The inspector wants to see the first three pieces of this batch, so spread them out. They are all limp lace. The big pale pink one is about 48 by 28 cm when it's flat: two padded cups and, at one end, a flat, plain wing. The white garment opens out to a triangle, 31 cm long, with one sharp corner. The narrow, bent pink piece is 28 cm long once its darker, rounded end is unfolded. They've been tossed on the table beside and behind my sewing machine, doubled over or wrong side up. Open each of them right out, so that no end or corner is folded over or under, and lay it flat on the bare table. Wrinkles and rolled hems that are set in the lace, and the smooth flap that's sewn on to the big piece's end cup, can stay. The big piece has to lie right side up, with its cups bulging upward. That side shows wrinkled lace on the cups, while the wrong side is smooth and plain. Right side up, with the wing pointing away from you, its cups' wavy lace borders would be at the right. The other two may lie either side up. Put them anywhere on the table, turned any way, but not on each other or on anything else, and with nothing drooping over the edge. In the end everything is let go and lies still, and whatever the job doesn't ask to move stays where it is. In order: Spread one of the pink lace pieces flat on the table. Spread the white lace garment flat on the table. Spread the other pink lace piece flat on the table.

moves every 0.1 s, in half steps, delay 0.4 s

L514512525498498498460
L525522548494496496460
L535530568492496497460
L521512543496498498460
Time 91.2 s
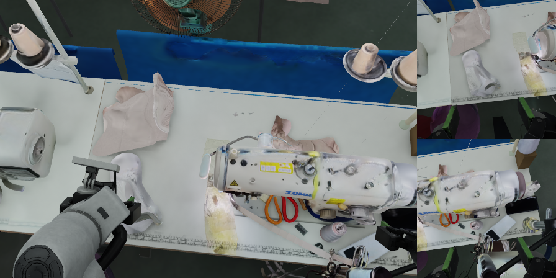C569 R600723290503587549599502490087e572680141 L447721303504587549600500491087e452679153

L518510535498498498466
L525516538496498496476
L534530562494496496485
L521518547496498498495
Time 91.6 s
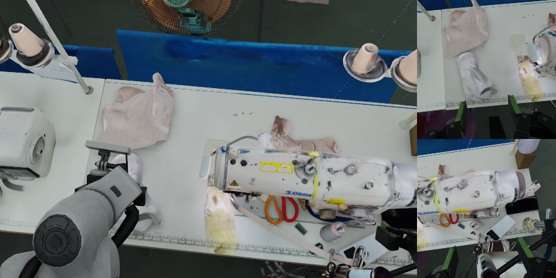C569 R600723290503587549599502490087e572680141 L452727313505589545600498494054e452669164

L519512537498498498500
L523514539496496496500
L534528562494496496500
L521518547
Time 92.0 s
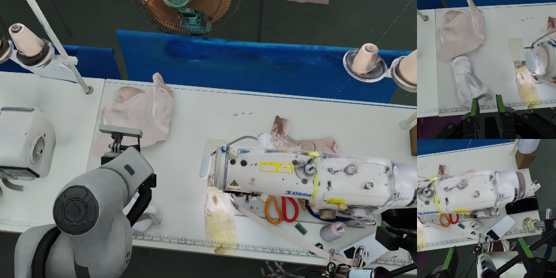C569 R600723290503587549599502490087e572680141 L457731321506590542600496495029e452663174

L519512539496498498500
L523514539496496496500
L534528560492496497500
L521520545
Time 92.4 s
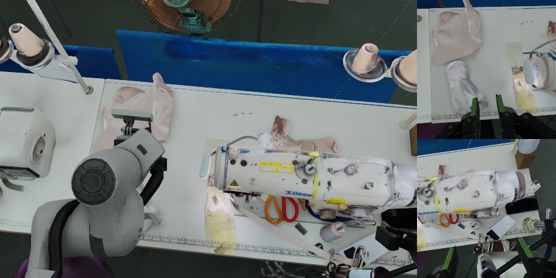C569 R600723290503587549599502490087e572680141 L462735330506592539600494497029e453657187

L519512539496498498500
L523512541496496496500
L534528560494496496500
L521520545
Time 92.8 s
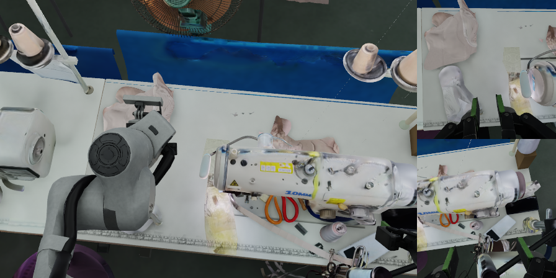C569 R600723290503587549599502490087e572680141 L467739339507593536600492500029e454653200

L519514537498498498500
L523514541496496496500
L536528560492496497500
L540532563492496497500
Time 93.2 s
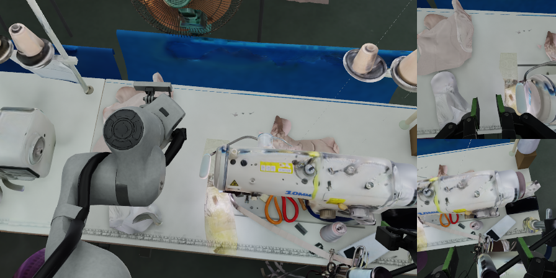C569 R600723290503587549599502490087e572680141 L473744349509594533599490502029e455652214

L540526553494496496500
L537524546494496496500
L539530545492498499500
L545532545494498498500
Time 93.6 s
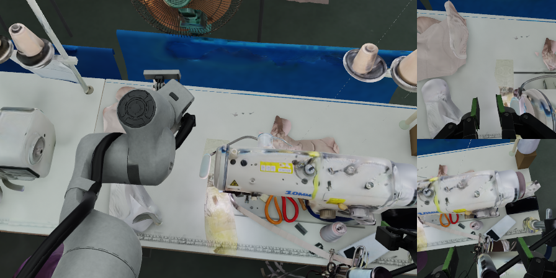C569 R600723290503587549599502490087e572680141 L478748358510595530599488505029e456653225

L547528539494496498500
L546528533494496500500
L548530533494496500500
L552532530
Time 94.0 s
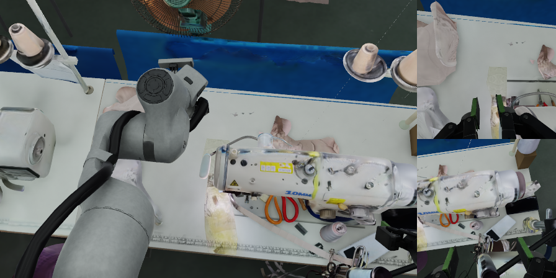C569 R600723290503587549599502490087e572680141 L486754367512596525599486508029e458656239

L554534526496498500500
L554532522494496500500
L560532522494496500500
L558534524494498500500
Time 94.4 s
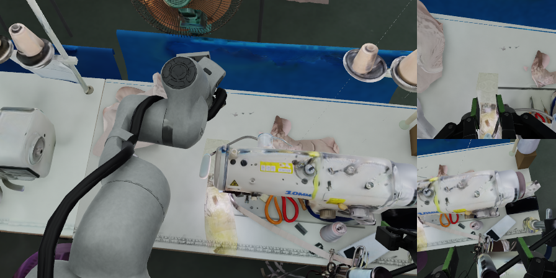C569 R600723290503587549599502490087e572680141 L497761373512597521598486511029e460661250

L558534522496498500500
L558532522496496500500
L533518514
L531518514496498500500
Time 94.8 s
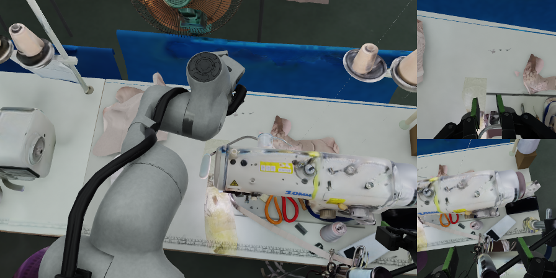C569 R600723290503587549599502490087e572680141 L509769377512598518598486513029e464667259

L539524515494498500500
L564538520494498498500
L541526515
L531518512498498500500
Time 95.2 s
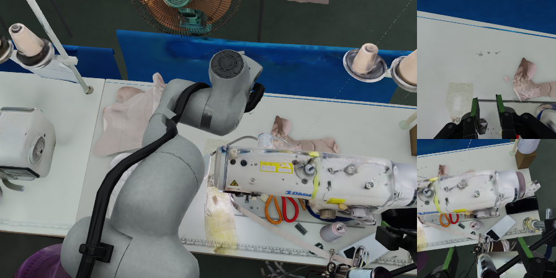C569 R600723290503587549599502490087e572680141 L519774381512598516598486515029e469673266

L541518511496496502500
L567534511494496502500
L567540511494496502500
L555530508
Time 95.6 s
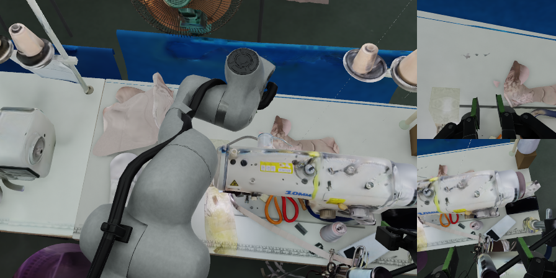C569 R600723290503587549599502490087e572680141 L528781383513598513598485517029e474680272

L552524504496498502500
L536518503
L526514504
L522512504498498502500
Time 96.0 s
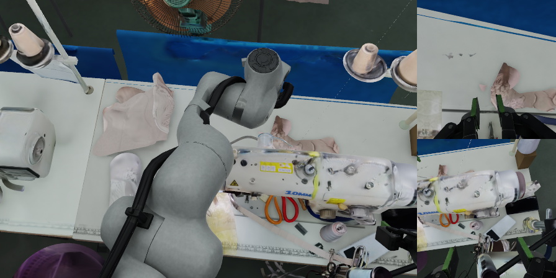C569 R600723290503587549599502490087e572680141 L542788384512599509597487520029e480689277

L528514500
L526514502
L516508503498498502500
L510504501
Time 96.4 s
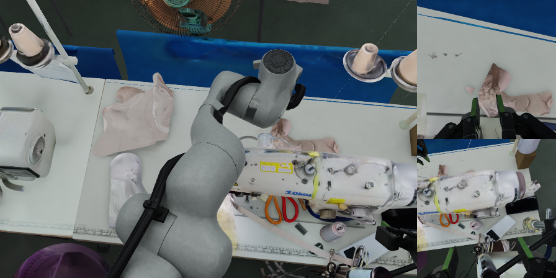C569 R600723290503587549599502490087e572680141 L549791384511599507597488521029e484696279

L512506503
L512508501
L512506501
L512504501
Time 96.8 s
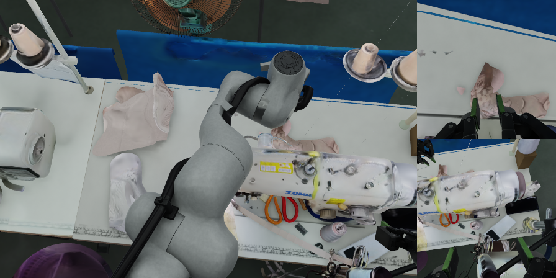C569 R600723290503587549599502490087e572680141 L553794384510599506597489521029e487699280

L506502504
hold
L496500502
hold
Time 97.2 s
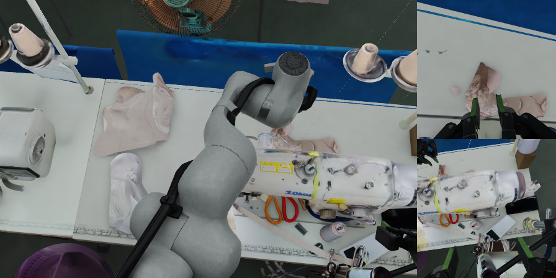C569 R600723290503587549599502490087e572680141 L556795384510599506597489522029e488702280

hold
hold
hold
L508520503498514498500
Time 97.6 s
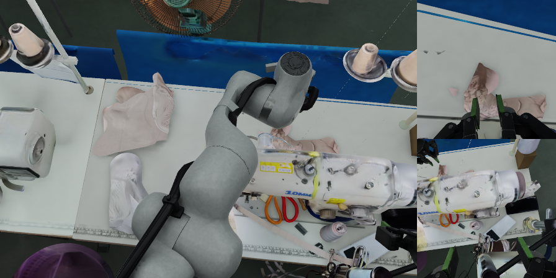C569 R600723290503587549599502490087e572680141 L557795384509599506597490522029e489704281

L518540505496530494500
L525556508495534492500
L523552510495534490500
L523542506497532492500
L521540507497530492500
L512534505498516496500
L506526504
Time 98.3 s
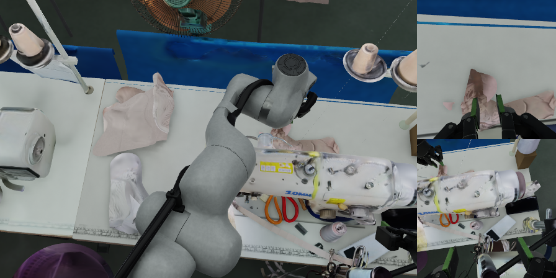C569 R600723290503587549599502490087e572680141 L559804385513599502599487502029e489712284

L502518502
L502520498
L500516500500500500470
L500512500500500500470
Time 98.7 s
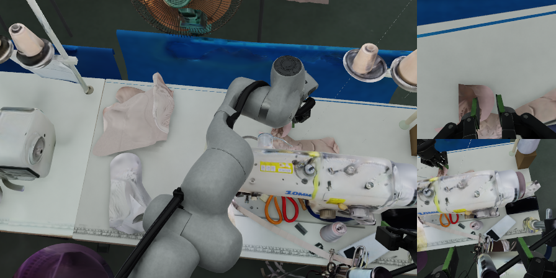C569 R600723290503587549599502490087e572680141 L562812386517599497598483486029e490725286

L502510500500500500473
L500510500500500500475
L500510500500500500476
L498510500500502500476
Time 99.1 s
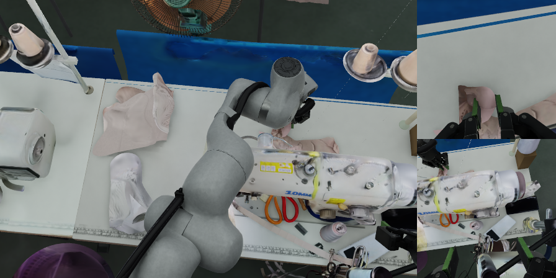C569 R600723290503587549599502490087e572680141 L563813386517599497598483486024e491727286

L498508500
L498508500
L498508500
L498508500
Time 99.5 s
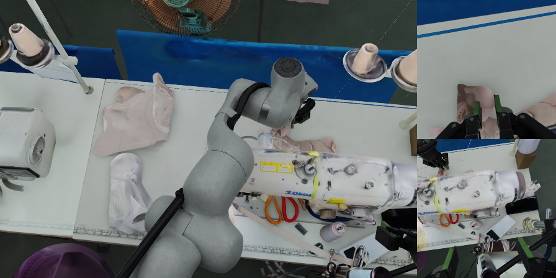C569 R600723290503587549599502490087e572680141 L563814386517599497598483486022e491727286

L490490503500502500490
L482472505500506500490
L476456506500508500490
L480452503500508500481
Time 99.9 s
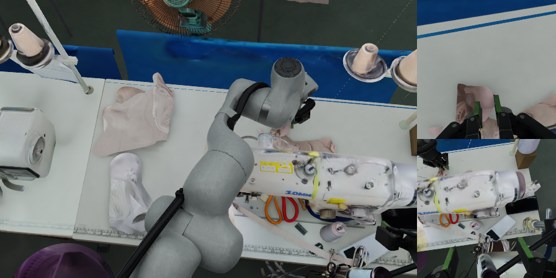C569 R600723290503587549599502490087e572680141 L563814386517599497598483486022e491727286

L492474499500504498481
L500494498500500498481
L504504500
L504498500
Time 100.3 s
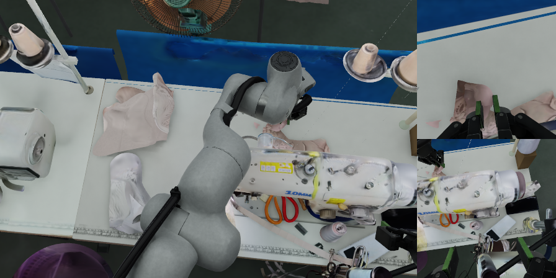C569 R600723290503587549599502490087e572680141 L559808387516599497597484482018e489723286

L502494500
L502496500
hold
hold
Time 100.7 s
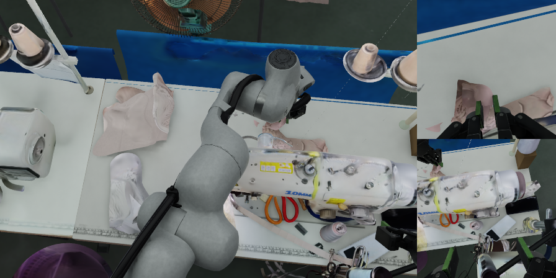C569 R600723290503587549599502490087e572680141 L558806387517599497597483481018e488720286

hold
L492508499498488500490
L486516499494476502490
L480520501494472502490
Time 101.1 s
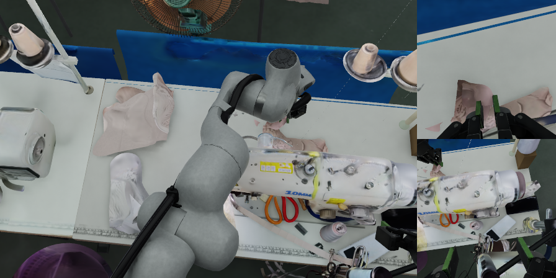C569 R600723290503587549599502490087e572680141 L559806387517599497597483481018e488720286

L484518503494472500490
L484520501496478500490
L484522501498484500490
L486522501498488502490
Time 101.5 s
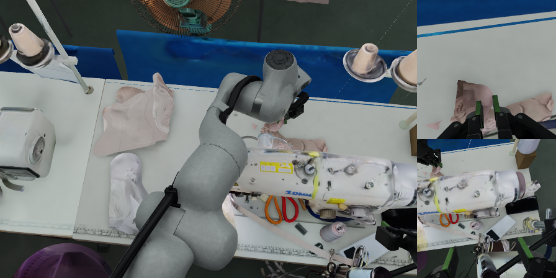C569 R600723290503587549599502490087e572680141 L557808387517599496598483493018e487719287

L486520501498492502490
L490514501498496500514
L494512500500498500510
L496510500500500502510
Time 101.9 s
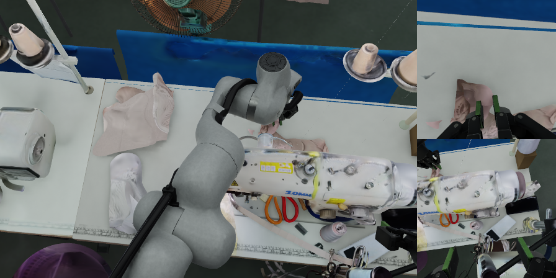C569 R600723290503587549599502490087e572680141 L553812387517598496598483509018e486719287

L498508500
L498506500
L498506500
L498506500
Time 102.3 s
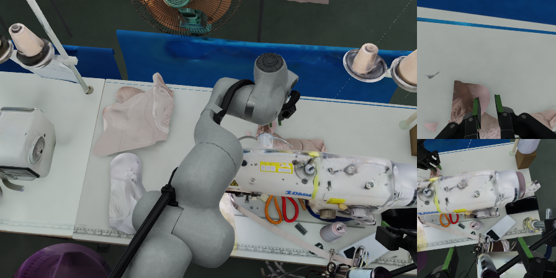C569 R600723290503587549599502490087e572680141 L552813387517598495598483512027e486719287

L498504500
L498504500
L498504500
hold
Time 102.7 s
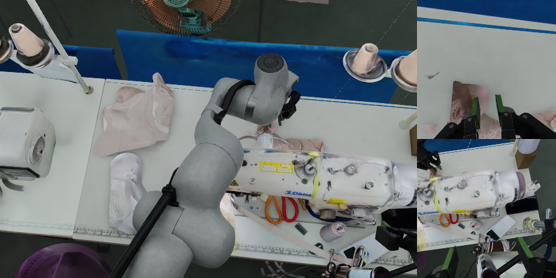C569 R600723290503587549599502490087e572680141 L552814387517598495598484512028e486720287

L498490498500502500500
L496476496500506500500
L496476494502520498500
L498480494504530496500
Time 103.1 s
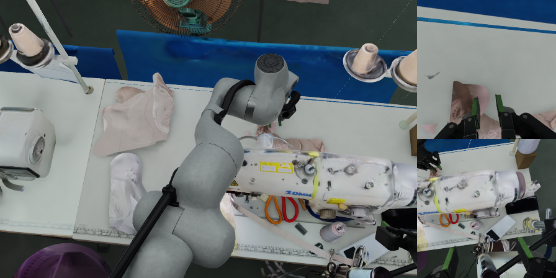C569 R600723290503587549599502490087e572680141 L552814387517599495598484512028e486719287

L500490494504532496500
L500490496504532496500
L500486496504532496500
L500486494502532496500
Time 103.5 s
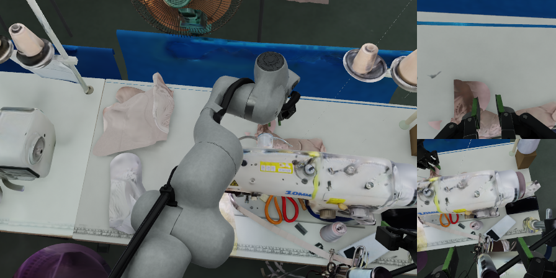C569 R600723290503587549599502490087e572680141 L551811386517598494599483499028e485717287

L500488494502532496500
L500488496504534496500
L500488498504534496500
L500488496504532496500
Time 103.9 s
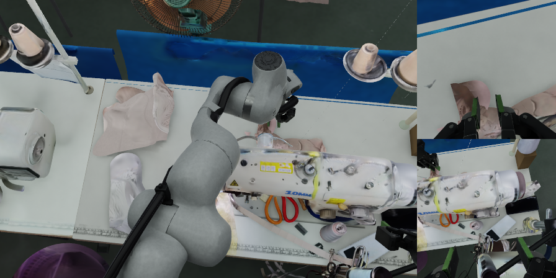C569 R600723290503587549599502490087e572680141 L551811386518598493596481478028e484716287

L500490498502518498500
L502492500
L502494500
L502492500
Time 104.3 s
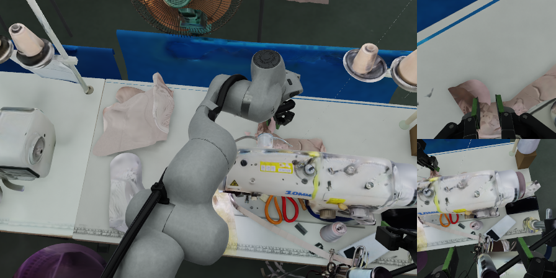C569 R600723290503587549599502490087e572680141 L551810385518598491587480454028e483716288

L502492502
L502492502
L502494500
hold
hold
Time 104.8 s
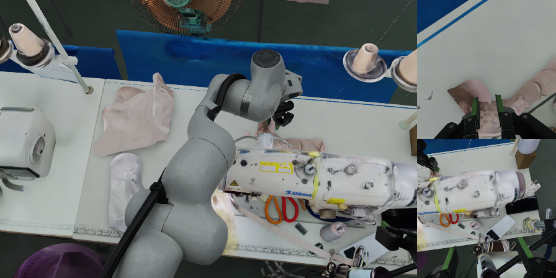C569 R600723290503587549599502490087e572680141 L550810385518598491584480450028e482716288

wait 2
L498508500
L498516502498498498500
L500522502
L502520504
L504516502
L502514502
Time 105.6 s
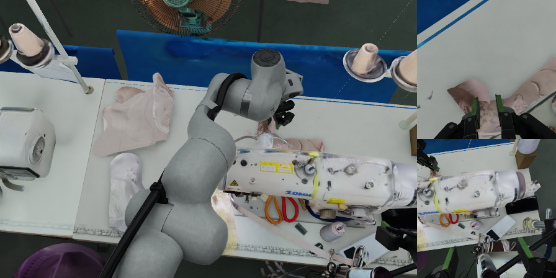C569 R600723290503587549599502490087e572680141 L550810384518598491584480450028e482716288

L502514502502502500471
L502510500502502500471
L502508500500500500475
L498510498500500500485
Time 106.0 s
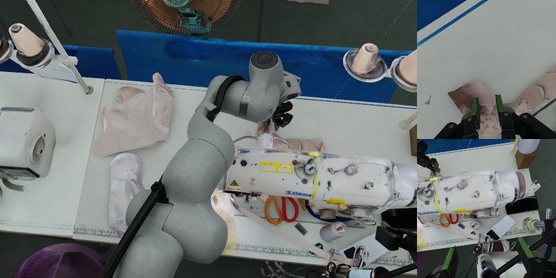C569 R600723290503587549599502490087e572680141 L550813385519598490585479451028e482719289

L496508502500500500490
L498508500500500500490
L498506500500500500490
L500504500
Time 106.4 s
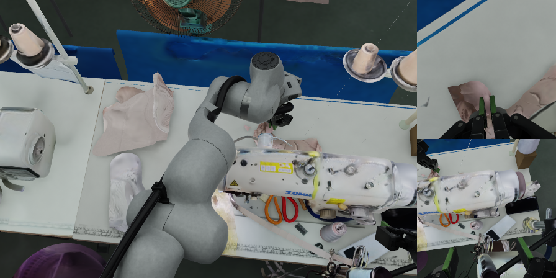C569 R600723290503587549599502490087e572680141 L551813385519598490584479451009e482719289

L500504500
L500504500
L500504500
L492486501502494500490
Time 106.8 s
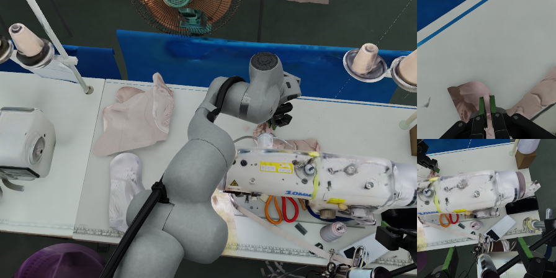C569 R600723290503587549599502490087e572680141 L551814385519598491584479451009e482719289

L484470503504488498491
L478454504504484498490
L480450501504484498490
L494472498502492498490
L502492496
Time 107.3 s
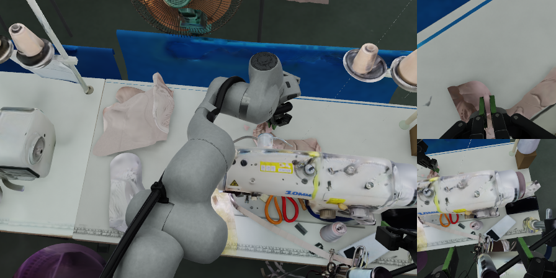C569 R600723290503587549599502490087e572680141 L549812386520598493586479454009e481716288

L504500500
L504496502
L504492502
L502496498
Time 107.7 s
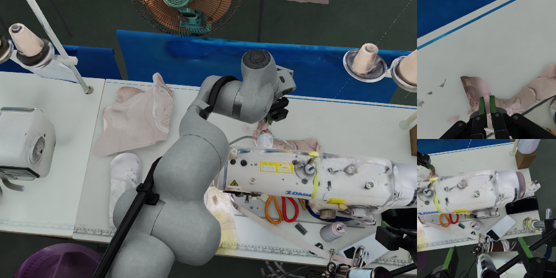C569 R600723290503587549599502490087e572680141 L546806385521598495589479460009e478707287

hold
hold
hold
hold
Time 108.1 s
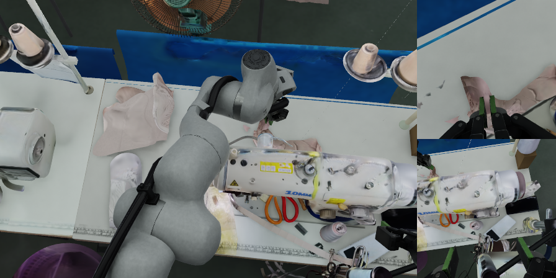C569 R600723290503587549599502490087e572680141 L547806386521598496589479460009e478708287

L479490512506488502491
L459482523510474501491
L444490526510470505491
L445506520505472508491
L455524521503474512491
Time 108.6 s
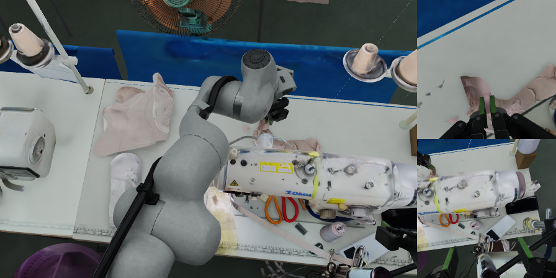C569 R600723290503587549599502490087e572680141 L546805386521598496590479461009e478707287

L457528521501478512491
L471528514501486510491
L481530511499490508491
L484530507497492508491
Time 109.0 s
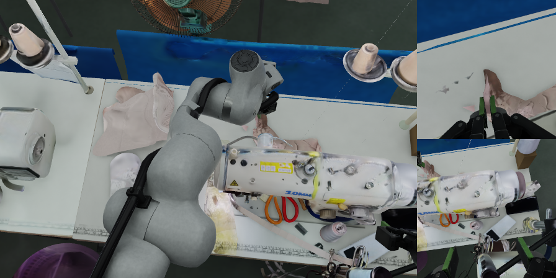C569 R600723290503587549599502490087e572680141 L536804391518598505596484479009e476701285

L481536509497494508491
L484536507498496506491
L484538505498496506491
L486538503498494506491
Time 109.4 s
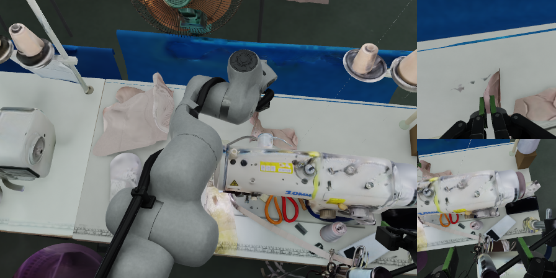C569 R600723290503587549599502490087e572680141 L531806393512599506599489489009e477703286

L486540503499494508491
L486542503499496508491
L486544503499496508491
L488542503498496506491
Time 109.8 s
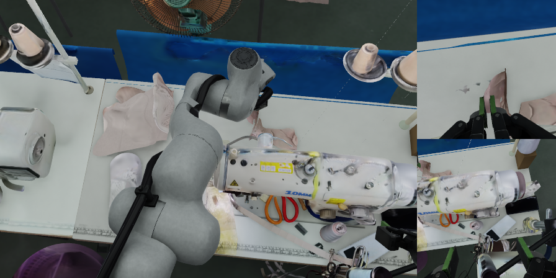C569 R600723290503587549599502490087e572680141 L529808395510599504599491493009e478706286

L492538501
L494536500
L496534498
L496534498
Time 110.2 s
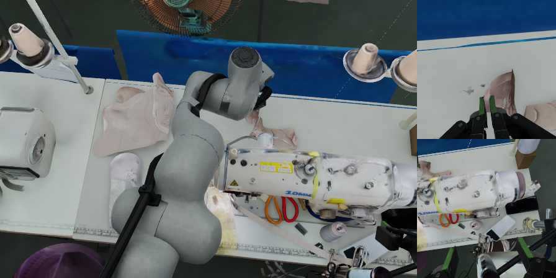C569 R600723290503587549599502490087e572680141 L527809395507600504600493495009e478708287

L496534498
L496534498
L496532498
L496532498
L496532498
L496532498
L496532498
L496532498
L496532498
L506496498503502492491
L518458497505502482491
L526426494506504474491
L526408496506504474491
L538424493504504470491
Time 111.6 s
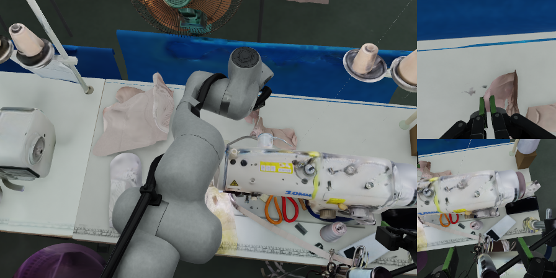C569 R600723290503587549599502490087e572680141 L527810396508600504600493495009e477706286

L546438493502506466491
L554438494501506464491
L558436494501506464491
L564440492501506464491
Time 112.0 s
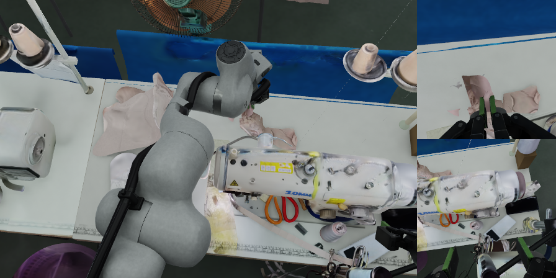C569 R600723290503587549599502490087e572680141 L534793395528596508596473492009e472697284

L562442494501506464491
L560440494500506464491
L560440496499506462491
L562442496499506462491
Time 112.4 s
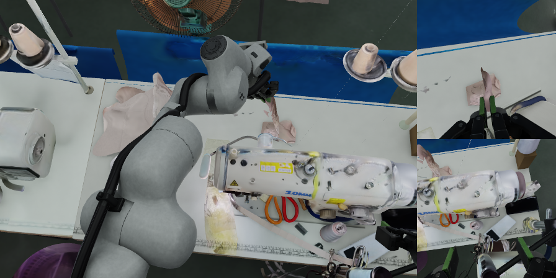C569 R600723290503587549599502490087e572680141 L544781393549587507587452488009e466693283

L562442496501506462491
L536466500501502480491
L510490503
L496504504
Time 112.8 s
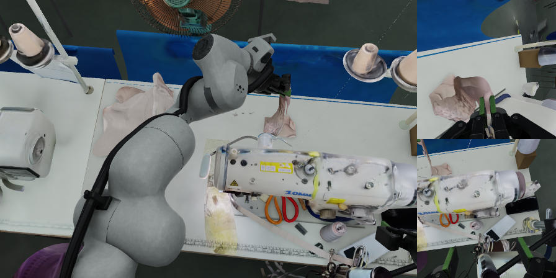C569 R600723290503587549599502490087e572680141 L559766392573568503568428485009e462694284

hold
hold
hold
hold
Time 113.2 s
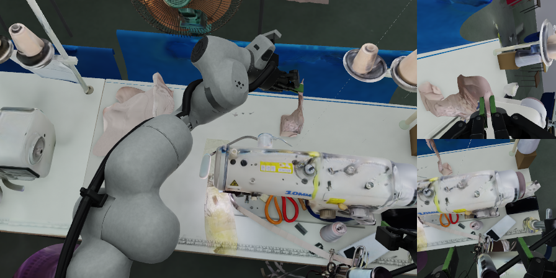C569 R600723290503587549599502490087e572680141 L563762391579561503560422484008e460695285

hold
hold
hold
hold
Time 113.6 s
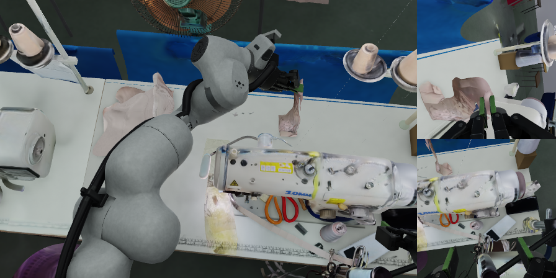C569 R600723290503587549599502490087e572680141 L563762391579561503561422484008e461695285

L509456491500502496491
L517412483497502492491
L536406471495502490491
L550436470495502492491
L566480475498500494491
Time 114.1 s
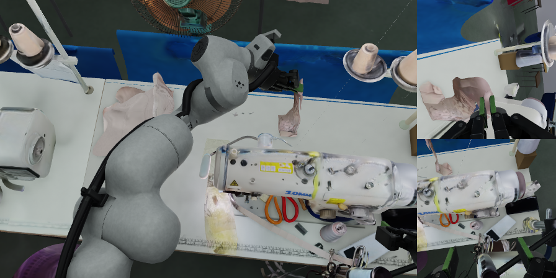C569 R600723290503587549599502490087e572680141 L564761391580561503560422484008e461694285

L571490481
L567496481500500496491
L567496483
L565498485498500496491
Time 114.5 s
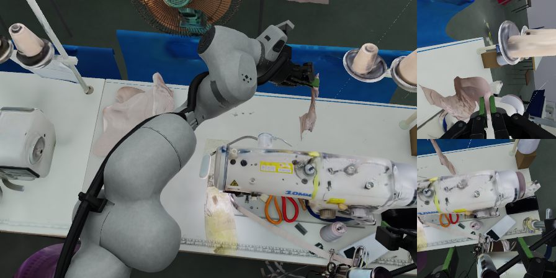C569 R600723290503587549599502490087e572680141 L572746386582557500556419485008e462690282

L567494483
L520520495498498504491
L470546508499498512491
L441562514499498514491
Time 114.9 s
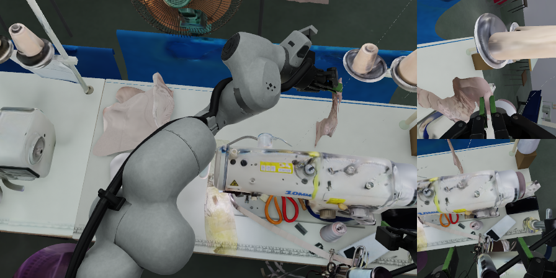C569 R600723290503587549599502490087e572680141 L588745381584554499554417486008e469693283

L468532502501500508491
L478530500501500508491
L464542504501498512491
L447558510499498516491
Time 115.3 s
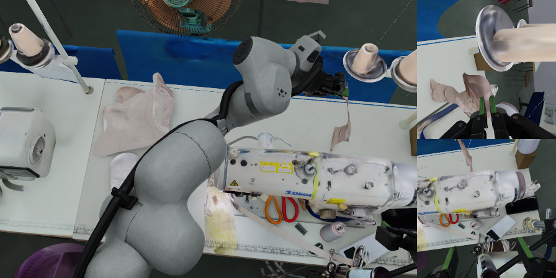C569 R600723290503587549599502490087e572680141 L586753382580560500559420487008e472694283

L468532504501500508491
L470522502501500508491
L454530505501500510491
L435544511501498512491
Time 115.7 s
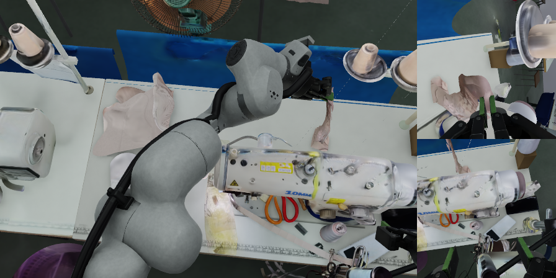C569 R600723290503587549599502490087e572680141 L581760383576565500564424488008e471694283

L460524505
L466522504502500506491
L456528507503500510491
L437542512501500512491
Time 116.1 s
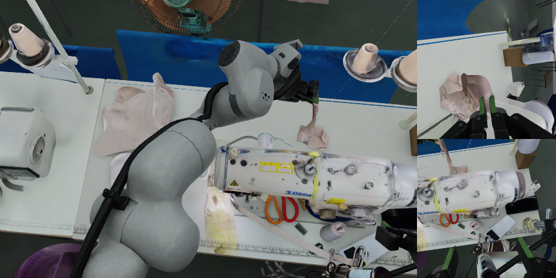C569 R600723290503587549599502490087e572680141 L572767385571570501570429488008e469694283

L460524505500500506491
L468524502500500506491
L458536505501498508491
L441548512501496510491
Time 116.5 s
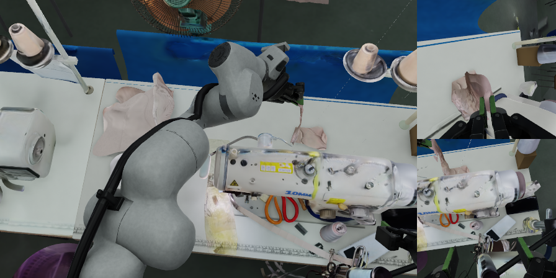C569 R600723290503587549599502490087e572680141 L561775387566575502575435488008e467693284

L464526506500498506491
L472528504500500506491
L460538507501498508491
L441552512499496510491
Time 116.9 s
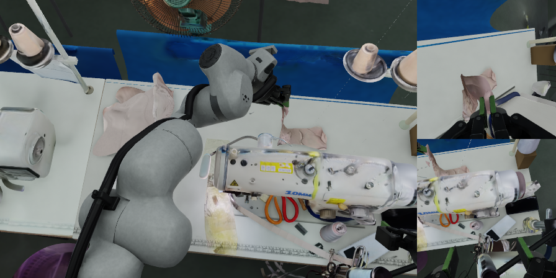C569 R600723290503587549599502490087e572680141 L554781389563578503578438488008e465694284

L466530506500498506491
L472526506500500506491
L463536509501498510491
L449548510499496510491
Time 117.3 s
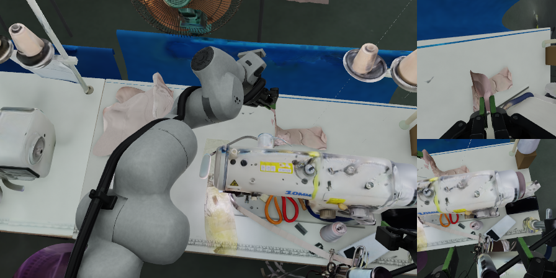C569 R600723290503587549599502490087e572680141 L545788390558581503581442490008e464695285

L459546509499496508491
L466540508499496508491
L474530508498496506491
L484524505500496504491
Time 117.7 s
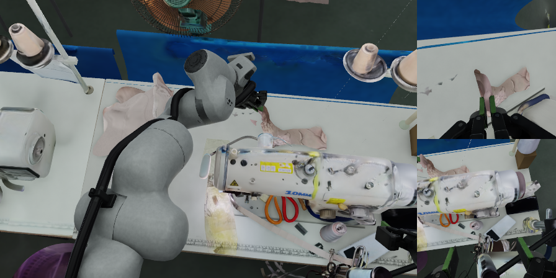C569 R600723290503587549599502490087e572680141 L536797392552585504585448492008e463697286

L484524505500496504491
L482528503498498506491
L488516503
L492508503498498502491
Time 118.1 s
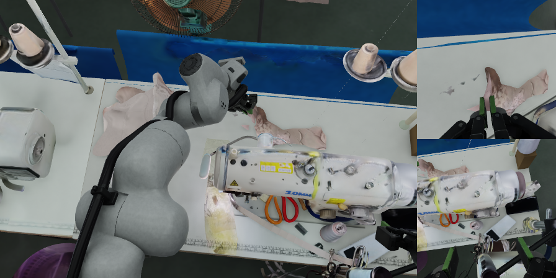C569 R600723290503587549599502490087e572680141 L531803393549587504587451494008e463700287

L490510501
L488516501498498502491
L492514503
L492510503500498504491
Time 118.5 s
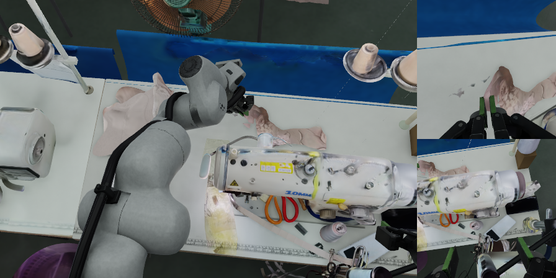C569 R600723290503587549599502490087e572680141 L528808394546589504589454496008e463702288

L492512501
L494510500
L496506500
hold
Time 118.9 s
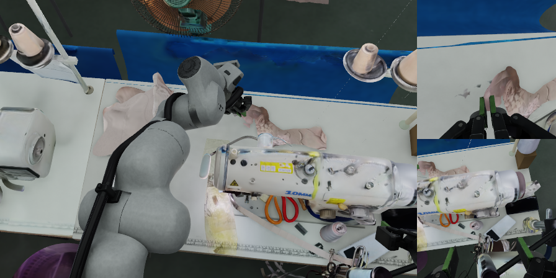C569 R600723290503587549599502490087e572680141 L526810394545589504589455497008e463703289

hold
hold
hold
L498498500500500500521
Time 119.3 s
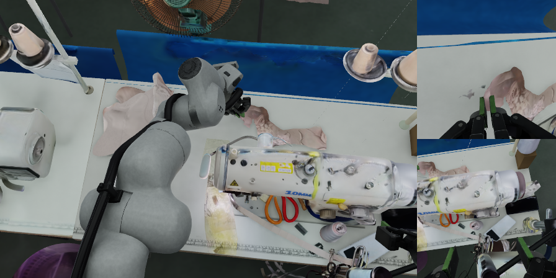C569 R600723290503587549599502490087e572680141 L525812394544590504590456498008e464703289

L500498500500500500521
L500500500500500500520
L500500498500500500511
hold
hold
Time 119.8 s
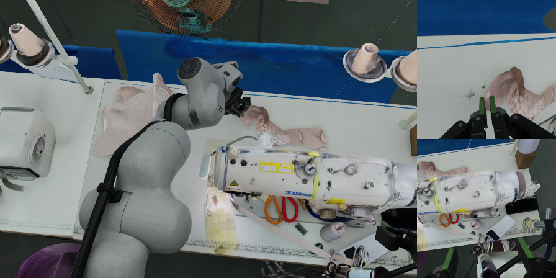C569 R600723290503587549599502490087e572680141 L525812395544590505590456498013e464703289

hold
hold
hold
hold
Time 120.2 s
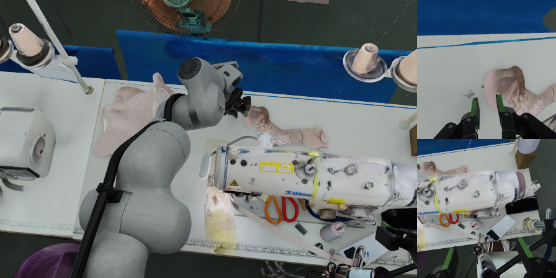C569 R600723290503587549599502490087e572680141 L525812395544590505590456498029e464703289

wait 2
L486466503
L472430504
L449414491498496502500
L441428482496492506500
L440458476497488508500
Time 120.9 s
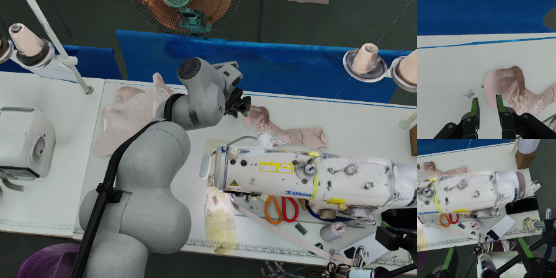C569 R600723290503587549599502490087e572680141 L525810395544590505590456498029e463700288

L444468474497486508500
L440474472499484508500
L465484484500490506500
L467484482498492506500
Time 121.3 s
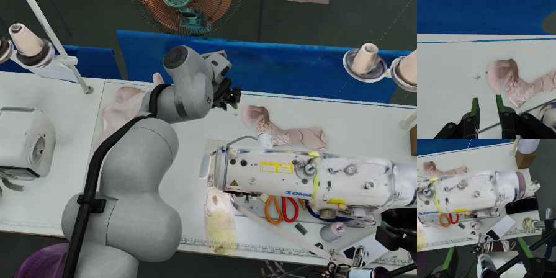C569 R600723290503587549599502490087e572680141 L514796394541591506591458502029e459691283

L457480481499488508500
L432470475499486510500
L461478481498492506500
L469488480498492506500
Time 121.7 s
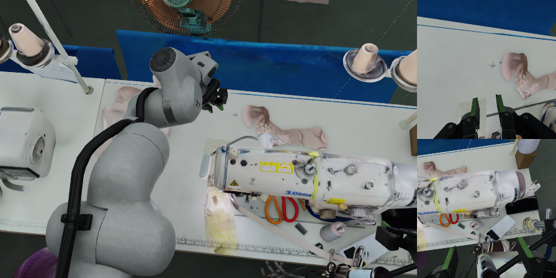C569 R600723290503587549599502490087e572680141 L504790389536593509592463510029e457682276

L456488479499486508500
L438474470499484510500
L441474460499484510500
L449488455497484510500
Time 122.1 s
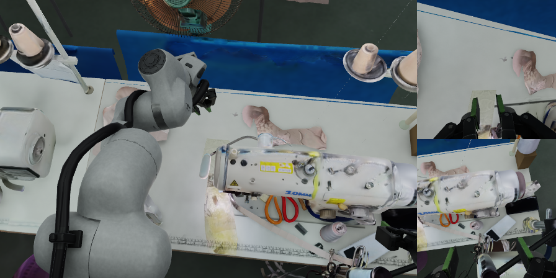C569 R600723290503587549599502490087e572680141 L495786385531595510593468519029e456674270

L455496459499486508500
L459496457498486506500
L458502449498484502500
L460504449498486502500
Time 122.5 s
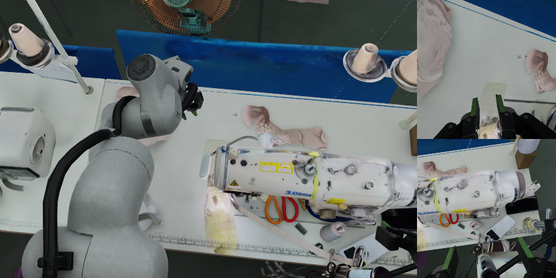C569 R600723290503587549599502490087e572680141 L483781379524596512592473529029e456669264

L466508446498486502500
L472512444498486502500
L472516438498486500500
L472516438498484500500
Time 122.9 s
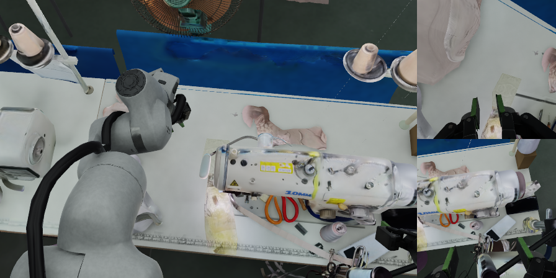C569 R600723290503587549599502490087e572680141 L474781369520597513589477539029e455664256

L472516438498484502500
L474516438498486502500
L483508463500492502500
L483508463500490500500
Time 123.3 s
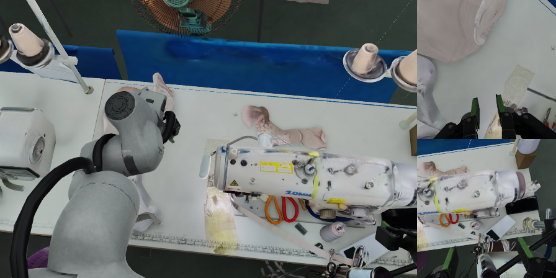C569 R600723290503587549599502490087e572680141 L467784355518598513584478550029e454659247

L479514453498488500500
L469520434498486502500
L481508461500490502500
L488508465498492500500
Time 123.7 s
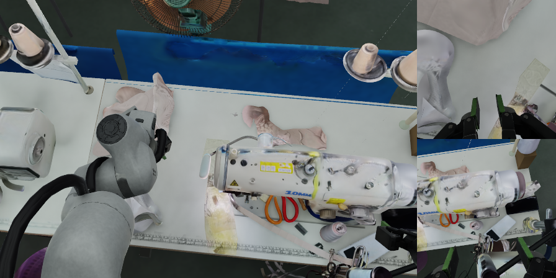C569 R600723290503587549599502490087e572680141 L462787346516598514580479557029e454657240

L481514455498488500500
L472516440498486500500
L481508459500490502500
L490506473498494500500
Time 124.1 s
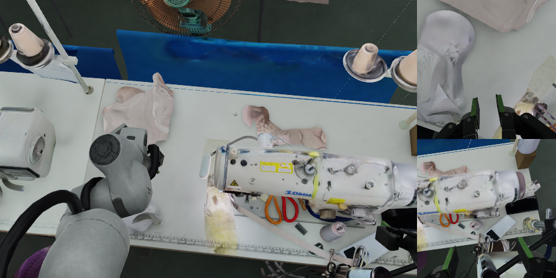C569 R600723290503587549599502490087e572680141 L458790336514598513574481564029e453655234

L488508475498494500500
L486508469498492502500
L488502477500494502500
L495502484
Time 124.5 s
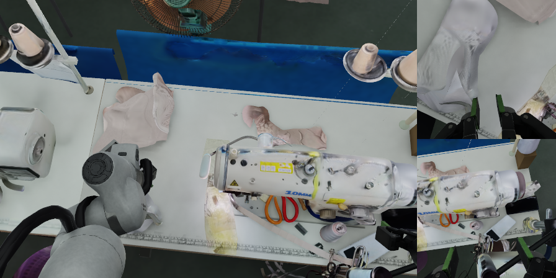C569 R600723290503587549599502490087e572680141 L453792327513598513569481569029e453654229

L493504488500496500500
L493504488
L495502488500496500500
L495502488
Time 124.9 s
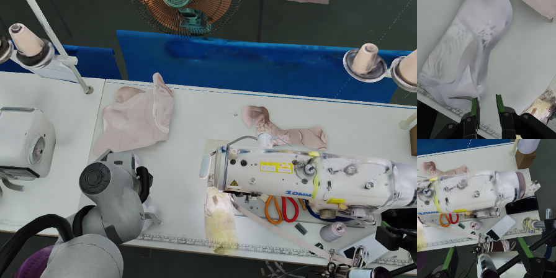C569 R600723290503587549599502490087e572680141 L451794321512598513566483573029e453653226

L495502490
L496502494
hold
hold
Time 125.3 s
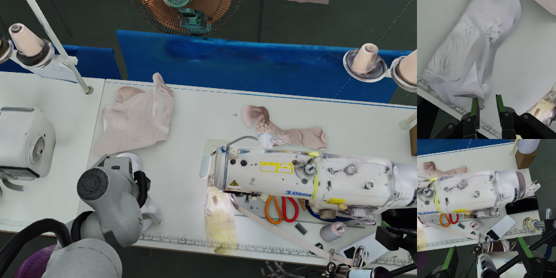C569 R600723290503587549599502490087e572680141 L450795318512598513564483575029e453653225

hold
hold
hold
hold
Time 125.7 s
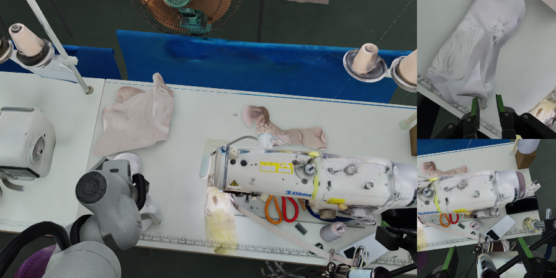C569 R600723290503587549599502490087e572680141 L449795317511598513564483575029e453653226

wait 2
L502524502500498500500
L504550504
L504560506
L503550508500498500500
L500526506
L500522500
L500522500
L500526500
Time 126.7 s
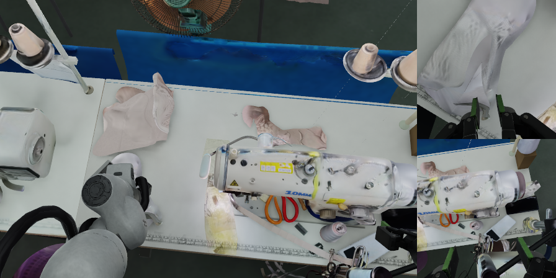C569 R600723290503587549599502490087e572680141 L450804318511599513564483575029e453655234

L500520500498500502470
L500514498498500502470
L500512498498500502474
L498512496498500500483
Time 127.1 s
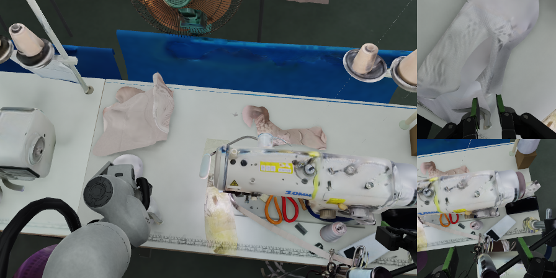C569 R600723290503587549599502490087e572680141 L450808318512598514563482576029e453656239

L496510494498500500490
L496508496500500500490
L496508496498500500490
L498508496
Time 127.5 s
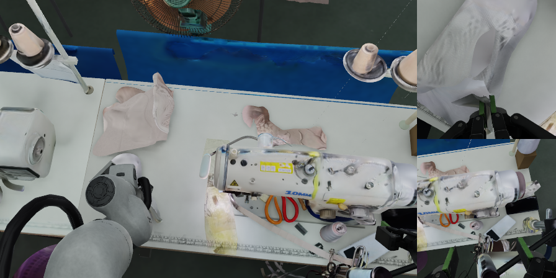C569 R600723290503587549599502490087e572680141 L450808319511598513563483575009e453656240

L498508496
L498506496
L498506496
L492480497487506493490
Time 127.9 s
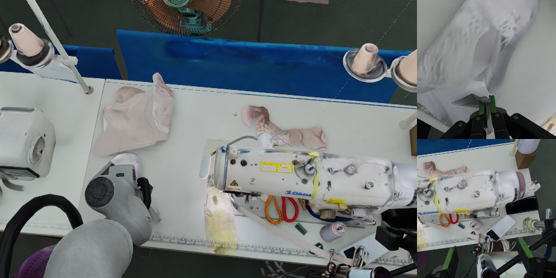C569 R600723290503587549599502490087e572680141 L450809319512598513563482575009e453657240

L488456499475510484490
L482432503466512478490
L485430509471514480490
L490440505471516482490
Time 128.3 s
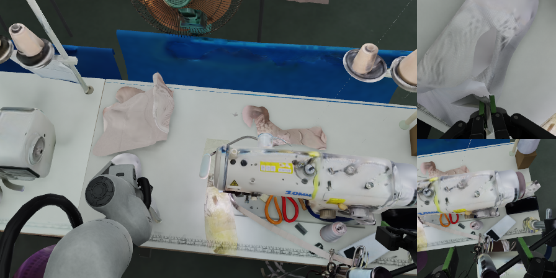C569 R600723290503587549599502490087e572680141 L450808318512599512564483575009e453656240

L488440505471514480490
L490462505481508489490
L496488506496502496490
L506506500
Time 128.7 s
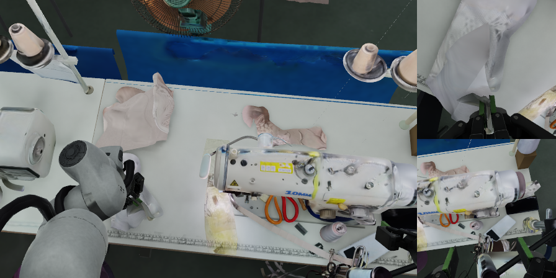C569 R600723290503587549599502490087e572680141 L447795318527595486570490571009e449656238

L504500500
L500494502
L500496500
hold
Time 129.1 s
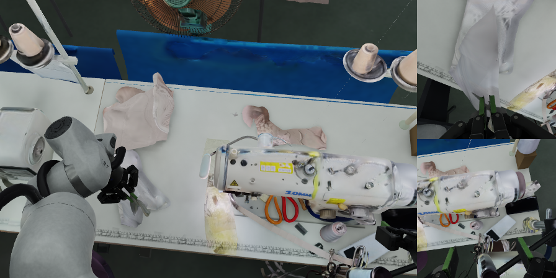C569 R600723290503587549599502490087e572680141 L446790319532592477572492569009e448657241

hold
hold
hold
hold
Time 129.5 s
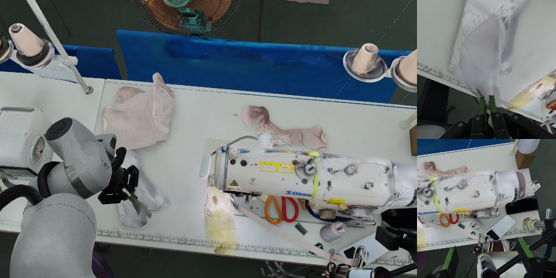C569 R600723290503587549599502490087e572680141 L446790319532592478572492569009e448657241

hold
L512476495492514497490
L521450488483528491491
L525432490477532492490
L519440491479530491490
L521446488479532491490
L521442488479532491491
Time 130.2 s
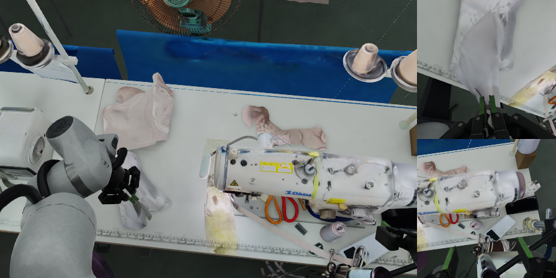C569 R600723290503587549599502490087e572680141 L447787318532591473576492564009e448657241

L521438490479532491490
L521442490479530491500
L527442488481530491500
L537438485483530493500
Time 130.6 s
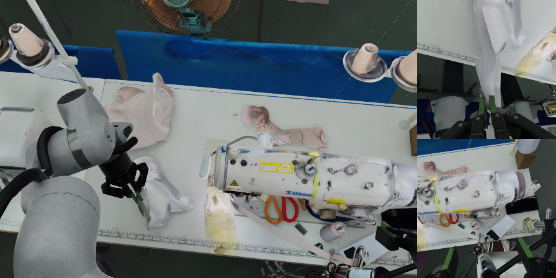C569 R600723290503587549599502490087e572680141 L453774315530583453589494546006e449658244

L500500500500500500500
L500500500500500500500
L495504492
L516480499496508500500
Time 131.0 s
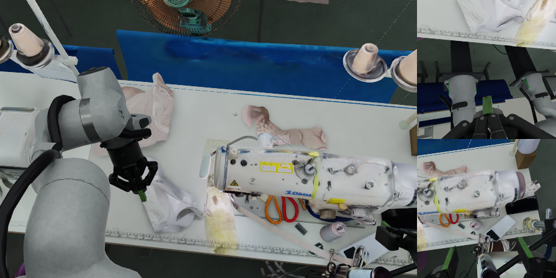C569 R600723290503587549599502490087e572680141 L459761312523573436596492525000e450660248

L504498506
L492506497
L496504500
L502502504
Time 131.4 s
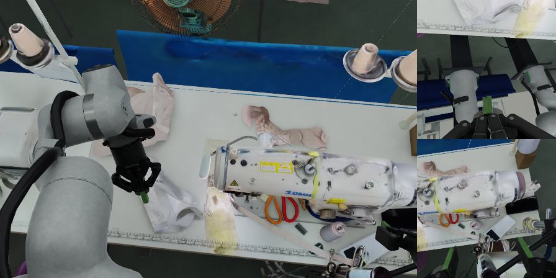C569 R600723290503587549599502490087e572680141 L460759311522572434597491522000e451660249

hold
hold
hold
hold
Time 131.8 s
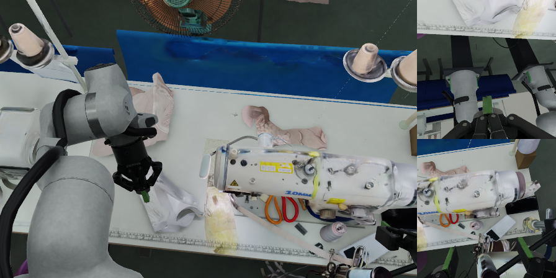C569 R600723290503587549599502490087e572680141 L460759311522572434597491522000e451660249

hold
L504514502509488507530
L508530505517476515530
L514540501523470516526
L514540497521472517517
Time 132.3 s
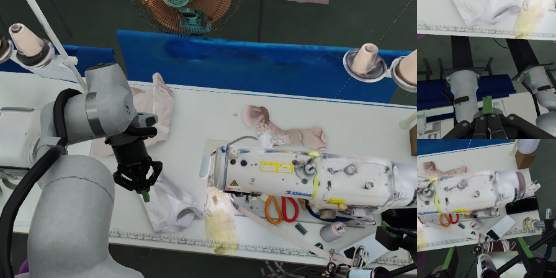C569 R600723290503587549599502490087e572680141 L460760311522572434597491522000e451660248

L514540501521472515508
L514540503521472515500
L512538503521472515500
L514538501521474517500
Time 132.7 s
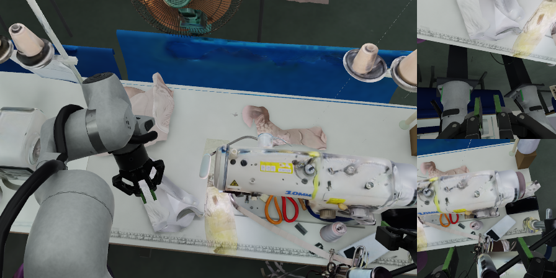C569 R600723290503587549599502490087e572680141 L462766313523583449592499540029e452657240

L514540505521472517500
L514542505521472517500
L517546507519472517500
L521548509517472517500
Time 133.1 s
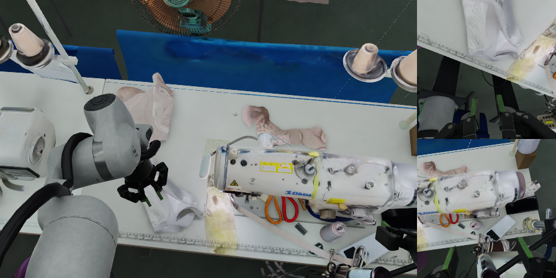C569 R600723290503587549599502490087e572680141 L464773314522591464583502556030e453654233

L523550510513472515500
L519544511509476513500
L515538511507480510500
L509520507504490506500
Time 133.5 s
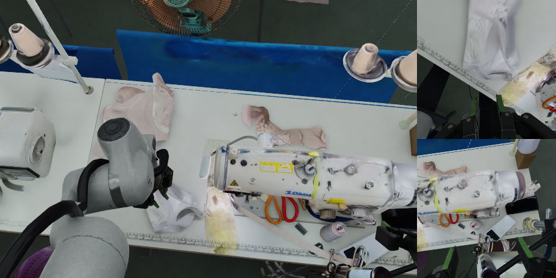C569 R600723290503587549599502490087e572680141 L467782315516597482569502572030e454653227

L506516502504492504500
L506516504504490506500
L508520503504490506500
L508518503502492504500
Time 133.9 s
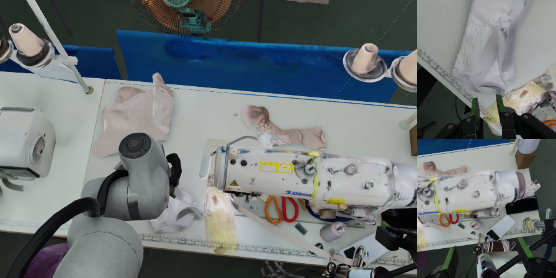C569 R600723290503587549599502490087e572680141 L471790318511599490556502582030e455654230

L504514506502494504500
L506514504504494504500
L506514504504492504500
L504514502502492504500
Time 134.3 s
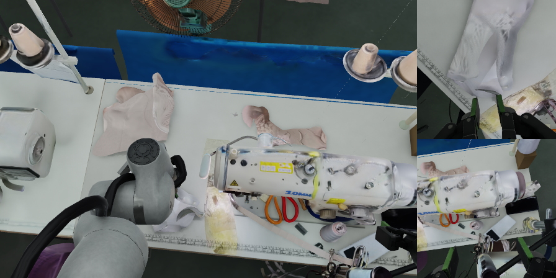C569 R600723290503587549599502490087e572680141 L472794318508599493550502586030e456654232

L502508502
L502504502
hold
hold
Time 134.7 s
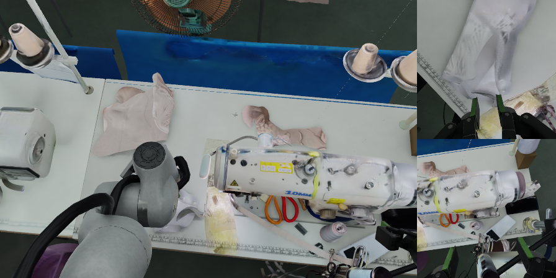C569 R600723290503587549599502490087e572680141 L473796319506600495546501589030e456655233

hold
L510522505502498502500
L521546513504496502500
L525558514504496504500
L517548515
L505526510
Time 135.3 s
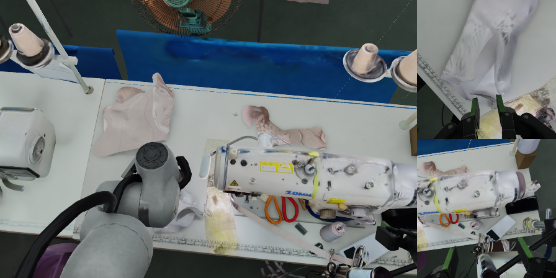C569 R600723290503587549599502490087e572680141 L474797320505600496545502589030e457655236

L500520502
L500520500
L500522498
L500520498502500500470
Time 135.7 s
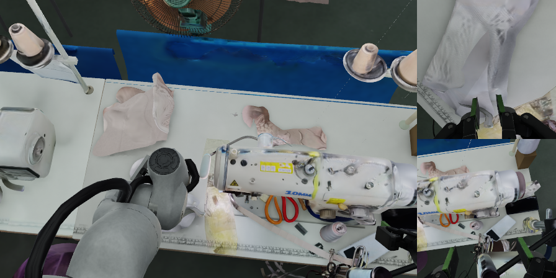C569 R600723290503587549599502490087e572680141 L478807322503600498543501590030e458658244

L500516498500500500470
L500514496500500500473
L498514494498500500482
L496514494498500500485
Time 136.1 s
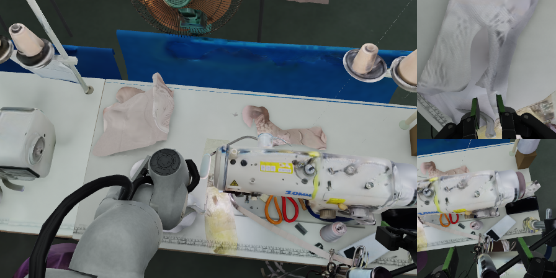C569 R600723290503587549599502490087e572680141 L478809322503600499543500590028e458659246

L498514494498500500486
L498514494498500500486
L498514494
L498514494
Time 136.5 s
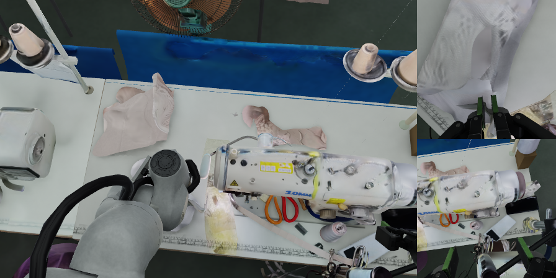C569 R600723290503587549599502490087e572680141 L478809323503600499543499590014e458659246

L498514494
L498514494
L491510487500516502490
L482506477500532504490
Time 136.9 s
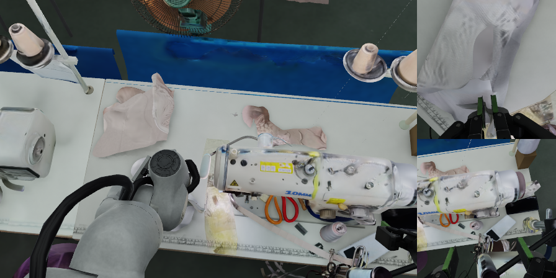C569 R600723290503587549599502490087e572680141 L478809323503600499543499590014e458659247

L478502469500538504490
L476500472500536504490
L482500475502536502490
L484502477500538500490
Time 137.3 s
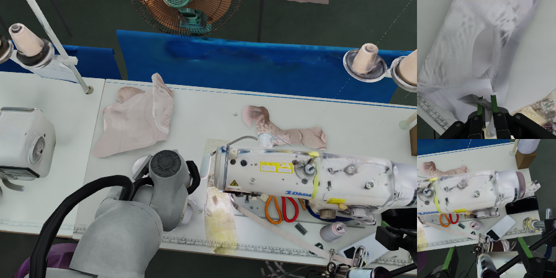C569 R600723290503587549599502490087e572680141 L477809322502600500550499586013e458659246

L488502475500538500490
L490502477500536500490
L495502484500520500490
L495502486498518500490
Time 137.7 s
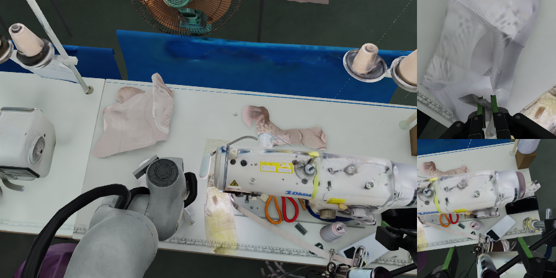C569 R600723290503587549599502490087e572680141 L474809317500600500572500569013e457657242

L495504486498524500490
L495504484498522500490
L493502484500522500490
L495502484500526498490
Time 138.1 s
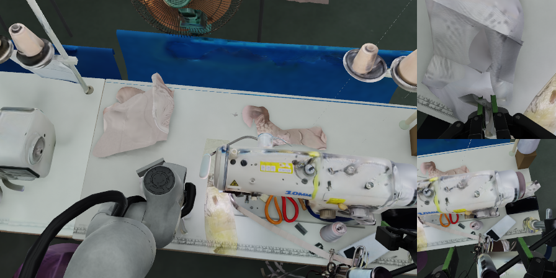C569 R600723290503587549599502490087e572680141 L472808314500600501585500552013e457656239

L495502482500524498490
L497502488500512500490
L500502494
hold
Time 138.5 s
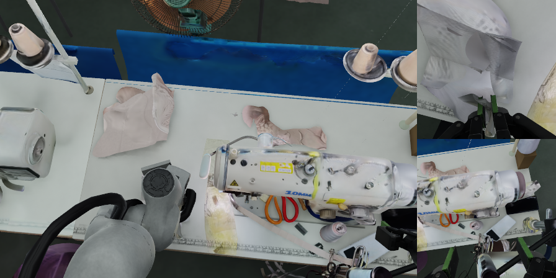C569 R600723290503587549599502490087e572680141 L471809311500600500594500533013e457656238

hold
hold
hold
L495486488493490486490
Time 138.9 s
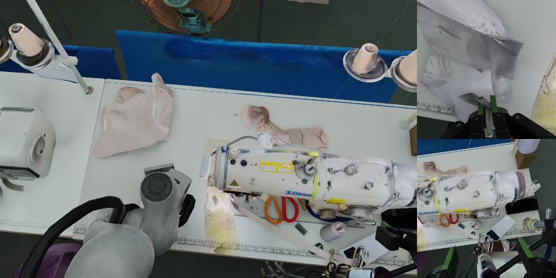C569 R600723290503587549599502490087e572680141 L471809310500600500596500528012e457656237

L492470478486482475490
L490456475482480469490
L493454480484480471490
L491458487486484469490
L487460489488488465490
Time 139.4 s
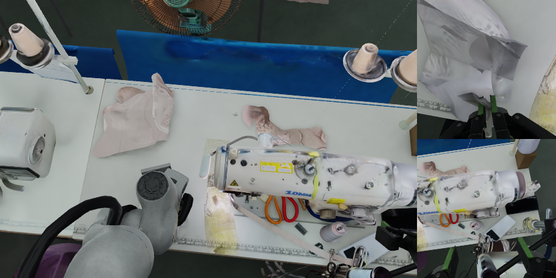C569 R600723290503587549599502490087e572680141 L470808308505600497594496534011e456655236

L487458493487492463490
L486456497489492463490
L486458499489492463490
L486460497489492463490
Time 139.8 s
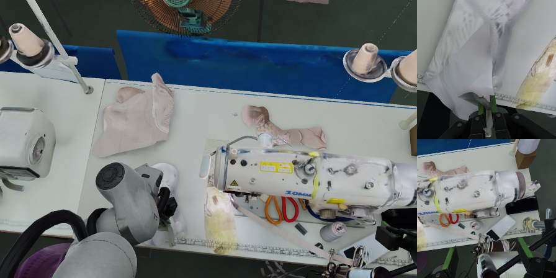C569 R600723290503587549599502490087e572680141 L468799304528595488586481548011e454653229

L486460499487492463490
L484458499487492463490
L490474501494496478490
L496492504500500494490
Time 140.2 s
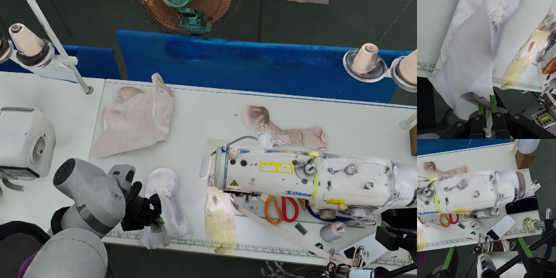C569 R600723290503587549599502490087e572680141 L464790302556581482573462557011e450654229

L506498504
L504496502
L498496502
hold
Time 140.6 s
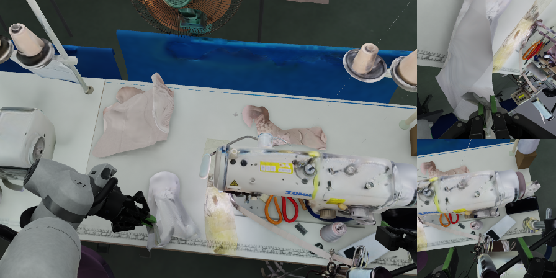C569 R600723290503587549599502490087e572680141 L462785301569570480564454562011e446655234

hold
hold
hold
L467476516500498500490
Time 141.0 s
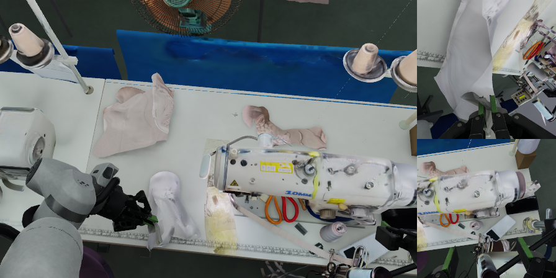C569 R600723290503587549599502490087e572680141 L462785302569570480564455562011e447655233

L434452535500496498490
L413436542
L421442540498498498490
L427450543498496500490
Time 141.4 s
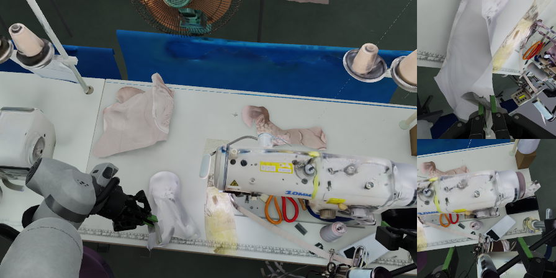C569 R600723290503587549599502490087e572680141 L462784302569570481564454562011e446655233

L423446541498496498490
L419444540498498500490
L421446542498498502490
L423446543500498506490
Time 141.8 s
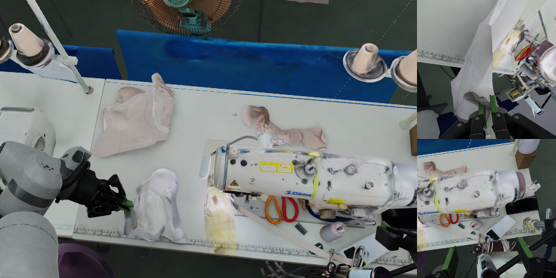C569 R600723290503587549599502490087e572680141 L446772311570570483562454564011e443656235

L421448542501500508490
L419448542501500508490
L421448544501500508490
L419448542501498508490
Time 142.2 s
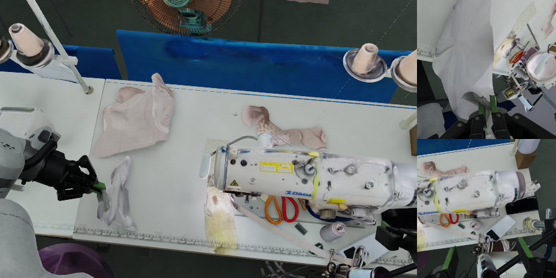C569 R600723290503587549599502490087e572680141 L429761319569571485560454565011e439658240

L419446542499500510490
L475488520
L530532500498500500490
L563560486
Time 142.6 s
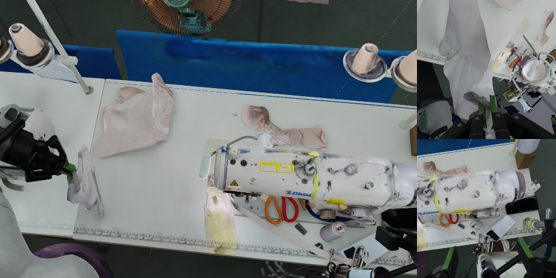C569 R600723290503587549599502490087e572680141 L412749328565575487563457565011e435661245

L555550488
L551544488
L553548490
L553550490502496500490
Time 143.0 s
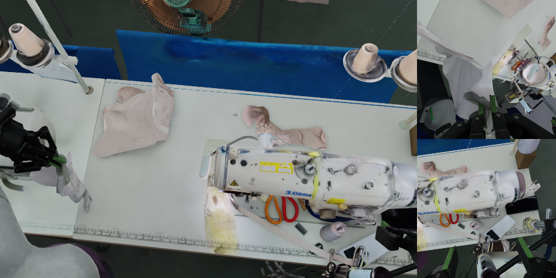C569 R600723290503587549599502490087e572680141 L410749331563577486564460565011e434662248

L553546490
L553548488
L555548488
L553546488500496502490
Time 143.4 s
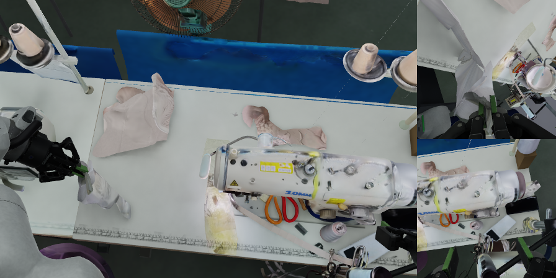C569 R600723290503587549599502490087e572680141 L422760328563577487563459566010e438659244

L553544486
L555544486
L555546488
L553546488502496500490
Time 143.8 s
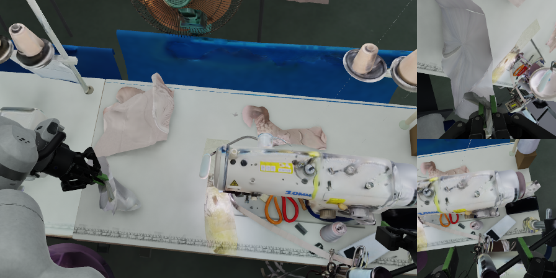C569 R600723290503587549599502490087e572680141 L433769325563577488563459567010e441658242

L553544486
L555544484
L553542488500498502490
L551544488503496510490
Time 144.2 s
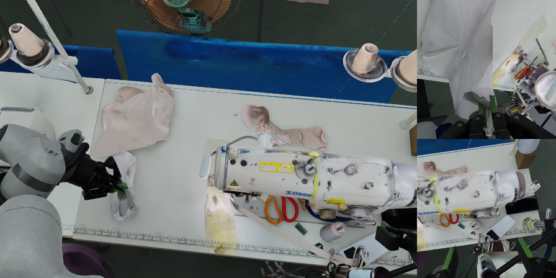C569 R600723290503587549599502490087e572680141 L445779322563577489562460568010e443657240

L549546485503494516490
L543538485503494516490
L545536485503494516490
L545542487503496518490
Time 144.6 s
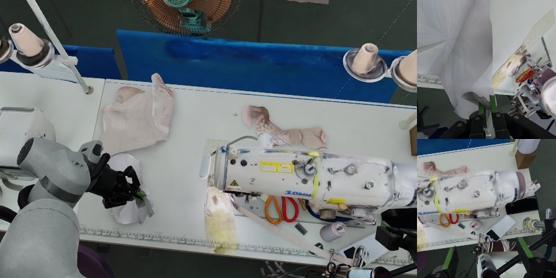C569 R600723290503587549599502490087e572680141 L455787319561578490561461568010e446657239

L543538485501496516490
L539536487501494518490
L533534490503494520490
L531530488503498518490
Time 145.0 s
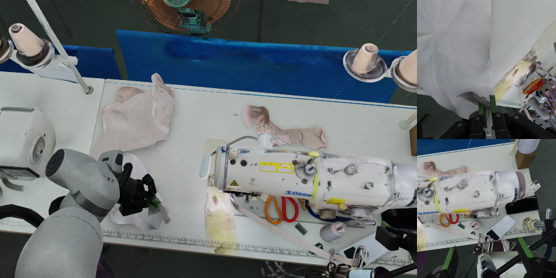C569 R600723290503587549599502490087e572680141 L464794316553585493563466570010e449656237

L525524490501496520490
L514522495502494522490
L520524493502496522490
L514516495501498514490
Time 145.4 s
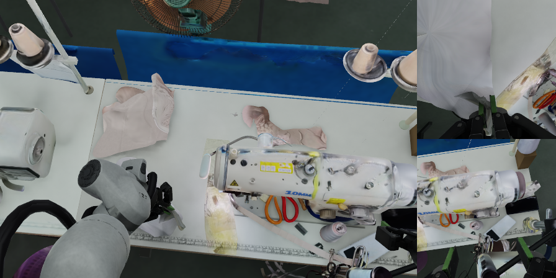C569 R600723290503587549599502490087e572680141 L473803312540592496566475571010e454655237

L504514500501498512490
L506514500501498512490
L512516497501498512490
L510514497501498512490
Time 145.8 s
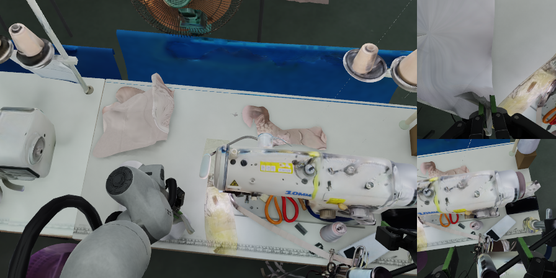C569 R600723290503587549599502490087e572680141 L476806311529596498566482572010e456656237

L508512497501498512490
L510512497501498512490
L506510500501498508490
L502508500
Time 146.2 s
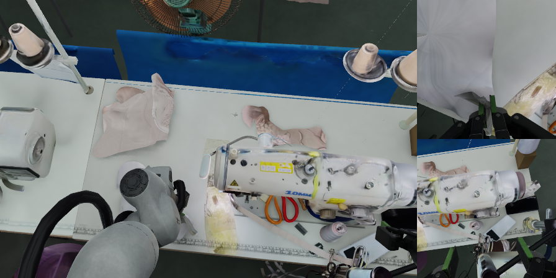C569 R600723290503587549599502490087e572680141 L478809311520598499567487573010e458656239

L498506498
L498504498
L498504498
L500504500
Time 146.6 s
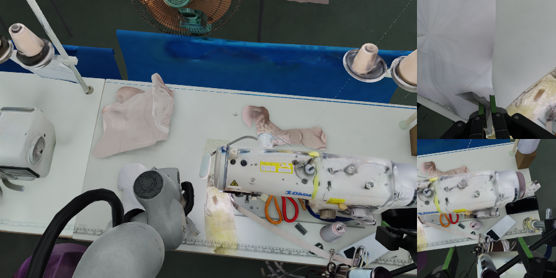C569 R600723290503587549599502490087e572680141 L479810311515599499567491574010e459656239

L500504500
hold
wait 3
L486478503499504484490
L472452508498506468490
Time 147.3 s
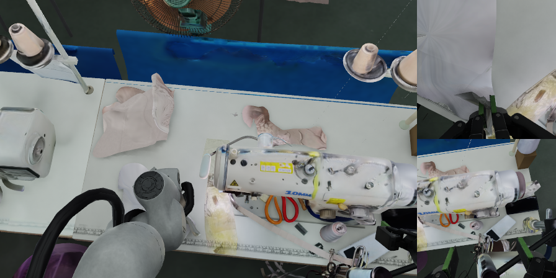C569 R600723290503587549599502490087e572680141 L479810310515599499567491574010e459656239

L459430513497508458490
L463426515497508460490
L457426517498508468490
L445420520498506476490
L435408519499506482490
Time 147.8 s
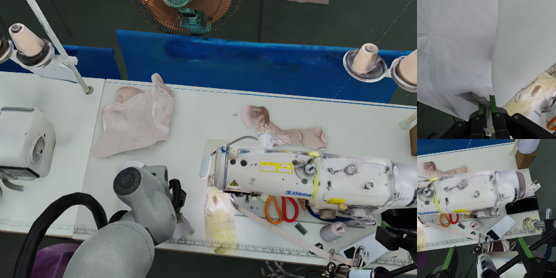C569 R600723290503587549599502490087e572680141 L473803312532595497566480572010e456655236

L433406517499506482490
L431408519499506482490
L431410519497508482490
L429414521497508484490
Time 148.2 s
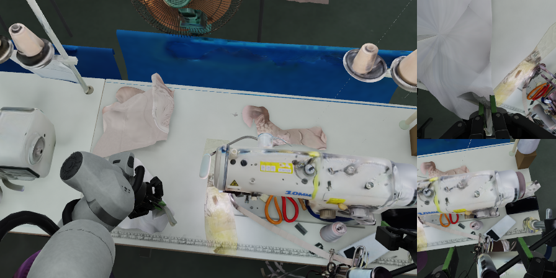C569 R600723290503587549599502490087e572680141 L464790315547588494565470570010e451654231

L423418523499506484490
L415428524499504490490
L411432524
L425446523
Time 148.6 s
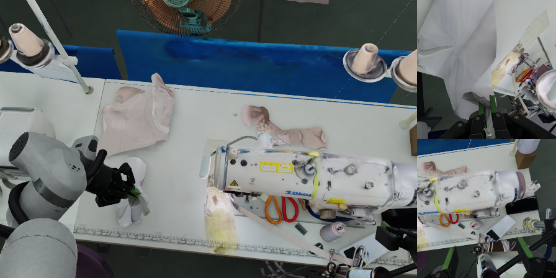C569 R600723290503587549599502490087e572680141 L447770319558581490563463568010e446654230

L439454518500504498490
L445460514
L463468511
L463468511502504500490
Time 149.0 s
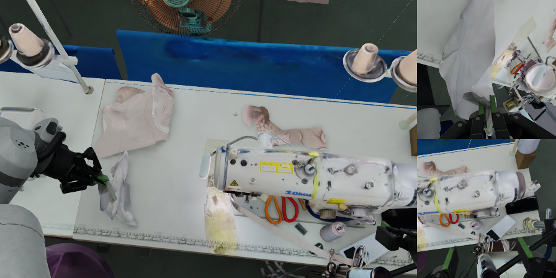C569 R600723290503587549599502490087e572680141 L429757324561579489562461568010e442656235

L455466513
L441458514
L459466509
L473474510
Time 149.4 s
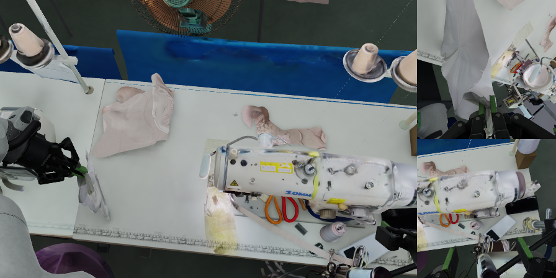C569 R600723290503587549599502490087e572680141 L420752326561578489563461567010e439658240

L475474510
L470474506
L476478504
L486482505500504498490
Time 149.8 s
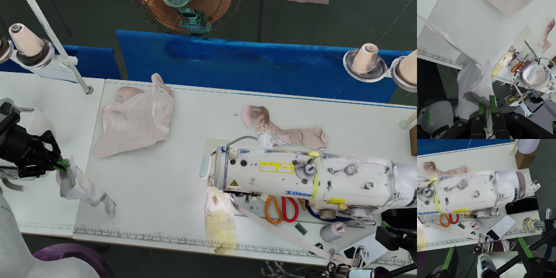C569 R600723290503587549599502490087e572680141 L411747329561579488564461566010e436660244

L488482505
L488484503
L488484501
L490484501
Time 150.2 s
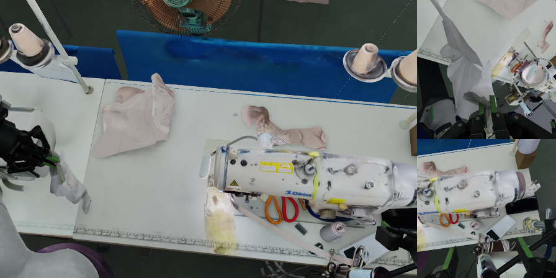C569 R600723290503587549599502490087e572680141 L405744330561578488564461566010e434662247

L490484503
L494486502
L498488500
L502490500
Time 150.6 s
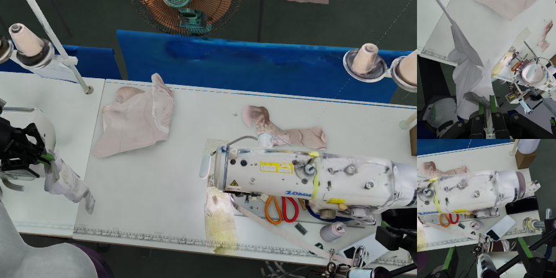C569 R600723290503587549599502490087e572680141 L402742331561578487564461566010e432663249

L502492500
L502492500
L502494500
L502496500
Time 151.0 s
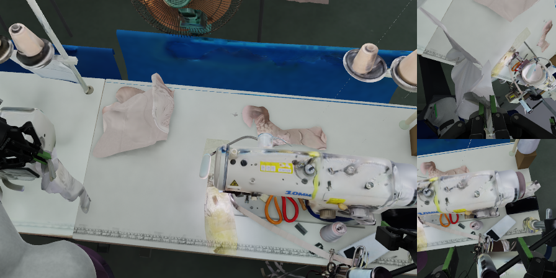C569 R600723290503587549599502490087e572680141 L401741331561578487564461566010e432664250

hold
hold
hold
hold
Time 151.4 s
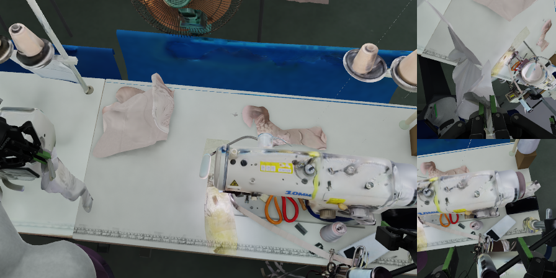C569 R600723290503587549599502490087e572680141 L401741331561578487564460565010e432664250

hold
L502506498500516500490
L502510498500532500490
L500516500498540502490
L496514502498540502490
L496512496498538502490
L496510498500538502490
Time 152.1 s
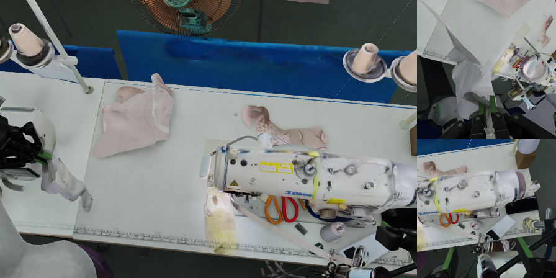C569 R600723290503587549599502490087e572680141 L402741331561578483569459560010e432664251

L498514498500538500490
L498512498498538500490
L498512498498538502490
L498512498500538502490
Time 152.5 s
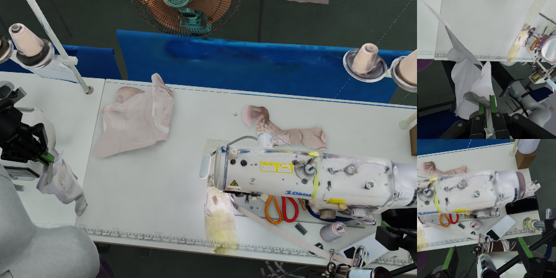C569 R600723290503587549599502490087e572680141 L402744330551578465585460534010e431669258

L498512498500538502490
L496514498498538502490
L496514498498538502490
L498514500498538500490
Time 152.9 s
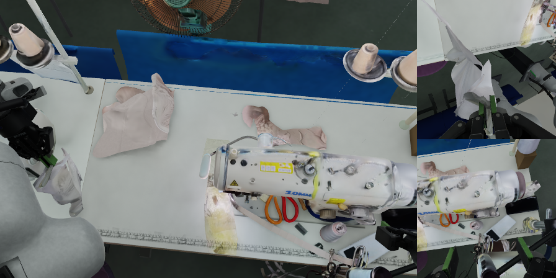C569 R600723290503587549599502490087e572680141 L403746330541578453591460512010e431672263

L496506500500522500490
L496504500
L496502500
L498500500
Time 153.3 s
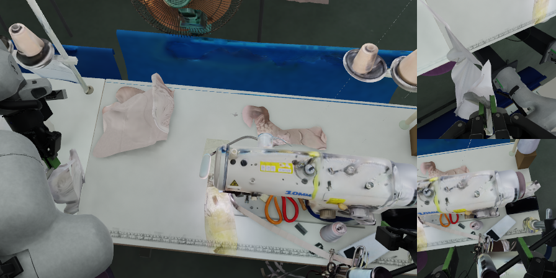C569 R600723290503587549599502490087e572680141 L403749329527578443590460487010e434673265

hold
hold
hold
hold
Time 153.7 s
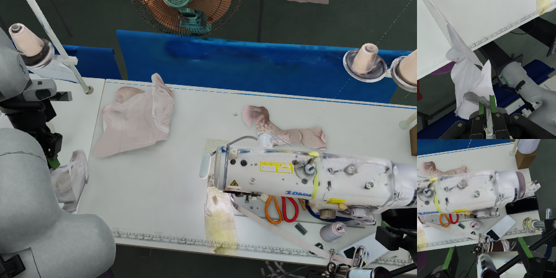C569 R600723290503587549599502490087e572680141 L402749329523578442589459481010e434673265

hold
hold
hold
hold
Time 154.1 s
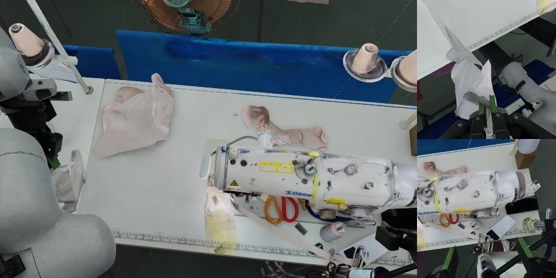C569 R600723290503587549599502490087e572680141 L403749329523578442589460481010e434673265

hold
L524518494500490500490
L547536489500482500490
L563548484500478500490
L561540484500476500490
L563532486502476500490
L563532484502476500490
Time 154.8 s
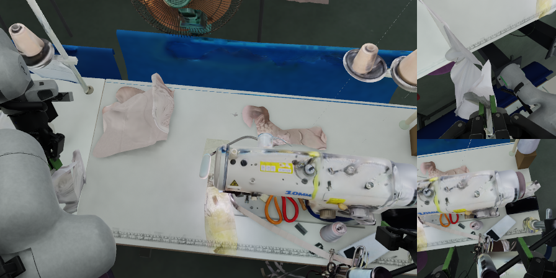C569 R600723290503587549599502490087e572680141 L405752329525578443590460485010e435672264

L561538484502478500490
L557544486502478502490
L553546488504480502490
L553548488504482502490
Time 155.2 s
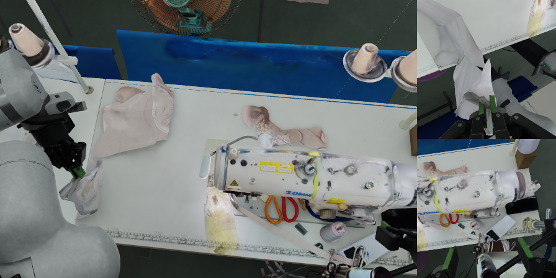C569 R600723290503587549599502490087e572680141 L418760326534578448592460501010e438668259

L549552489504482502490
L545556491504482504490
L530534496504490502490
L532528494504488504490
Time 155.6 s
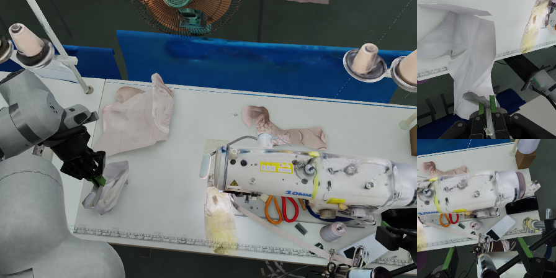C569 R600723290503587549599502490087e572680141 L431770322541579455591462516010e441663253

L538536493504482506490
L549550487506480506490
L551550486507480510490
L547544491509478511490
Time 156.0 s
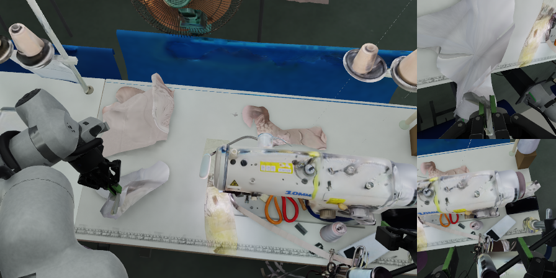C569 R600723290503587549599502490087e572680141 L437778321543581461590463523010e443661250

L545540489509480509490
L547542489509478511490
L547546491509476515490
L541544489507484514490
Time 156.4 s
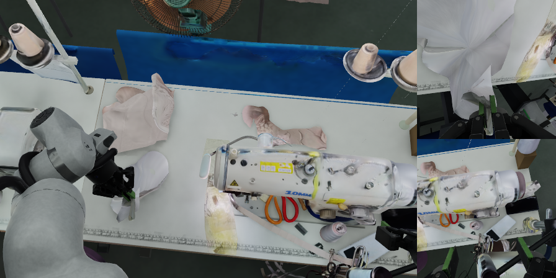C569 R600723290503587549599502490087e572680141 L448789318543586472588468536010e446659245

L537548487507482518490
L542538493507476520490
L539524491505486516490
L539524489505484514490
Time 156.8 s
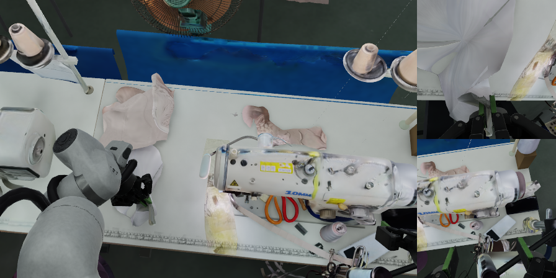C569 R600723290503587549599502490087e572680141 L457795316539590482584473546010e449657241

L532524496505478516490
L535524492507486514490
L535518492503488510490
L522510498501484508490
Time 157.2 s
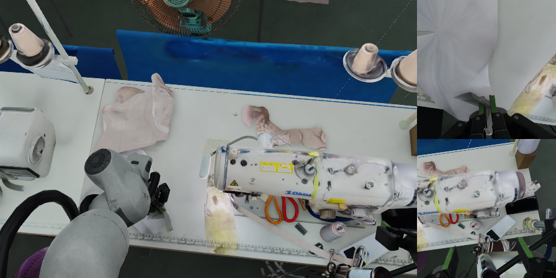C569 R600723290503587549599502490087e572680141 L464803314529595490580481558010e453656239

L532514494501488508490
L524510496502494506490
L512506499500494504490
L512506499500492504490
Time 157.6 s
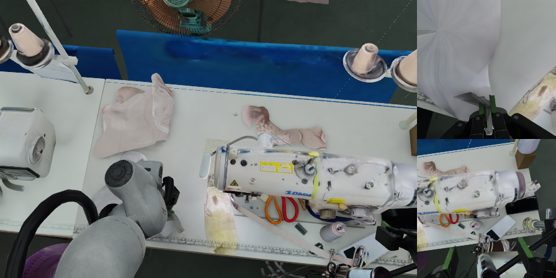C569 R600723290503587549599502490087e572680141 L471807313521598496574487566010e456656239

L518508497500492504490
L516508497500494504490
L512506497500494504490
L512506497500494504490
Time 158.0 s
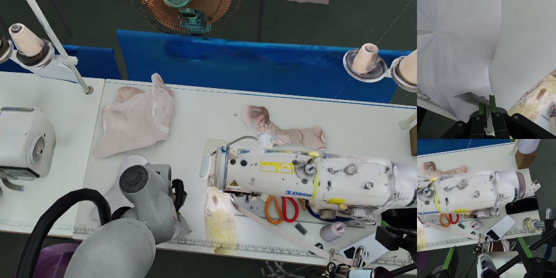C569 R600723290503587549599502490087e572680141 L475809312518598497571489570010e458656239

L514508497500494504490
L508506497
L504504500
hold
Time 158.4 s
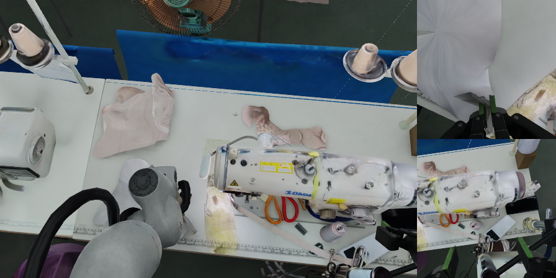C569 R600723290503587549599502490087e572680141 L478810311516599499568490573010e459657240

hold
hold
L500502500500500500520
L500502500500500500520
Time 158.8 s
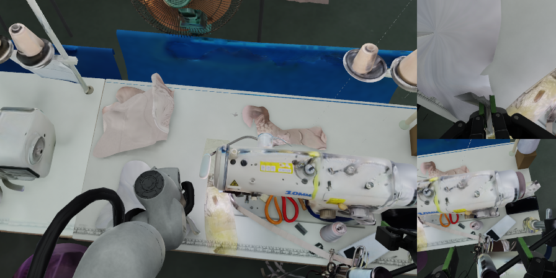C569 R600723290503587549599502490087e572680141 L479810311515599499567491574010e459657240

L500502500500500500520
L498502500500500500510
hold
hold
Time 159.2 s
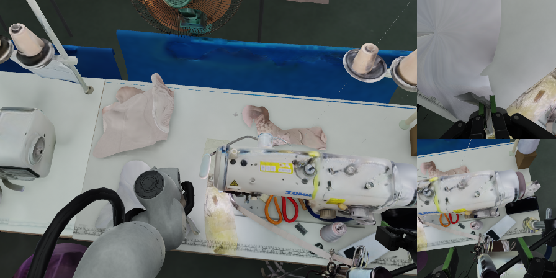C569 R600723290503587549599502490087e572680141 L479810311515599499567491574014e459657240

hold
hold
hold
hold
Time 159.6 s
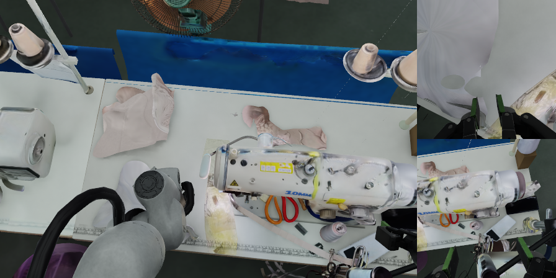C569 R600723290503587549599502490087e572680141 L479810311514599499567491574029e459656239

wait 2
L496464502
L492428503
L477412512500506502500
L463430521502512506500
L452466537507518510500
L451476547509522511500
L455482541507518510500
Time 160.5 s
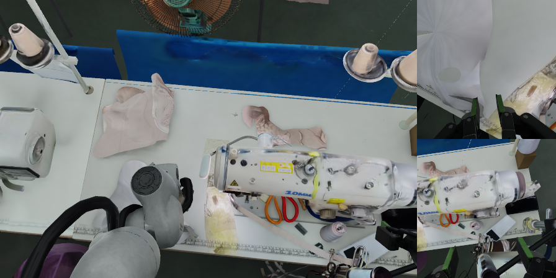C569 R600723290503587549599502490087e572680141 L478802312515599500568490573029e458655234

L455484541507518510500
L453484543507522510500
L453482543507520510500
L453482543507518510500
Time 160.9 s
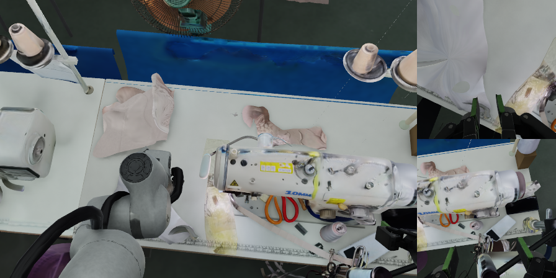C569 R600723290503587549599502490087e572680141 L469793320509600504577491563029e455653228

L453482543509520509500
L455482543509520509500
L453484543507520510500
L453484547509520509500
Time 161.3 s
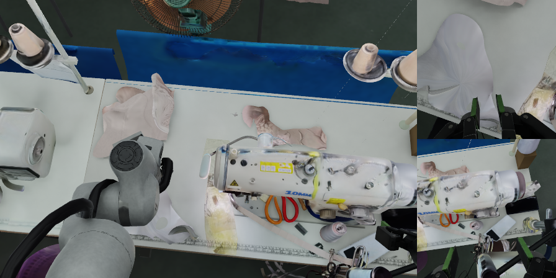C569 R600723290503587549599502490087e572680141 L459790329503600508586493550029e454654231

L455484545509518509500
L457492545509520507500
L462496553509522507500
L460500555507520508500
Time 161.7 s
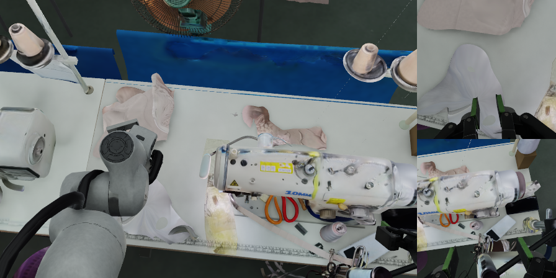C569 R600723290503587549599502490087e572680141 L449786340498599515594497534029e453655234

L464508555507518508500
L466510558508520505500
L462514561508520505500
L464514561508520503500
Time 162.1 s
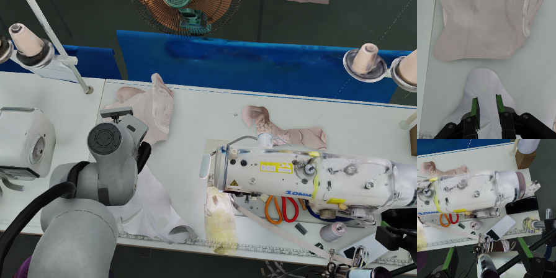C569 R600723290503587549599502490087e572680141 L441785348496598521598500521029e451656239

L470512562508522505500
L468512560508522505500
L466514560508520505500
L468512562508520503500
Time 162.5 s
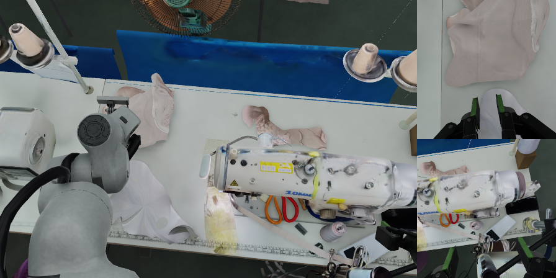C569 R600723290503587549599502490087e572680141 L434788360495596527600504506029e449660249

L472510558508518503500
L483506537506512502500
L488504529504510502500
L488502527504510502500
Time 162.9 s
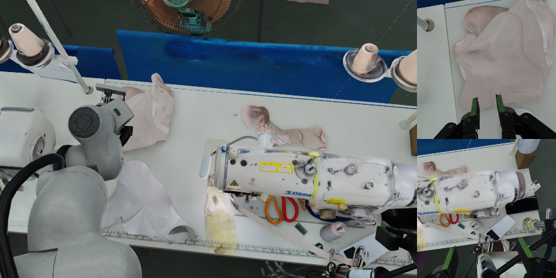C569 R600723290503587549599502490087e572680141 L426792374496594535599508489029e445666259

L484504531504510502500
L488506525504508502500
L491500519502506502500
L493498515502506502500
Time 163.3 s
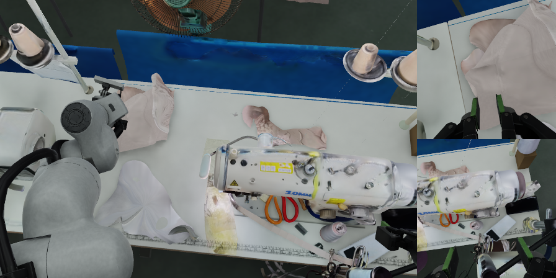C569 R600723290503587549599502490087e572680141 L422793381498592539598511481029e441670264

L495500514
L493502515502504500500
L493500515502506502500
L493498513
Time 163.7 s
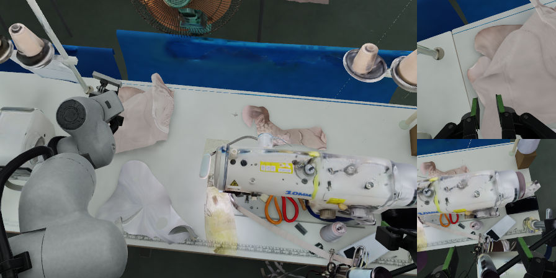C569 R600723290503587549599502490087e572680141 L420794385498591541596512477029e439673266

L498498506
L502498504
hold
hold
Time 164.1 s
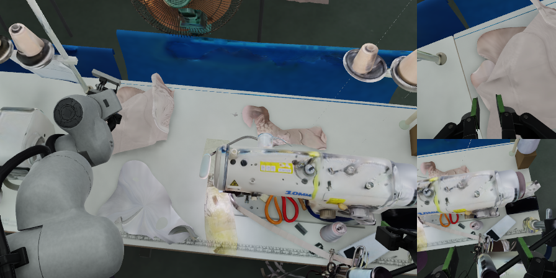C569 R600723290503587549599502490087e572680141 L418795388499591542595513473029e437675268

hold
hold
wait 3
L485518485502498496500
L470538472505496492500
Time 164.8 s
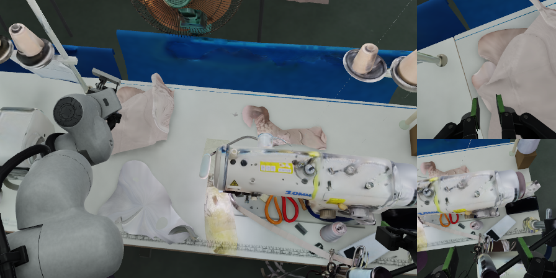C569 R600723290503587549599502490087e572680141 L419795388499591542595513473029e437675268

L459552465509494489500
L464552468509494489500
L483538483505498492500
L489528493504500496500
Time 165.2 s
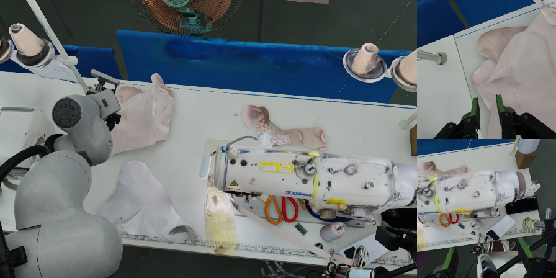C569 R600723290503587549599502490087e572680141 L417797387500591542596512475029e435675268

L498520502
L500520504
L498520504
L498520504
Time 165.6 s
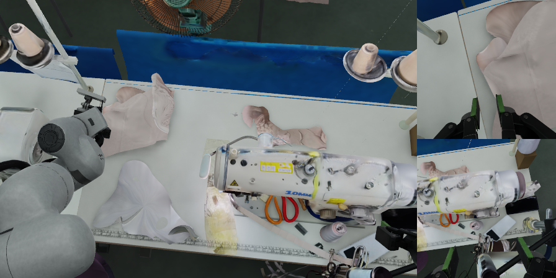C569 R600723290503587549599502490087e572680141 L410807381504589546597507478029e425679267

L498512504502500500470
L498504502502500500470
L500500502500500500474
L500500500500500500484
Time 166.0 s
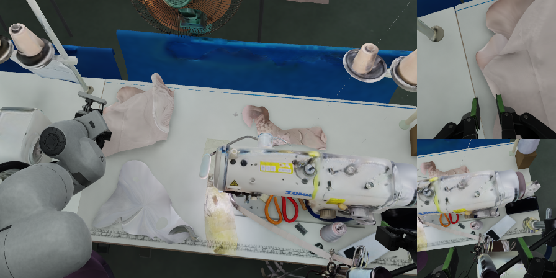C569 R600723290503587549599502490087e572680141 L410811381505589546597506478029e423682269

L500500500500500500491
L500500500500500500491
L500500500500500500491
hold
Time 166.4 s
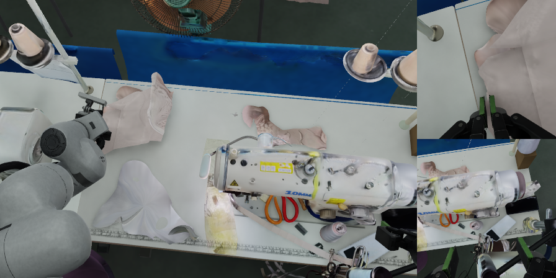C569 R600723290503587549599502490087e572680141 L410812381505588546597506478008e422683269

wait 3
L508474501496498498491
L516450503492496497491
L522430502488496497491
L520436501488496497491
L516444501488496497492
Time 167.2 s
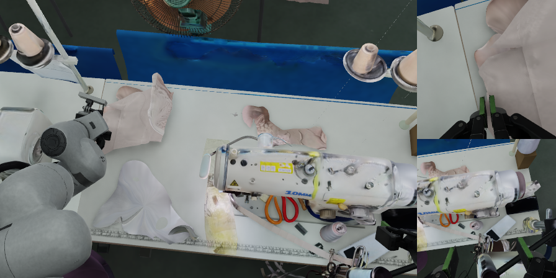C569 R600723290503587549599502490087e572680141 L410812381505589546597506479008e423682269

L516444503490496495492
L508464501494498496492
L500492498
L496510498
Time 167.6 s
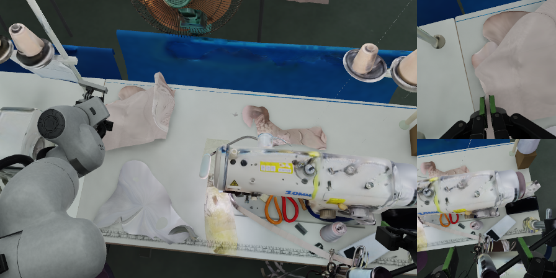C569 R600723290503587549599502490087e572680141 L414799382506592540598502481008e431675265

L498504500
hold
hold
hold
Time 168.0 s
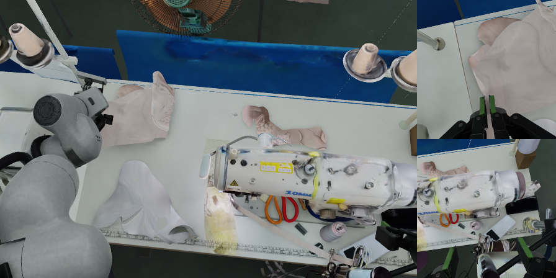C569 R600723290503587549599502490087e572680141 L416793382508593536598499482008e433672263

hold
L530466504492496495492
L563430508483492489492
L581404512479492485492
L573412509479492485492
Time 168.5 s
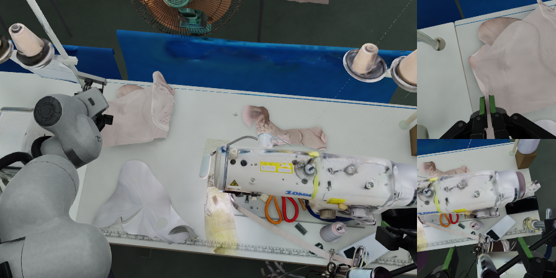C569 R600723290503587549599502490087e572680141 L416793382507593537598499482008e434671263

L565428510481490485492
L571422513481490485492
L577416511483490485492
L573418511483490483492
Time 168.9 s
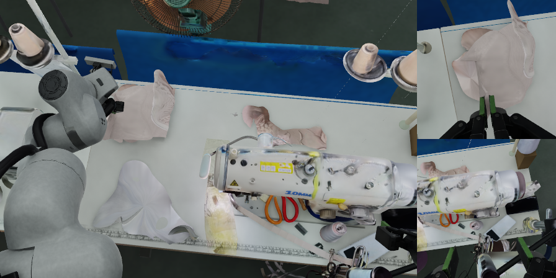C569 R600723290503587549599502490087e572680141 L429778383514595527599489487008e439668260

L575422513489490481492
L579422515493488480492
L581424512493486480492
L581424508493486480492
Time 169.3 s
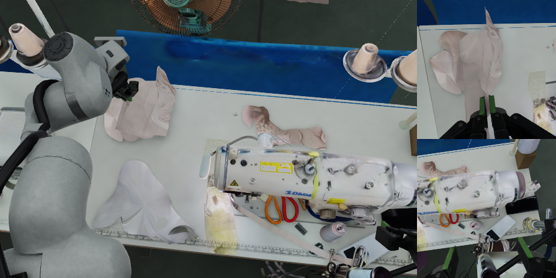C569 R600723290503587549599502490087e572680141 L446759385524596514597476498008e442667260

L579422513493488480492
L579424513493488482492
L581424512493486480492
L581424514493486480492
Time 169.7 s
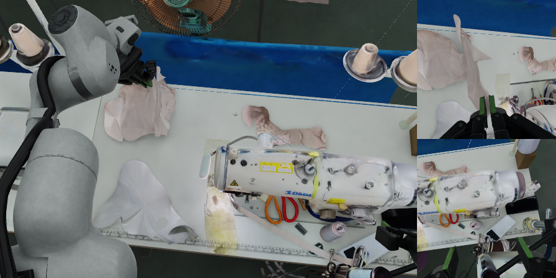C569 R600723290503587549599502490087e572680141 L461745387534593512593465508008e444667260

L579426513493486480492
L581424514493486480492
L583424514493488480492
L579422513493488480492
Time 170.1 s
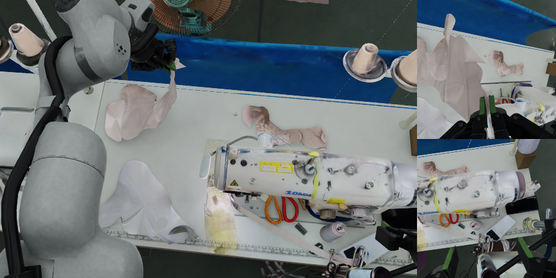C569 R600723290503587549599502490087e572680141 L477729389546588511586453519008e447668262

L579424515493486480492
L577428513495486480492
L571436511495488484492
L563442512497490486492
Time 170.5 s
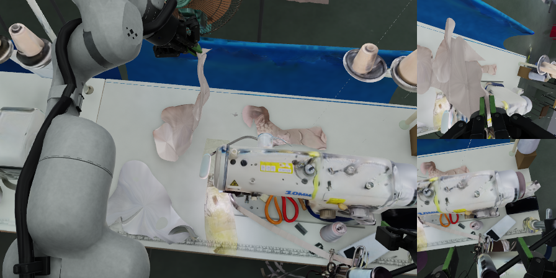C569 R600723290503587549599502490087e572680141 L496710392558581512575442531008e449670264

L557450512499490488492
L553456510501490488492
L549460509503490488492
L549460507503490488492
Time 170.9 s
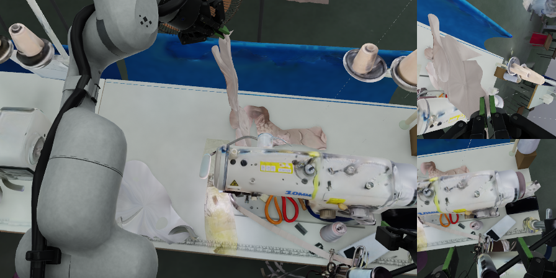C569 R600723290503587549599502490087e572680141 L511696394565574515565435540008e452671266

L526478504502494494492
L510496501
L496504502
hold
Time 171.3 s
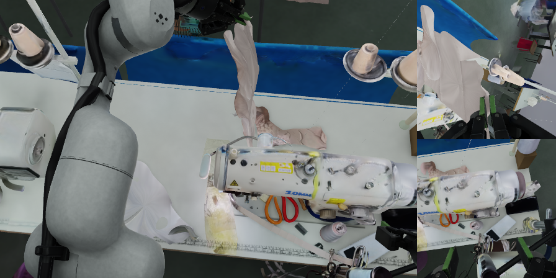C569 R600723290503587549599502490087e572680141 L520688395570569520557430543008e455672267

hold
hold
hold
hold
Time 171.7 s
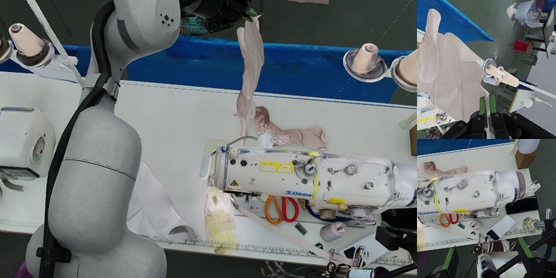C569 R600723290503587549599502490087e572680141 L522687395570568521555429543008e455671266

hold
hold
hold
hold
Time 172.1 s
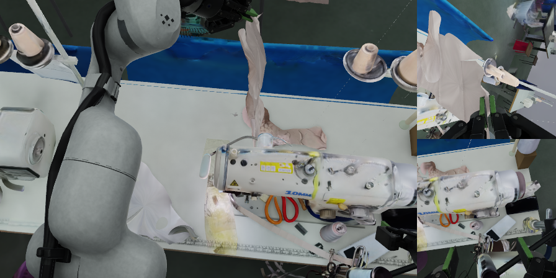C569 R600723290503587549599502490087e572680141 L522687395570568521556429543008e455671266

hold
hold
hold
hold
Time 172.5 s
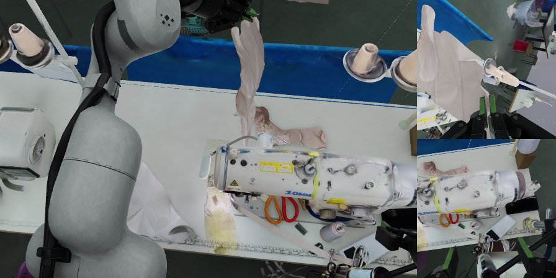C569 R600723290503587549599502490087e572680141 L522687395570568521555429543008e455671266

hold
hold
hold
hold
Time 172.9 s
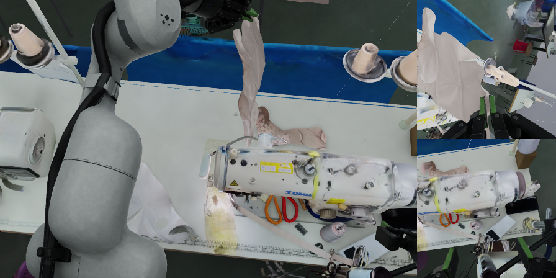C569 R600723290503587549599502490087e572680141 L522687395570568521555429543008e455671266

hold
hold
hold
hold
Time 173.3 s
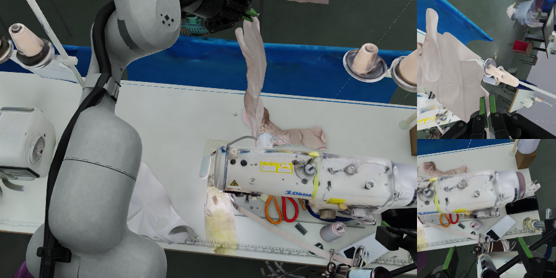C569 R600723290503587549599502490087e572680141 L523687395570568521555429543008e455671266

hold
hold
hold
hold
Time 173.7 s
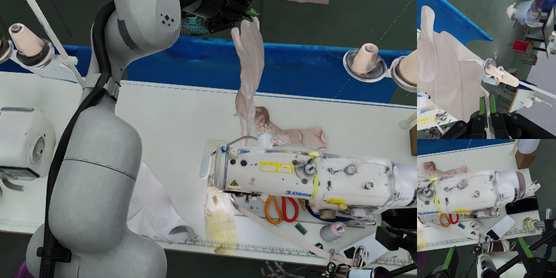C569 R600723290503587549599502490087e572680141 L523687395570568521555429543008e455671266

hold
hold
hold
hold
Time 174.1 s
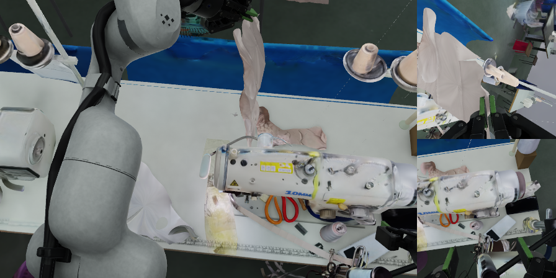C569 R600723290503587549599502490087e572680141 L523687395570568521555429543008e455671266

hold
hold
hold
hold
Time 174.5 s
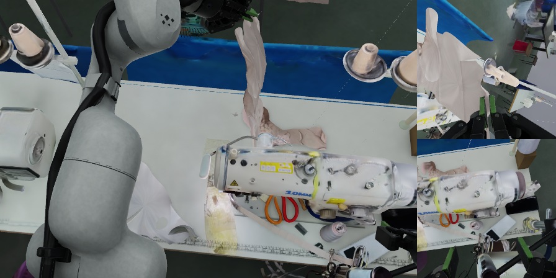C569 R600723290503587549599502490087e572680141 L523687395570568521555429543008e455671266

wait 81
L493528509498498504492
L485556517498494506492
L484570523499494508492
L464546506499500510492
L441524492497504512492
L431514487497504512492
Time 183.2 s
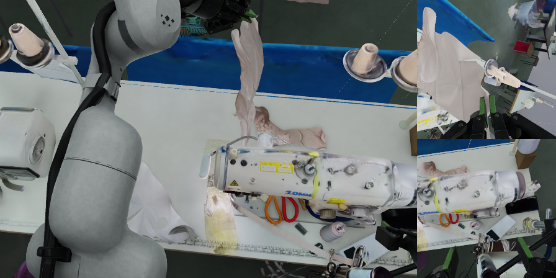C569 R600723290503587549599502490087e572680141 L521690396569569521556430544008e455671266

L437516486499504510492
L441516486499506512492
L433516485497506512492
L435524484495508512492
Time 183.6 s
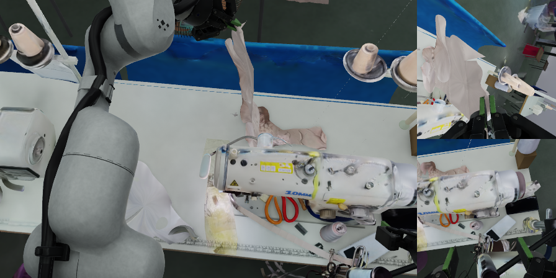C569 R600723290503587549599502490087e572680141 L510700398563575520562436546008e454672267

L443536488497508512492
L449540491497508512492
L449542489497508512492
L449548488495508514492
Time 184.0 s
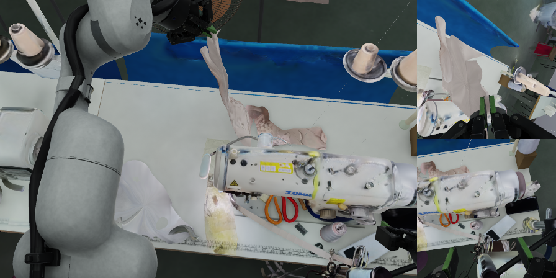C569 R600723290503587549599502490087e572680141 L499703395558580517568441544008e451671266

L451550489495508514492
L453550491497508512492
L451548491497510512492
L449550489495510512492
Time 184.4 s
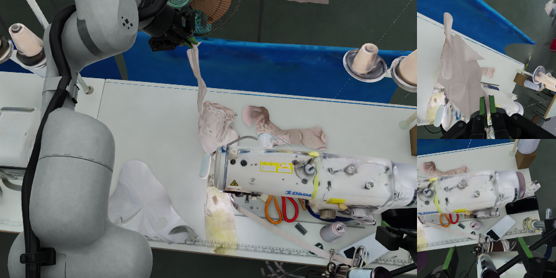C569 R600723290503587549599502490087e572680141 L488711393551585512575449542008e449672267

L453550489495508514492
L453552491497508514492
L453550489499508514492
L453552491499508514492
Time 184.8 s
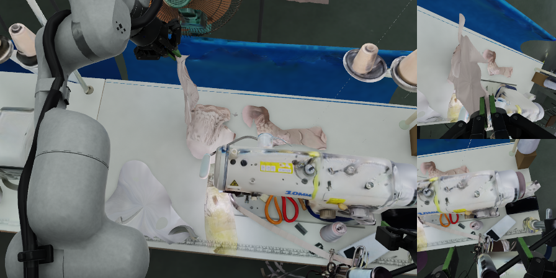C569 R600723290503587549599502490087e572680141 L476723391543590505583459538008e448673268

L453552491497508514492
L459548491497508514492
L474530496499506508492
L480524495500504506492
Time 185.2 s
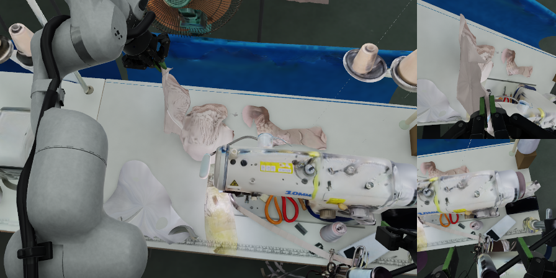C569 R600723290503587549599502490087e572680141 L468733390535594502588467534008e447674269

L478522496500504506492
L477526494499504508492
L484520495498502506492
L486514497500502504492
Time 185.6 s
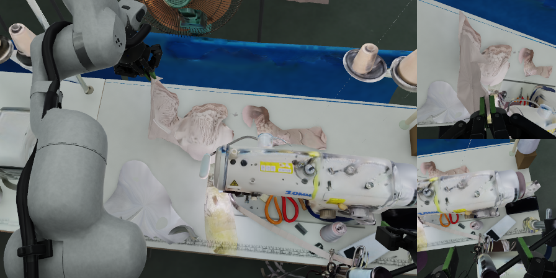C569 R600723290503587549599502490087e572680141 L461741388527596499592474530008e446674269

L488514499500502504492
L488512497
L490510497498502504492
L490512497
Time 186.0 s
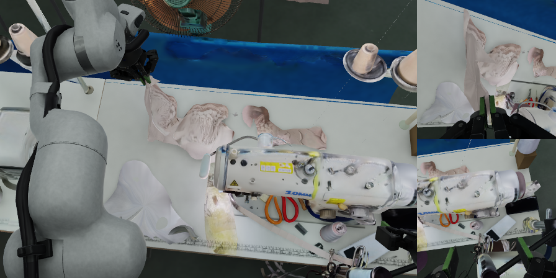C569 R600723290503587549599502490087e572680141 L457746388523597498593479528008e446674269

L492512499500504504492
L494506498
hold
hold
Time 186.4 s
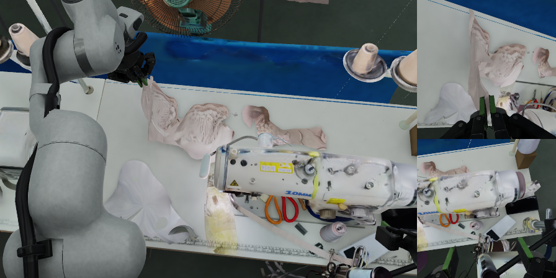C569 R600723290503587549599502490087e572680141 L455748387521598497594481528008e446674269

hold
L479522493498504506492
L457544489499508512492
L449554491499510512492
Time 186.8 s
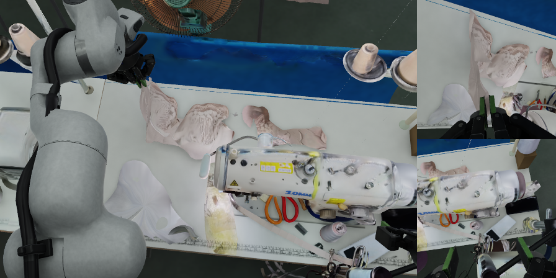C569 R600723290503587549599502490087e572680141 L454749387520598497595482526008e446674270

L453552493499510512492
L451548491499510514492
L453548491499510514492
L453550491499512514492
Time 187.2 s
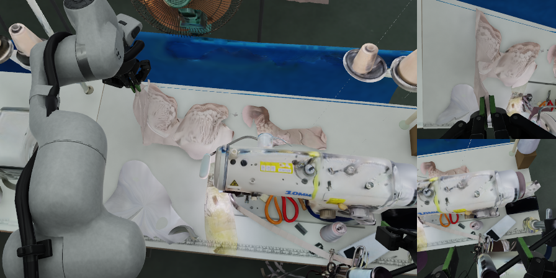C569 R600723290503587549599502490087e572680141 L447756386513599495597488522008e446675270

L451550493499512514492
L453550493499510514492
L453550491503512514492
L453550491505514516492
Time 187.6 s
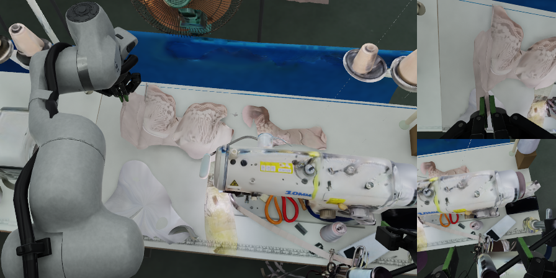C569 R600723290503587549599502490087e572680141 L437766384503600493599498514008e445675270

L459546489505514514492
L459546491505516514492
L455546491509518515492
L461544491509516513492
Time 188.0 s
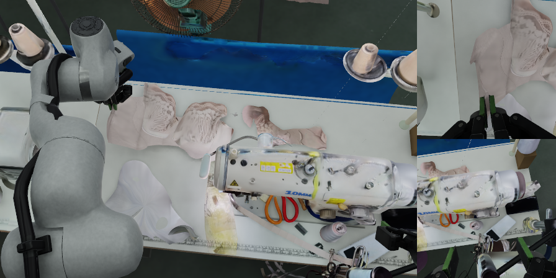C569 R600723290503587549599502490087e572680141 L428775382493600494600507506008e444676271

L463544489507516514492
L457544491507518516492
L461544491507516516492
L461546491511516513492
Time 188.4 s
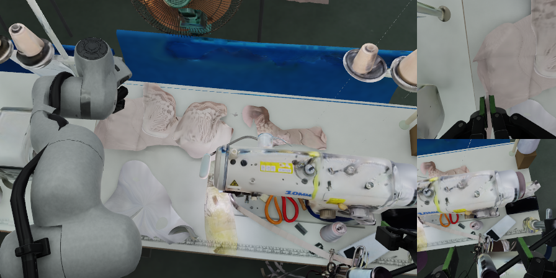C569 R600723290503587549599502490087e572680141 L419785380482598500598518495008e444675270

L457544493511518515492
L467534492509512509492
L470532494510508505492
L466526496514510505492
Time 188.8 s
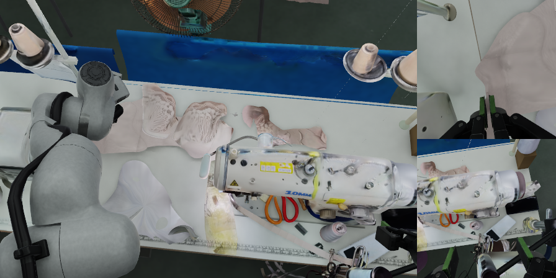C569 R600723290503587549599502490087e572680141 L411794378473596508595528484008e443675270

L471524492510506503492
L477524494508504501492
L480516501508506503492
L474522496510508503492
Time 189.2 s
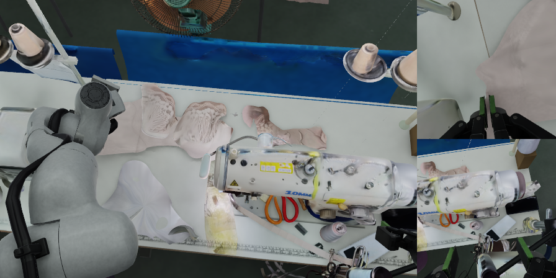C569 R600723290503587549599502490087e572680141 L404801377468593518591536478008e442676270

L484520495506504500492
L490510501506502500492
L490506501506502502492
L486512497506504502492
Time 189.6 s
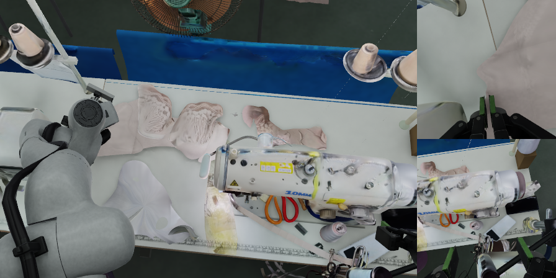C569 R600723290503587549599502490087e572680141 L398805376467591526589539476008e441677271

L488514497
L490510499504502502492
L490510499504502502492
L490512499506504502492
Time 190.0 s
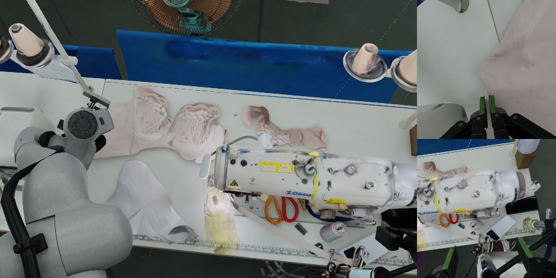C569 R600723290503587549599502490087e572680141 L395807375467590530588540476008e440678272

L494508500
hold
hold
hold
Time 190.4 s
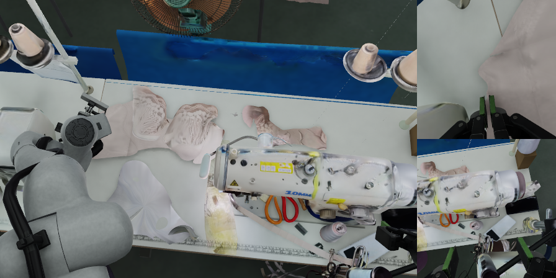C569 R600723290503587549599502490087e572680141 L393809375467588533587542475008e440680273

hold
hold
L500500500500498500518
L500500500500500500518
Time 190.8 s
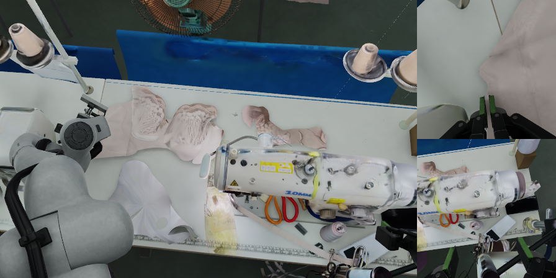C569 R600723290503587549599502490087e572680141 L392810375467588535587542475008e440680274

L500500500498500500517
L500500500500500500508
hold
hold
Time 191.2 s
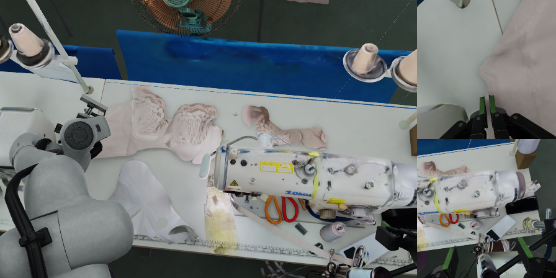C569 R600723290503587549599502490087e572680141 L392810375467588535587542475013e440680274

hold
hold
hold
hold
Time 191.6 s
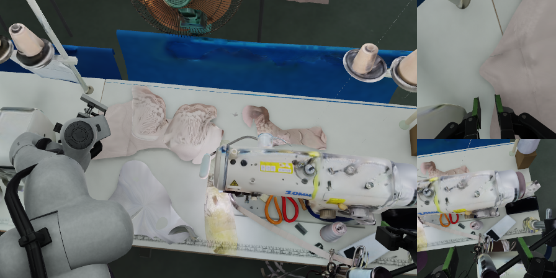C569 R600723290503587549599502490087e572680141 L392810375467588535587543475026e440680274

hold
L512466493
L523434486
L534410476498498498500
L536414471498498494500
L544422471499496488500
L548420467501494482500
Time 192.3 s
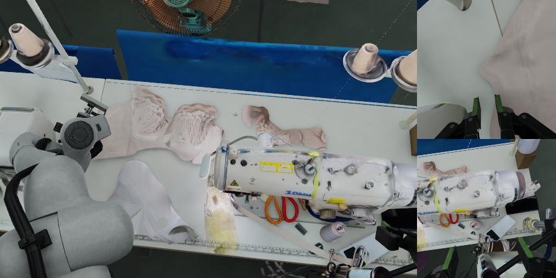C569 R600723290503587549599502490087e572680141 L394804374467588536587543475026e440676270

L554416464501492480500
L554416464501492480500
L554420464501494480500
L558422464501494480500
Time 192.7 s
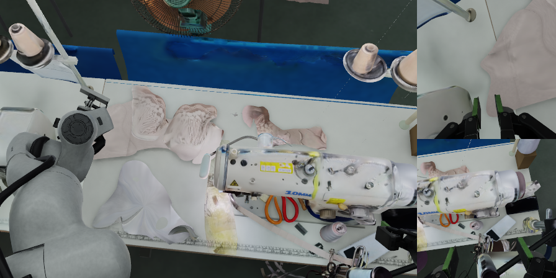C569 R600723290503587549599502490087e572680141 L402788370471589535590537478026e442666257

L559422462499494482500
L562424464497496484500
L566426463497498486500
L563428462495498486500
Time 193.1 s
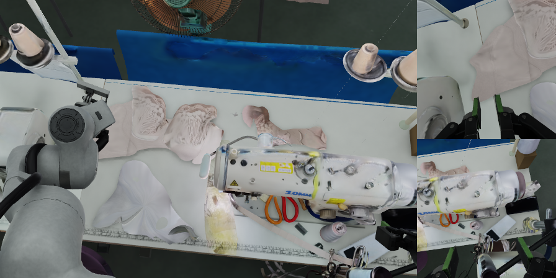C569 R600723290503587549599502490087e572680141 L413771363482592535596524485026e446657241

L565428459495498486500
L565426459495496486500
L565428461497496486500
L563428462495496488500
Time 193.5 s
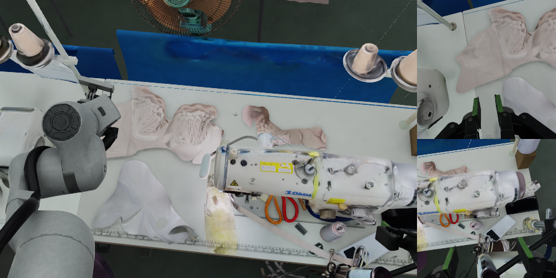C569 R600723290503587549599502490087e572680141 L428753355493594533599512488026e452653224

L537458477497498492500
L510488493
L494510502
L498504504
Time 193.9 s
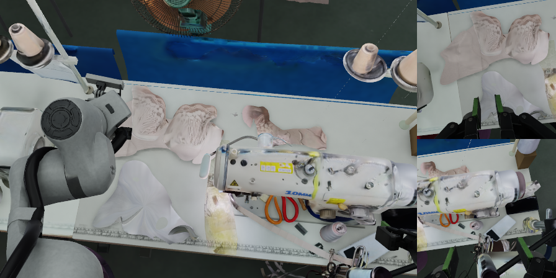C569 R600723290503587549599502490087e572680141 L442738347502595531600501491026e455652213

L500496500
hold
hold
hold
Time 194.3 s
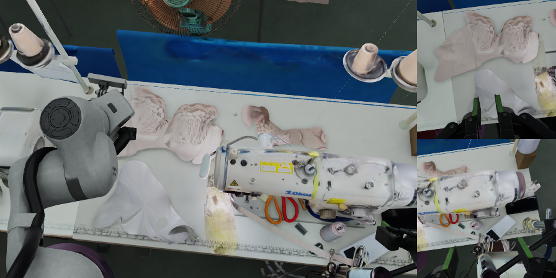C569 R600723290503587549599502490087e572680141 L443737346503595530600500491026e456652210

hold
hold
hold
hold
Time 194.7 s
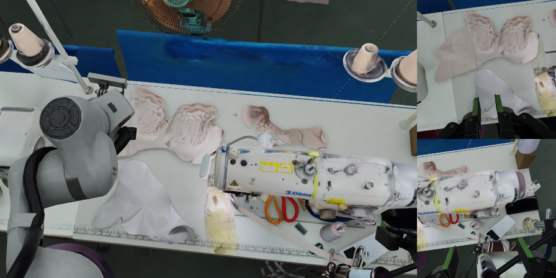C569 R600723290503587549599502490087e572680141 L443736346503595530600500491026e456652209

hold
hold
hold
hold
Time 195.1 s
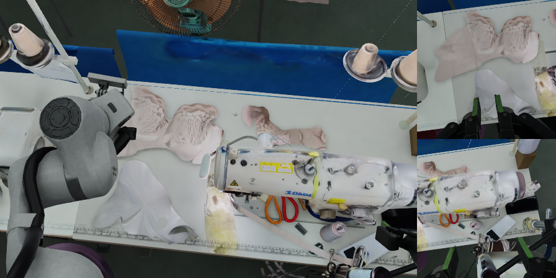C569 R600723290503587549599502490087e572680141 L443736346503595530600500491026e456652209

hold
hold
hold
hold
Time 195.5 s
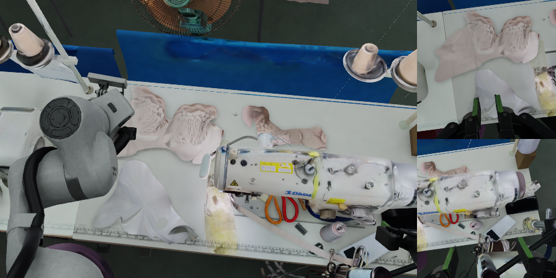C569 R600723290503587549599502490087e572680141 L443736346503595530600500491026e456652209

done
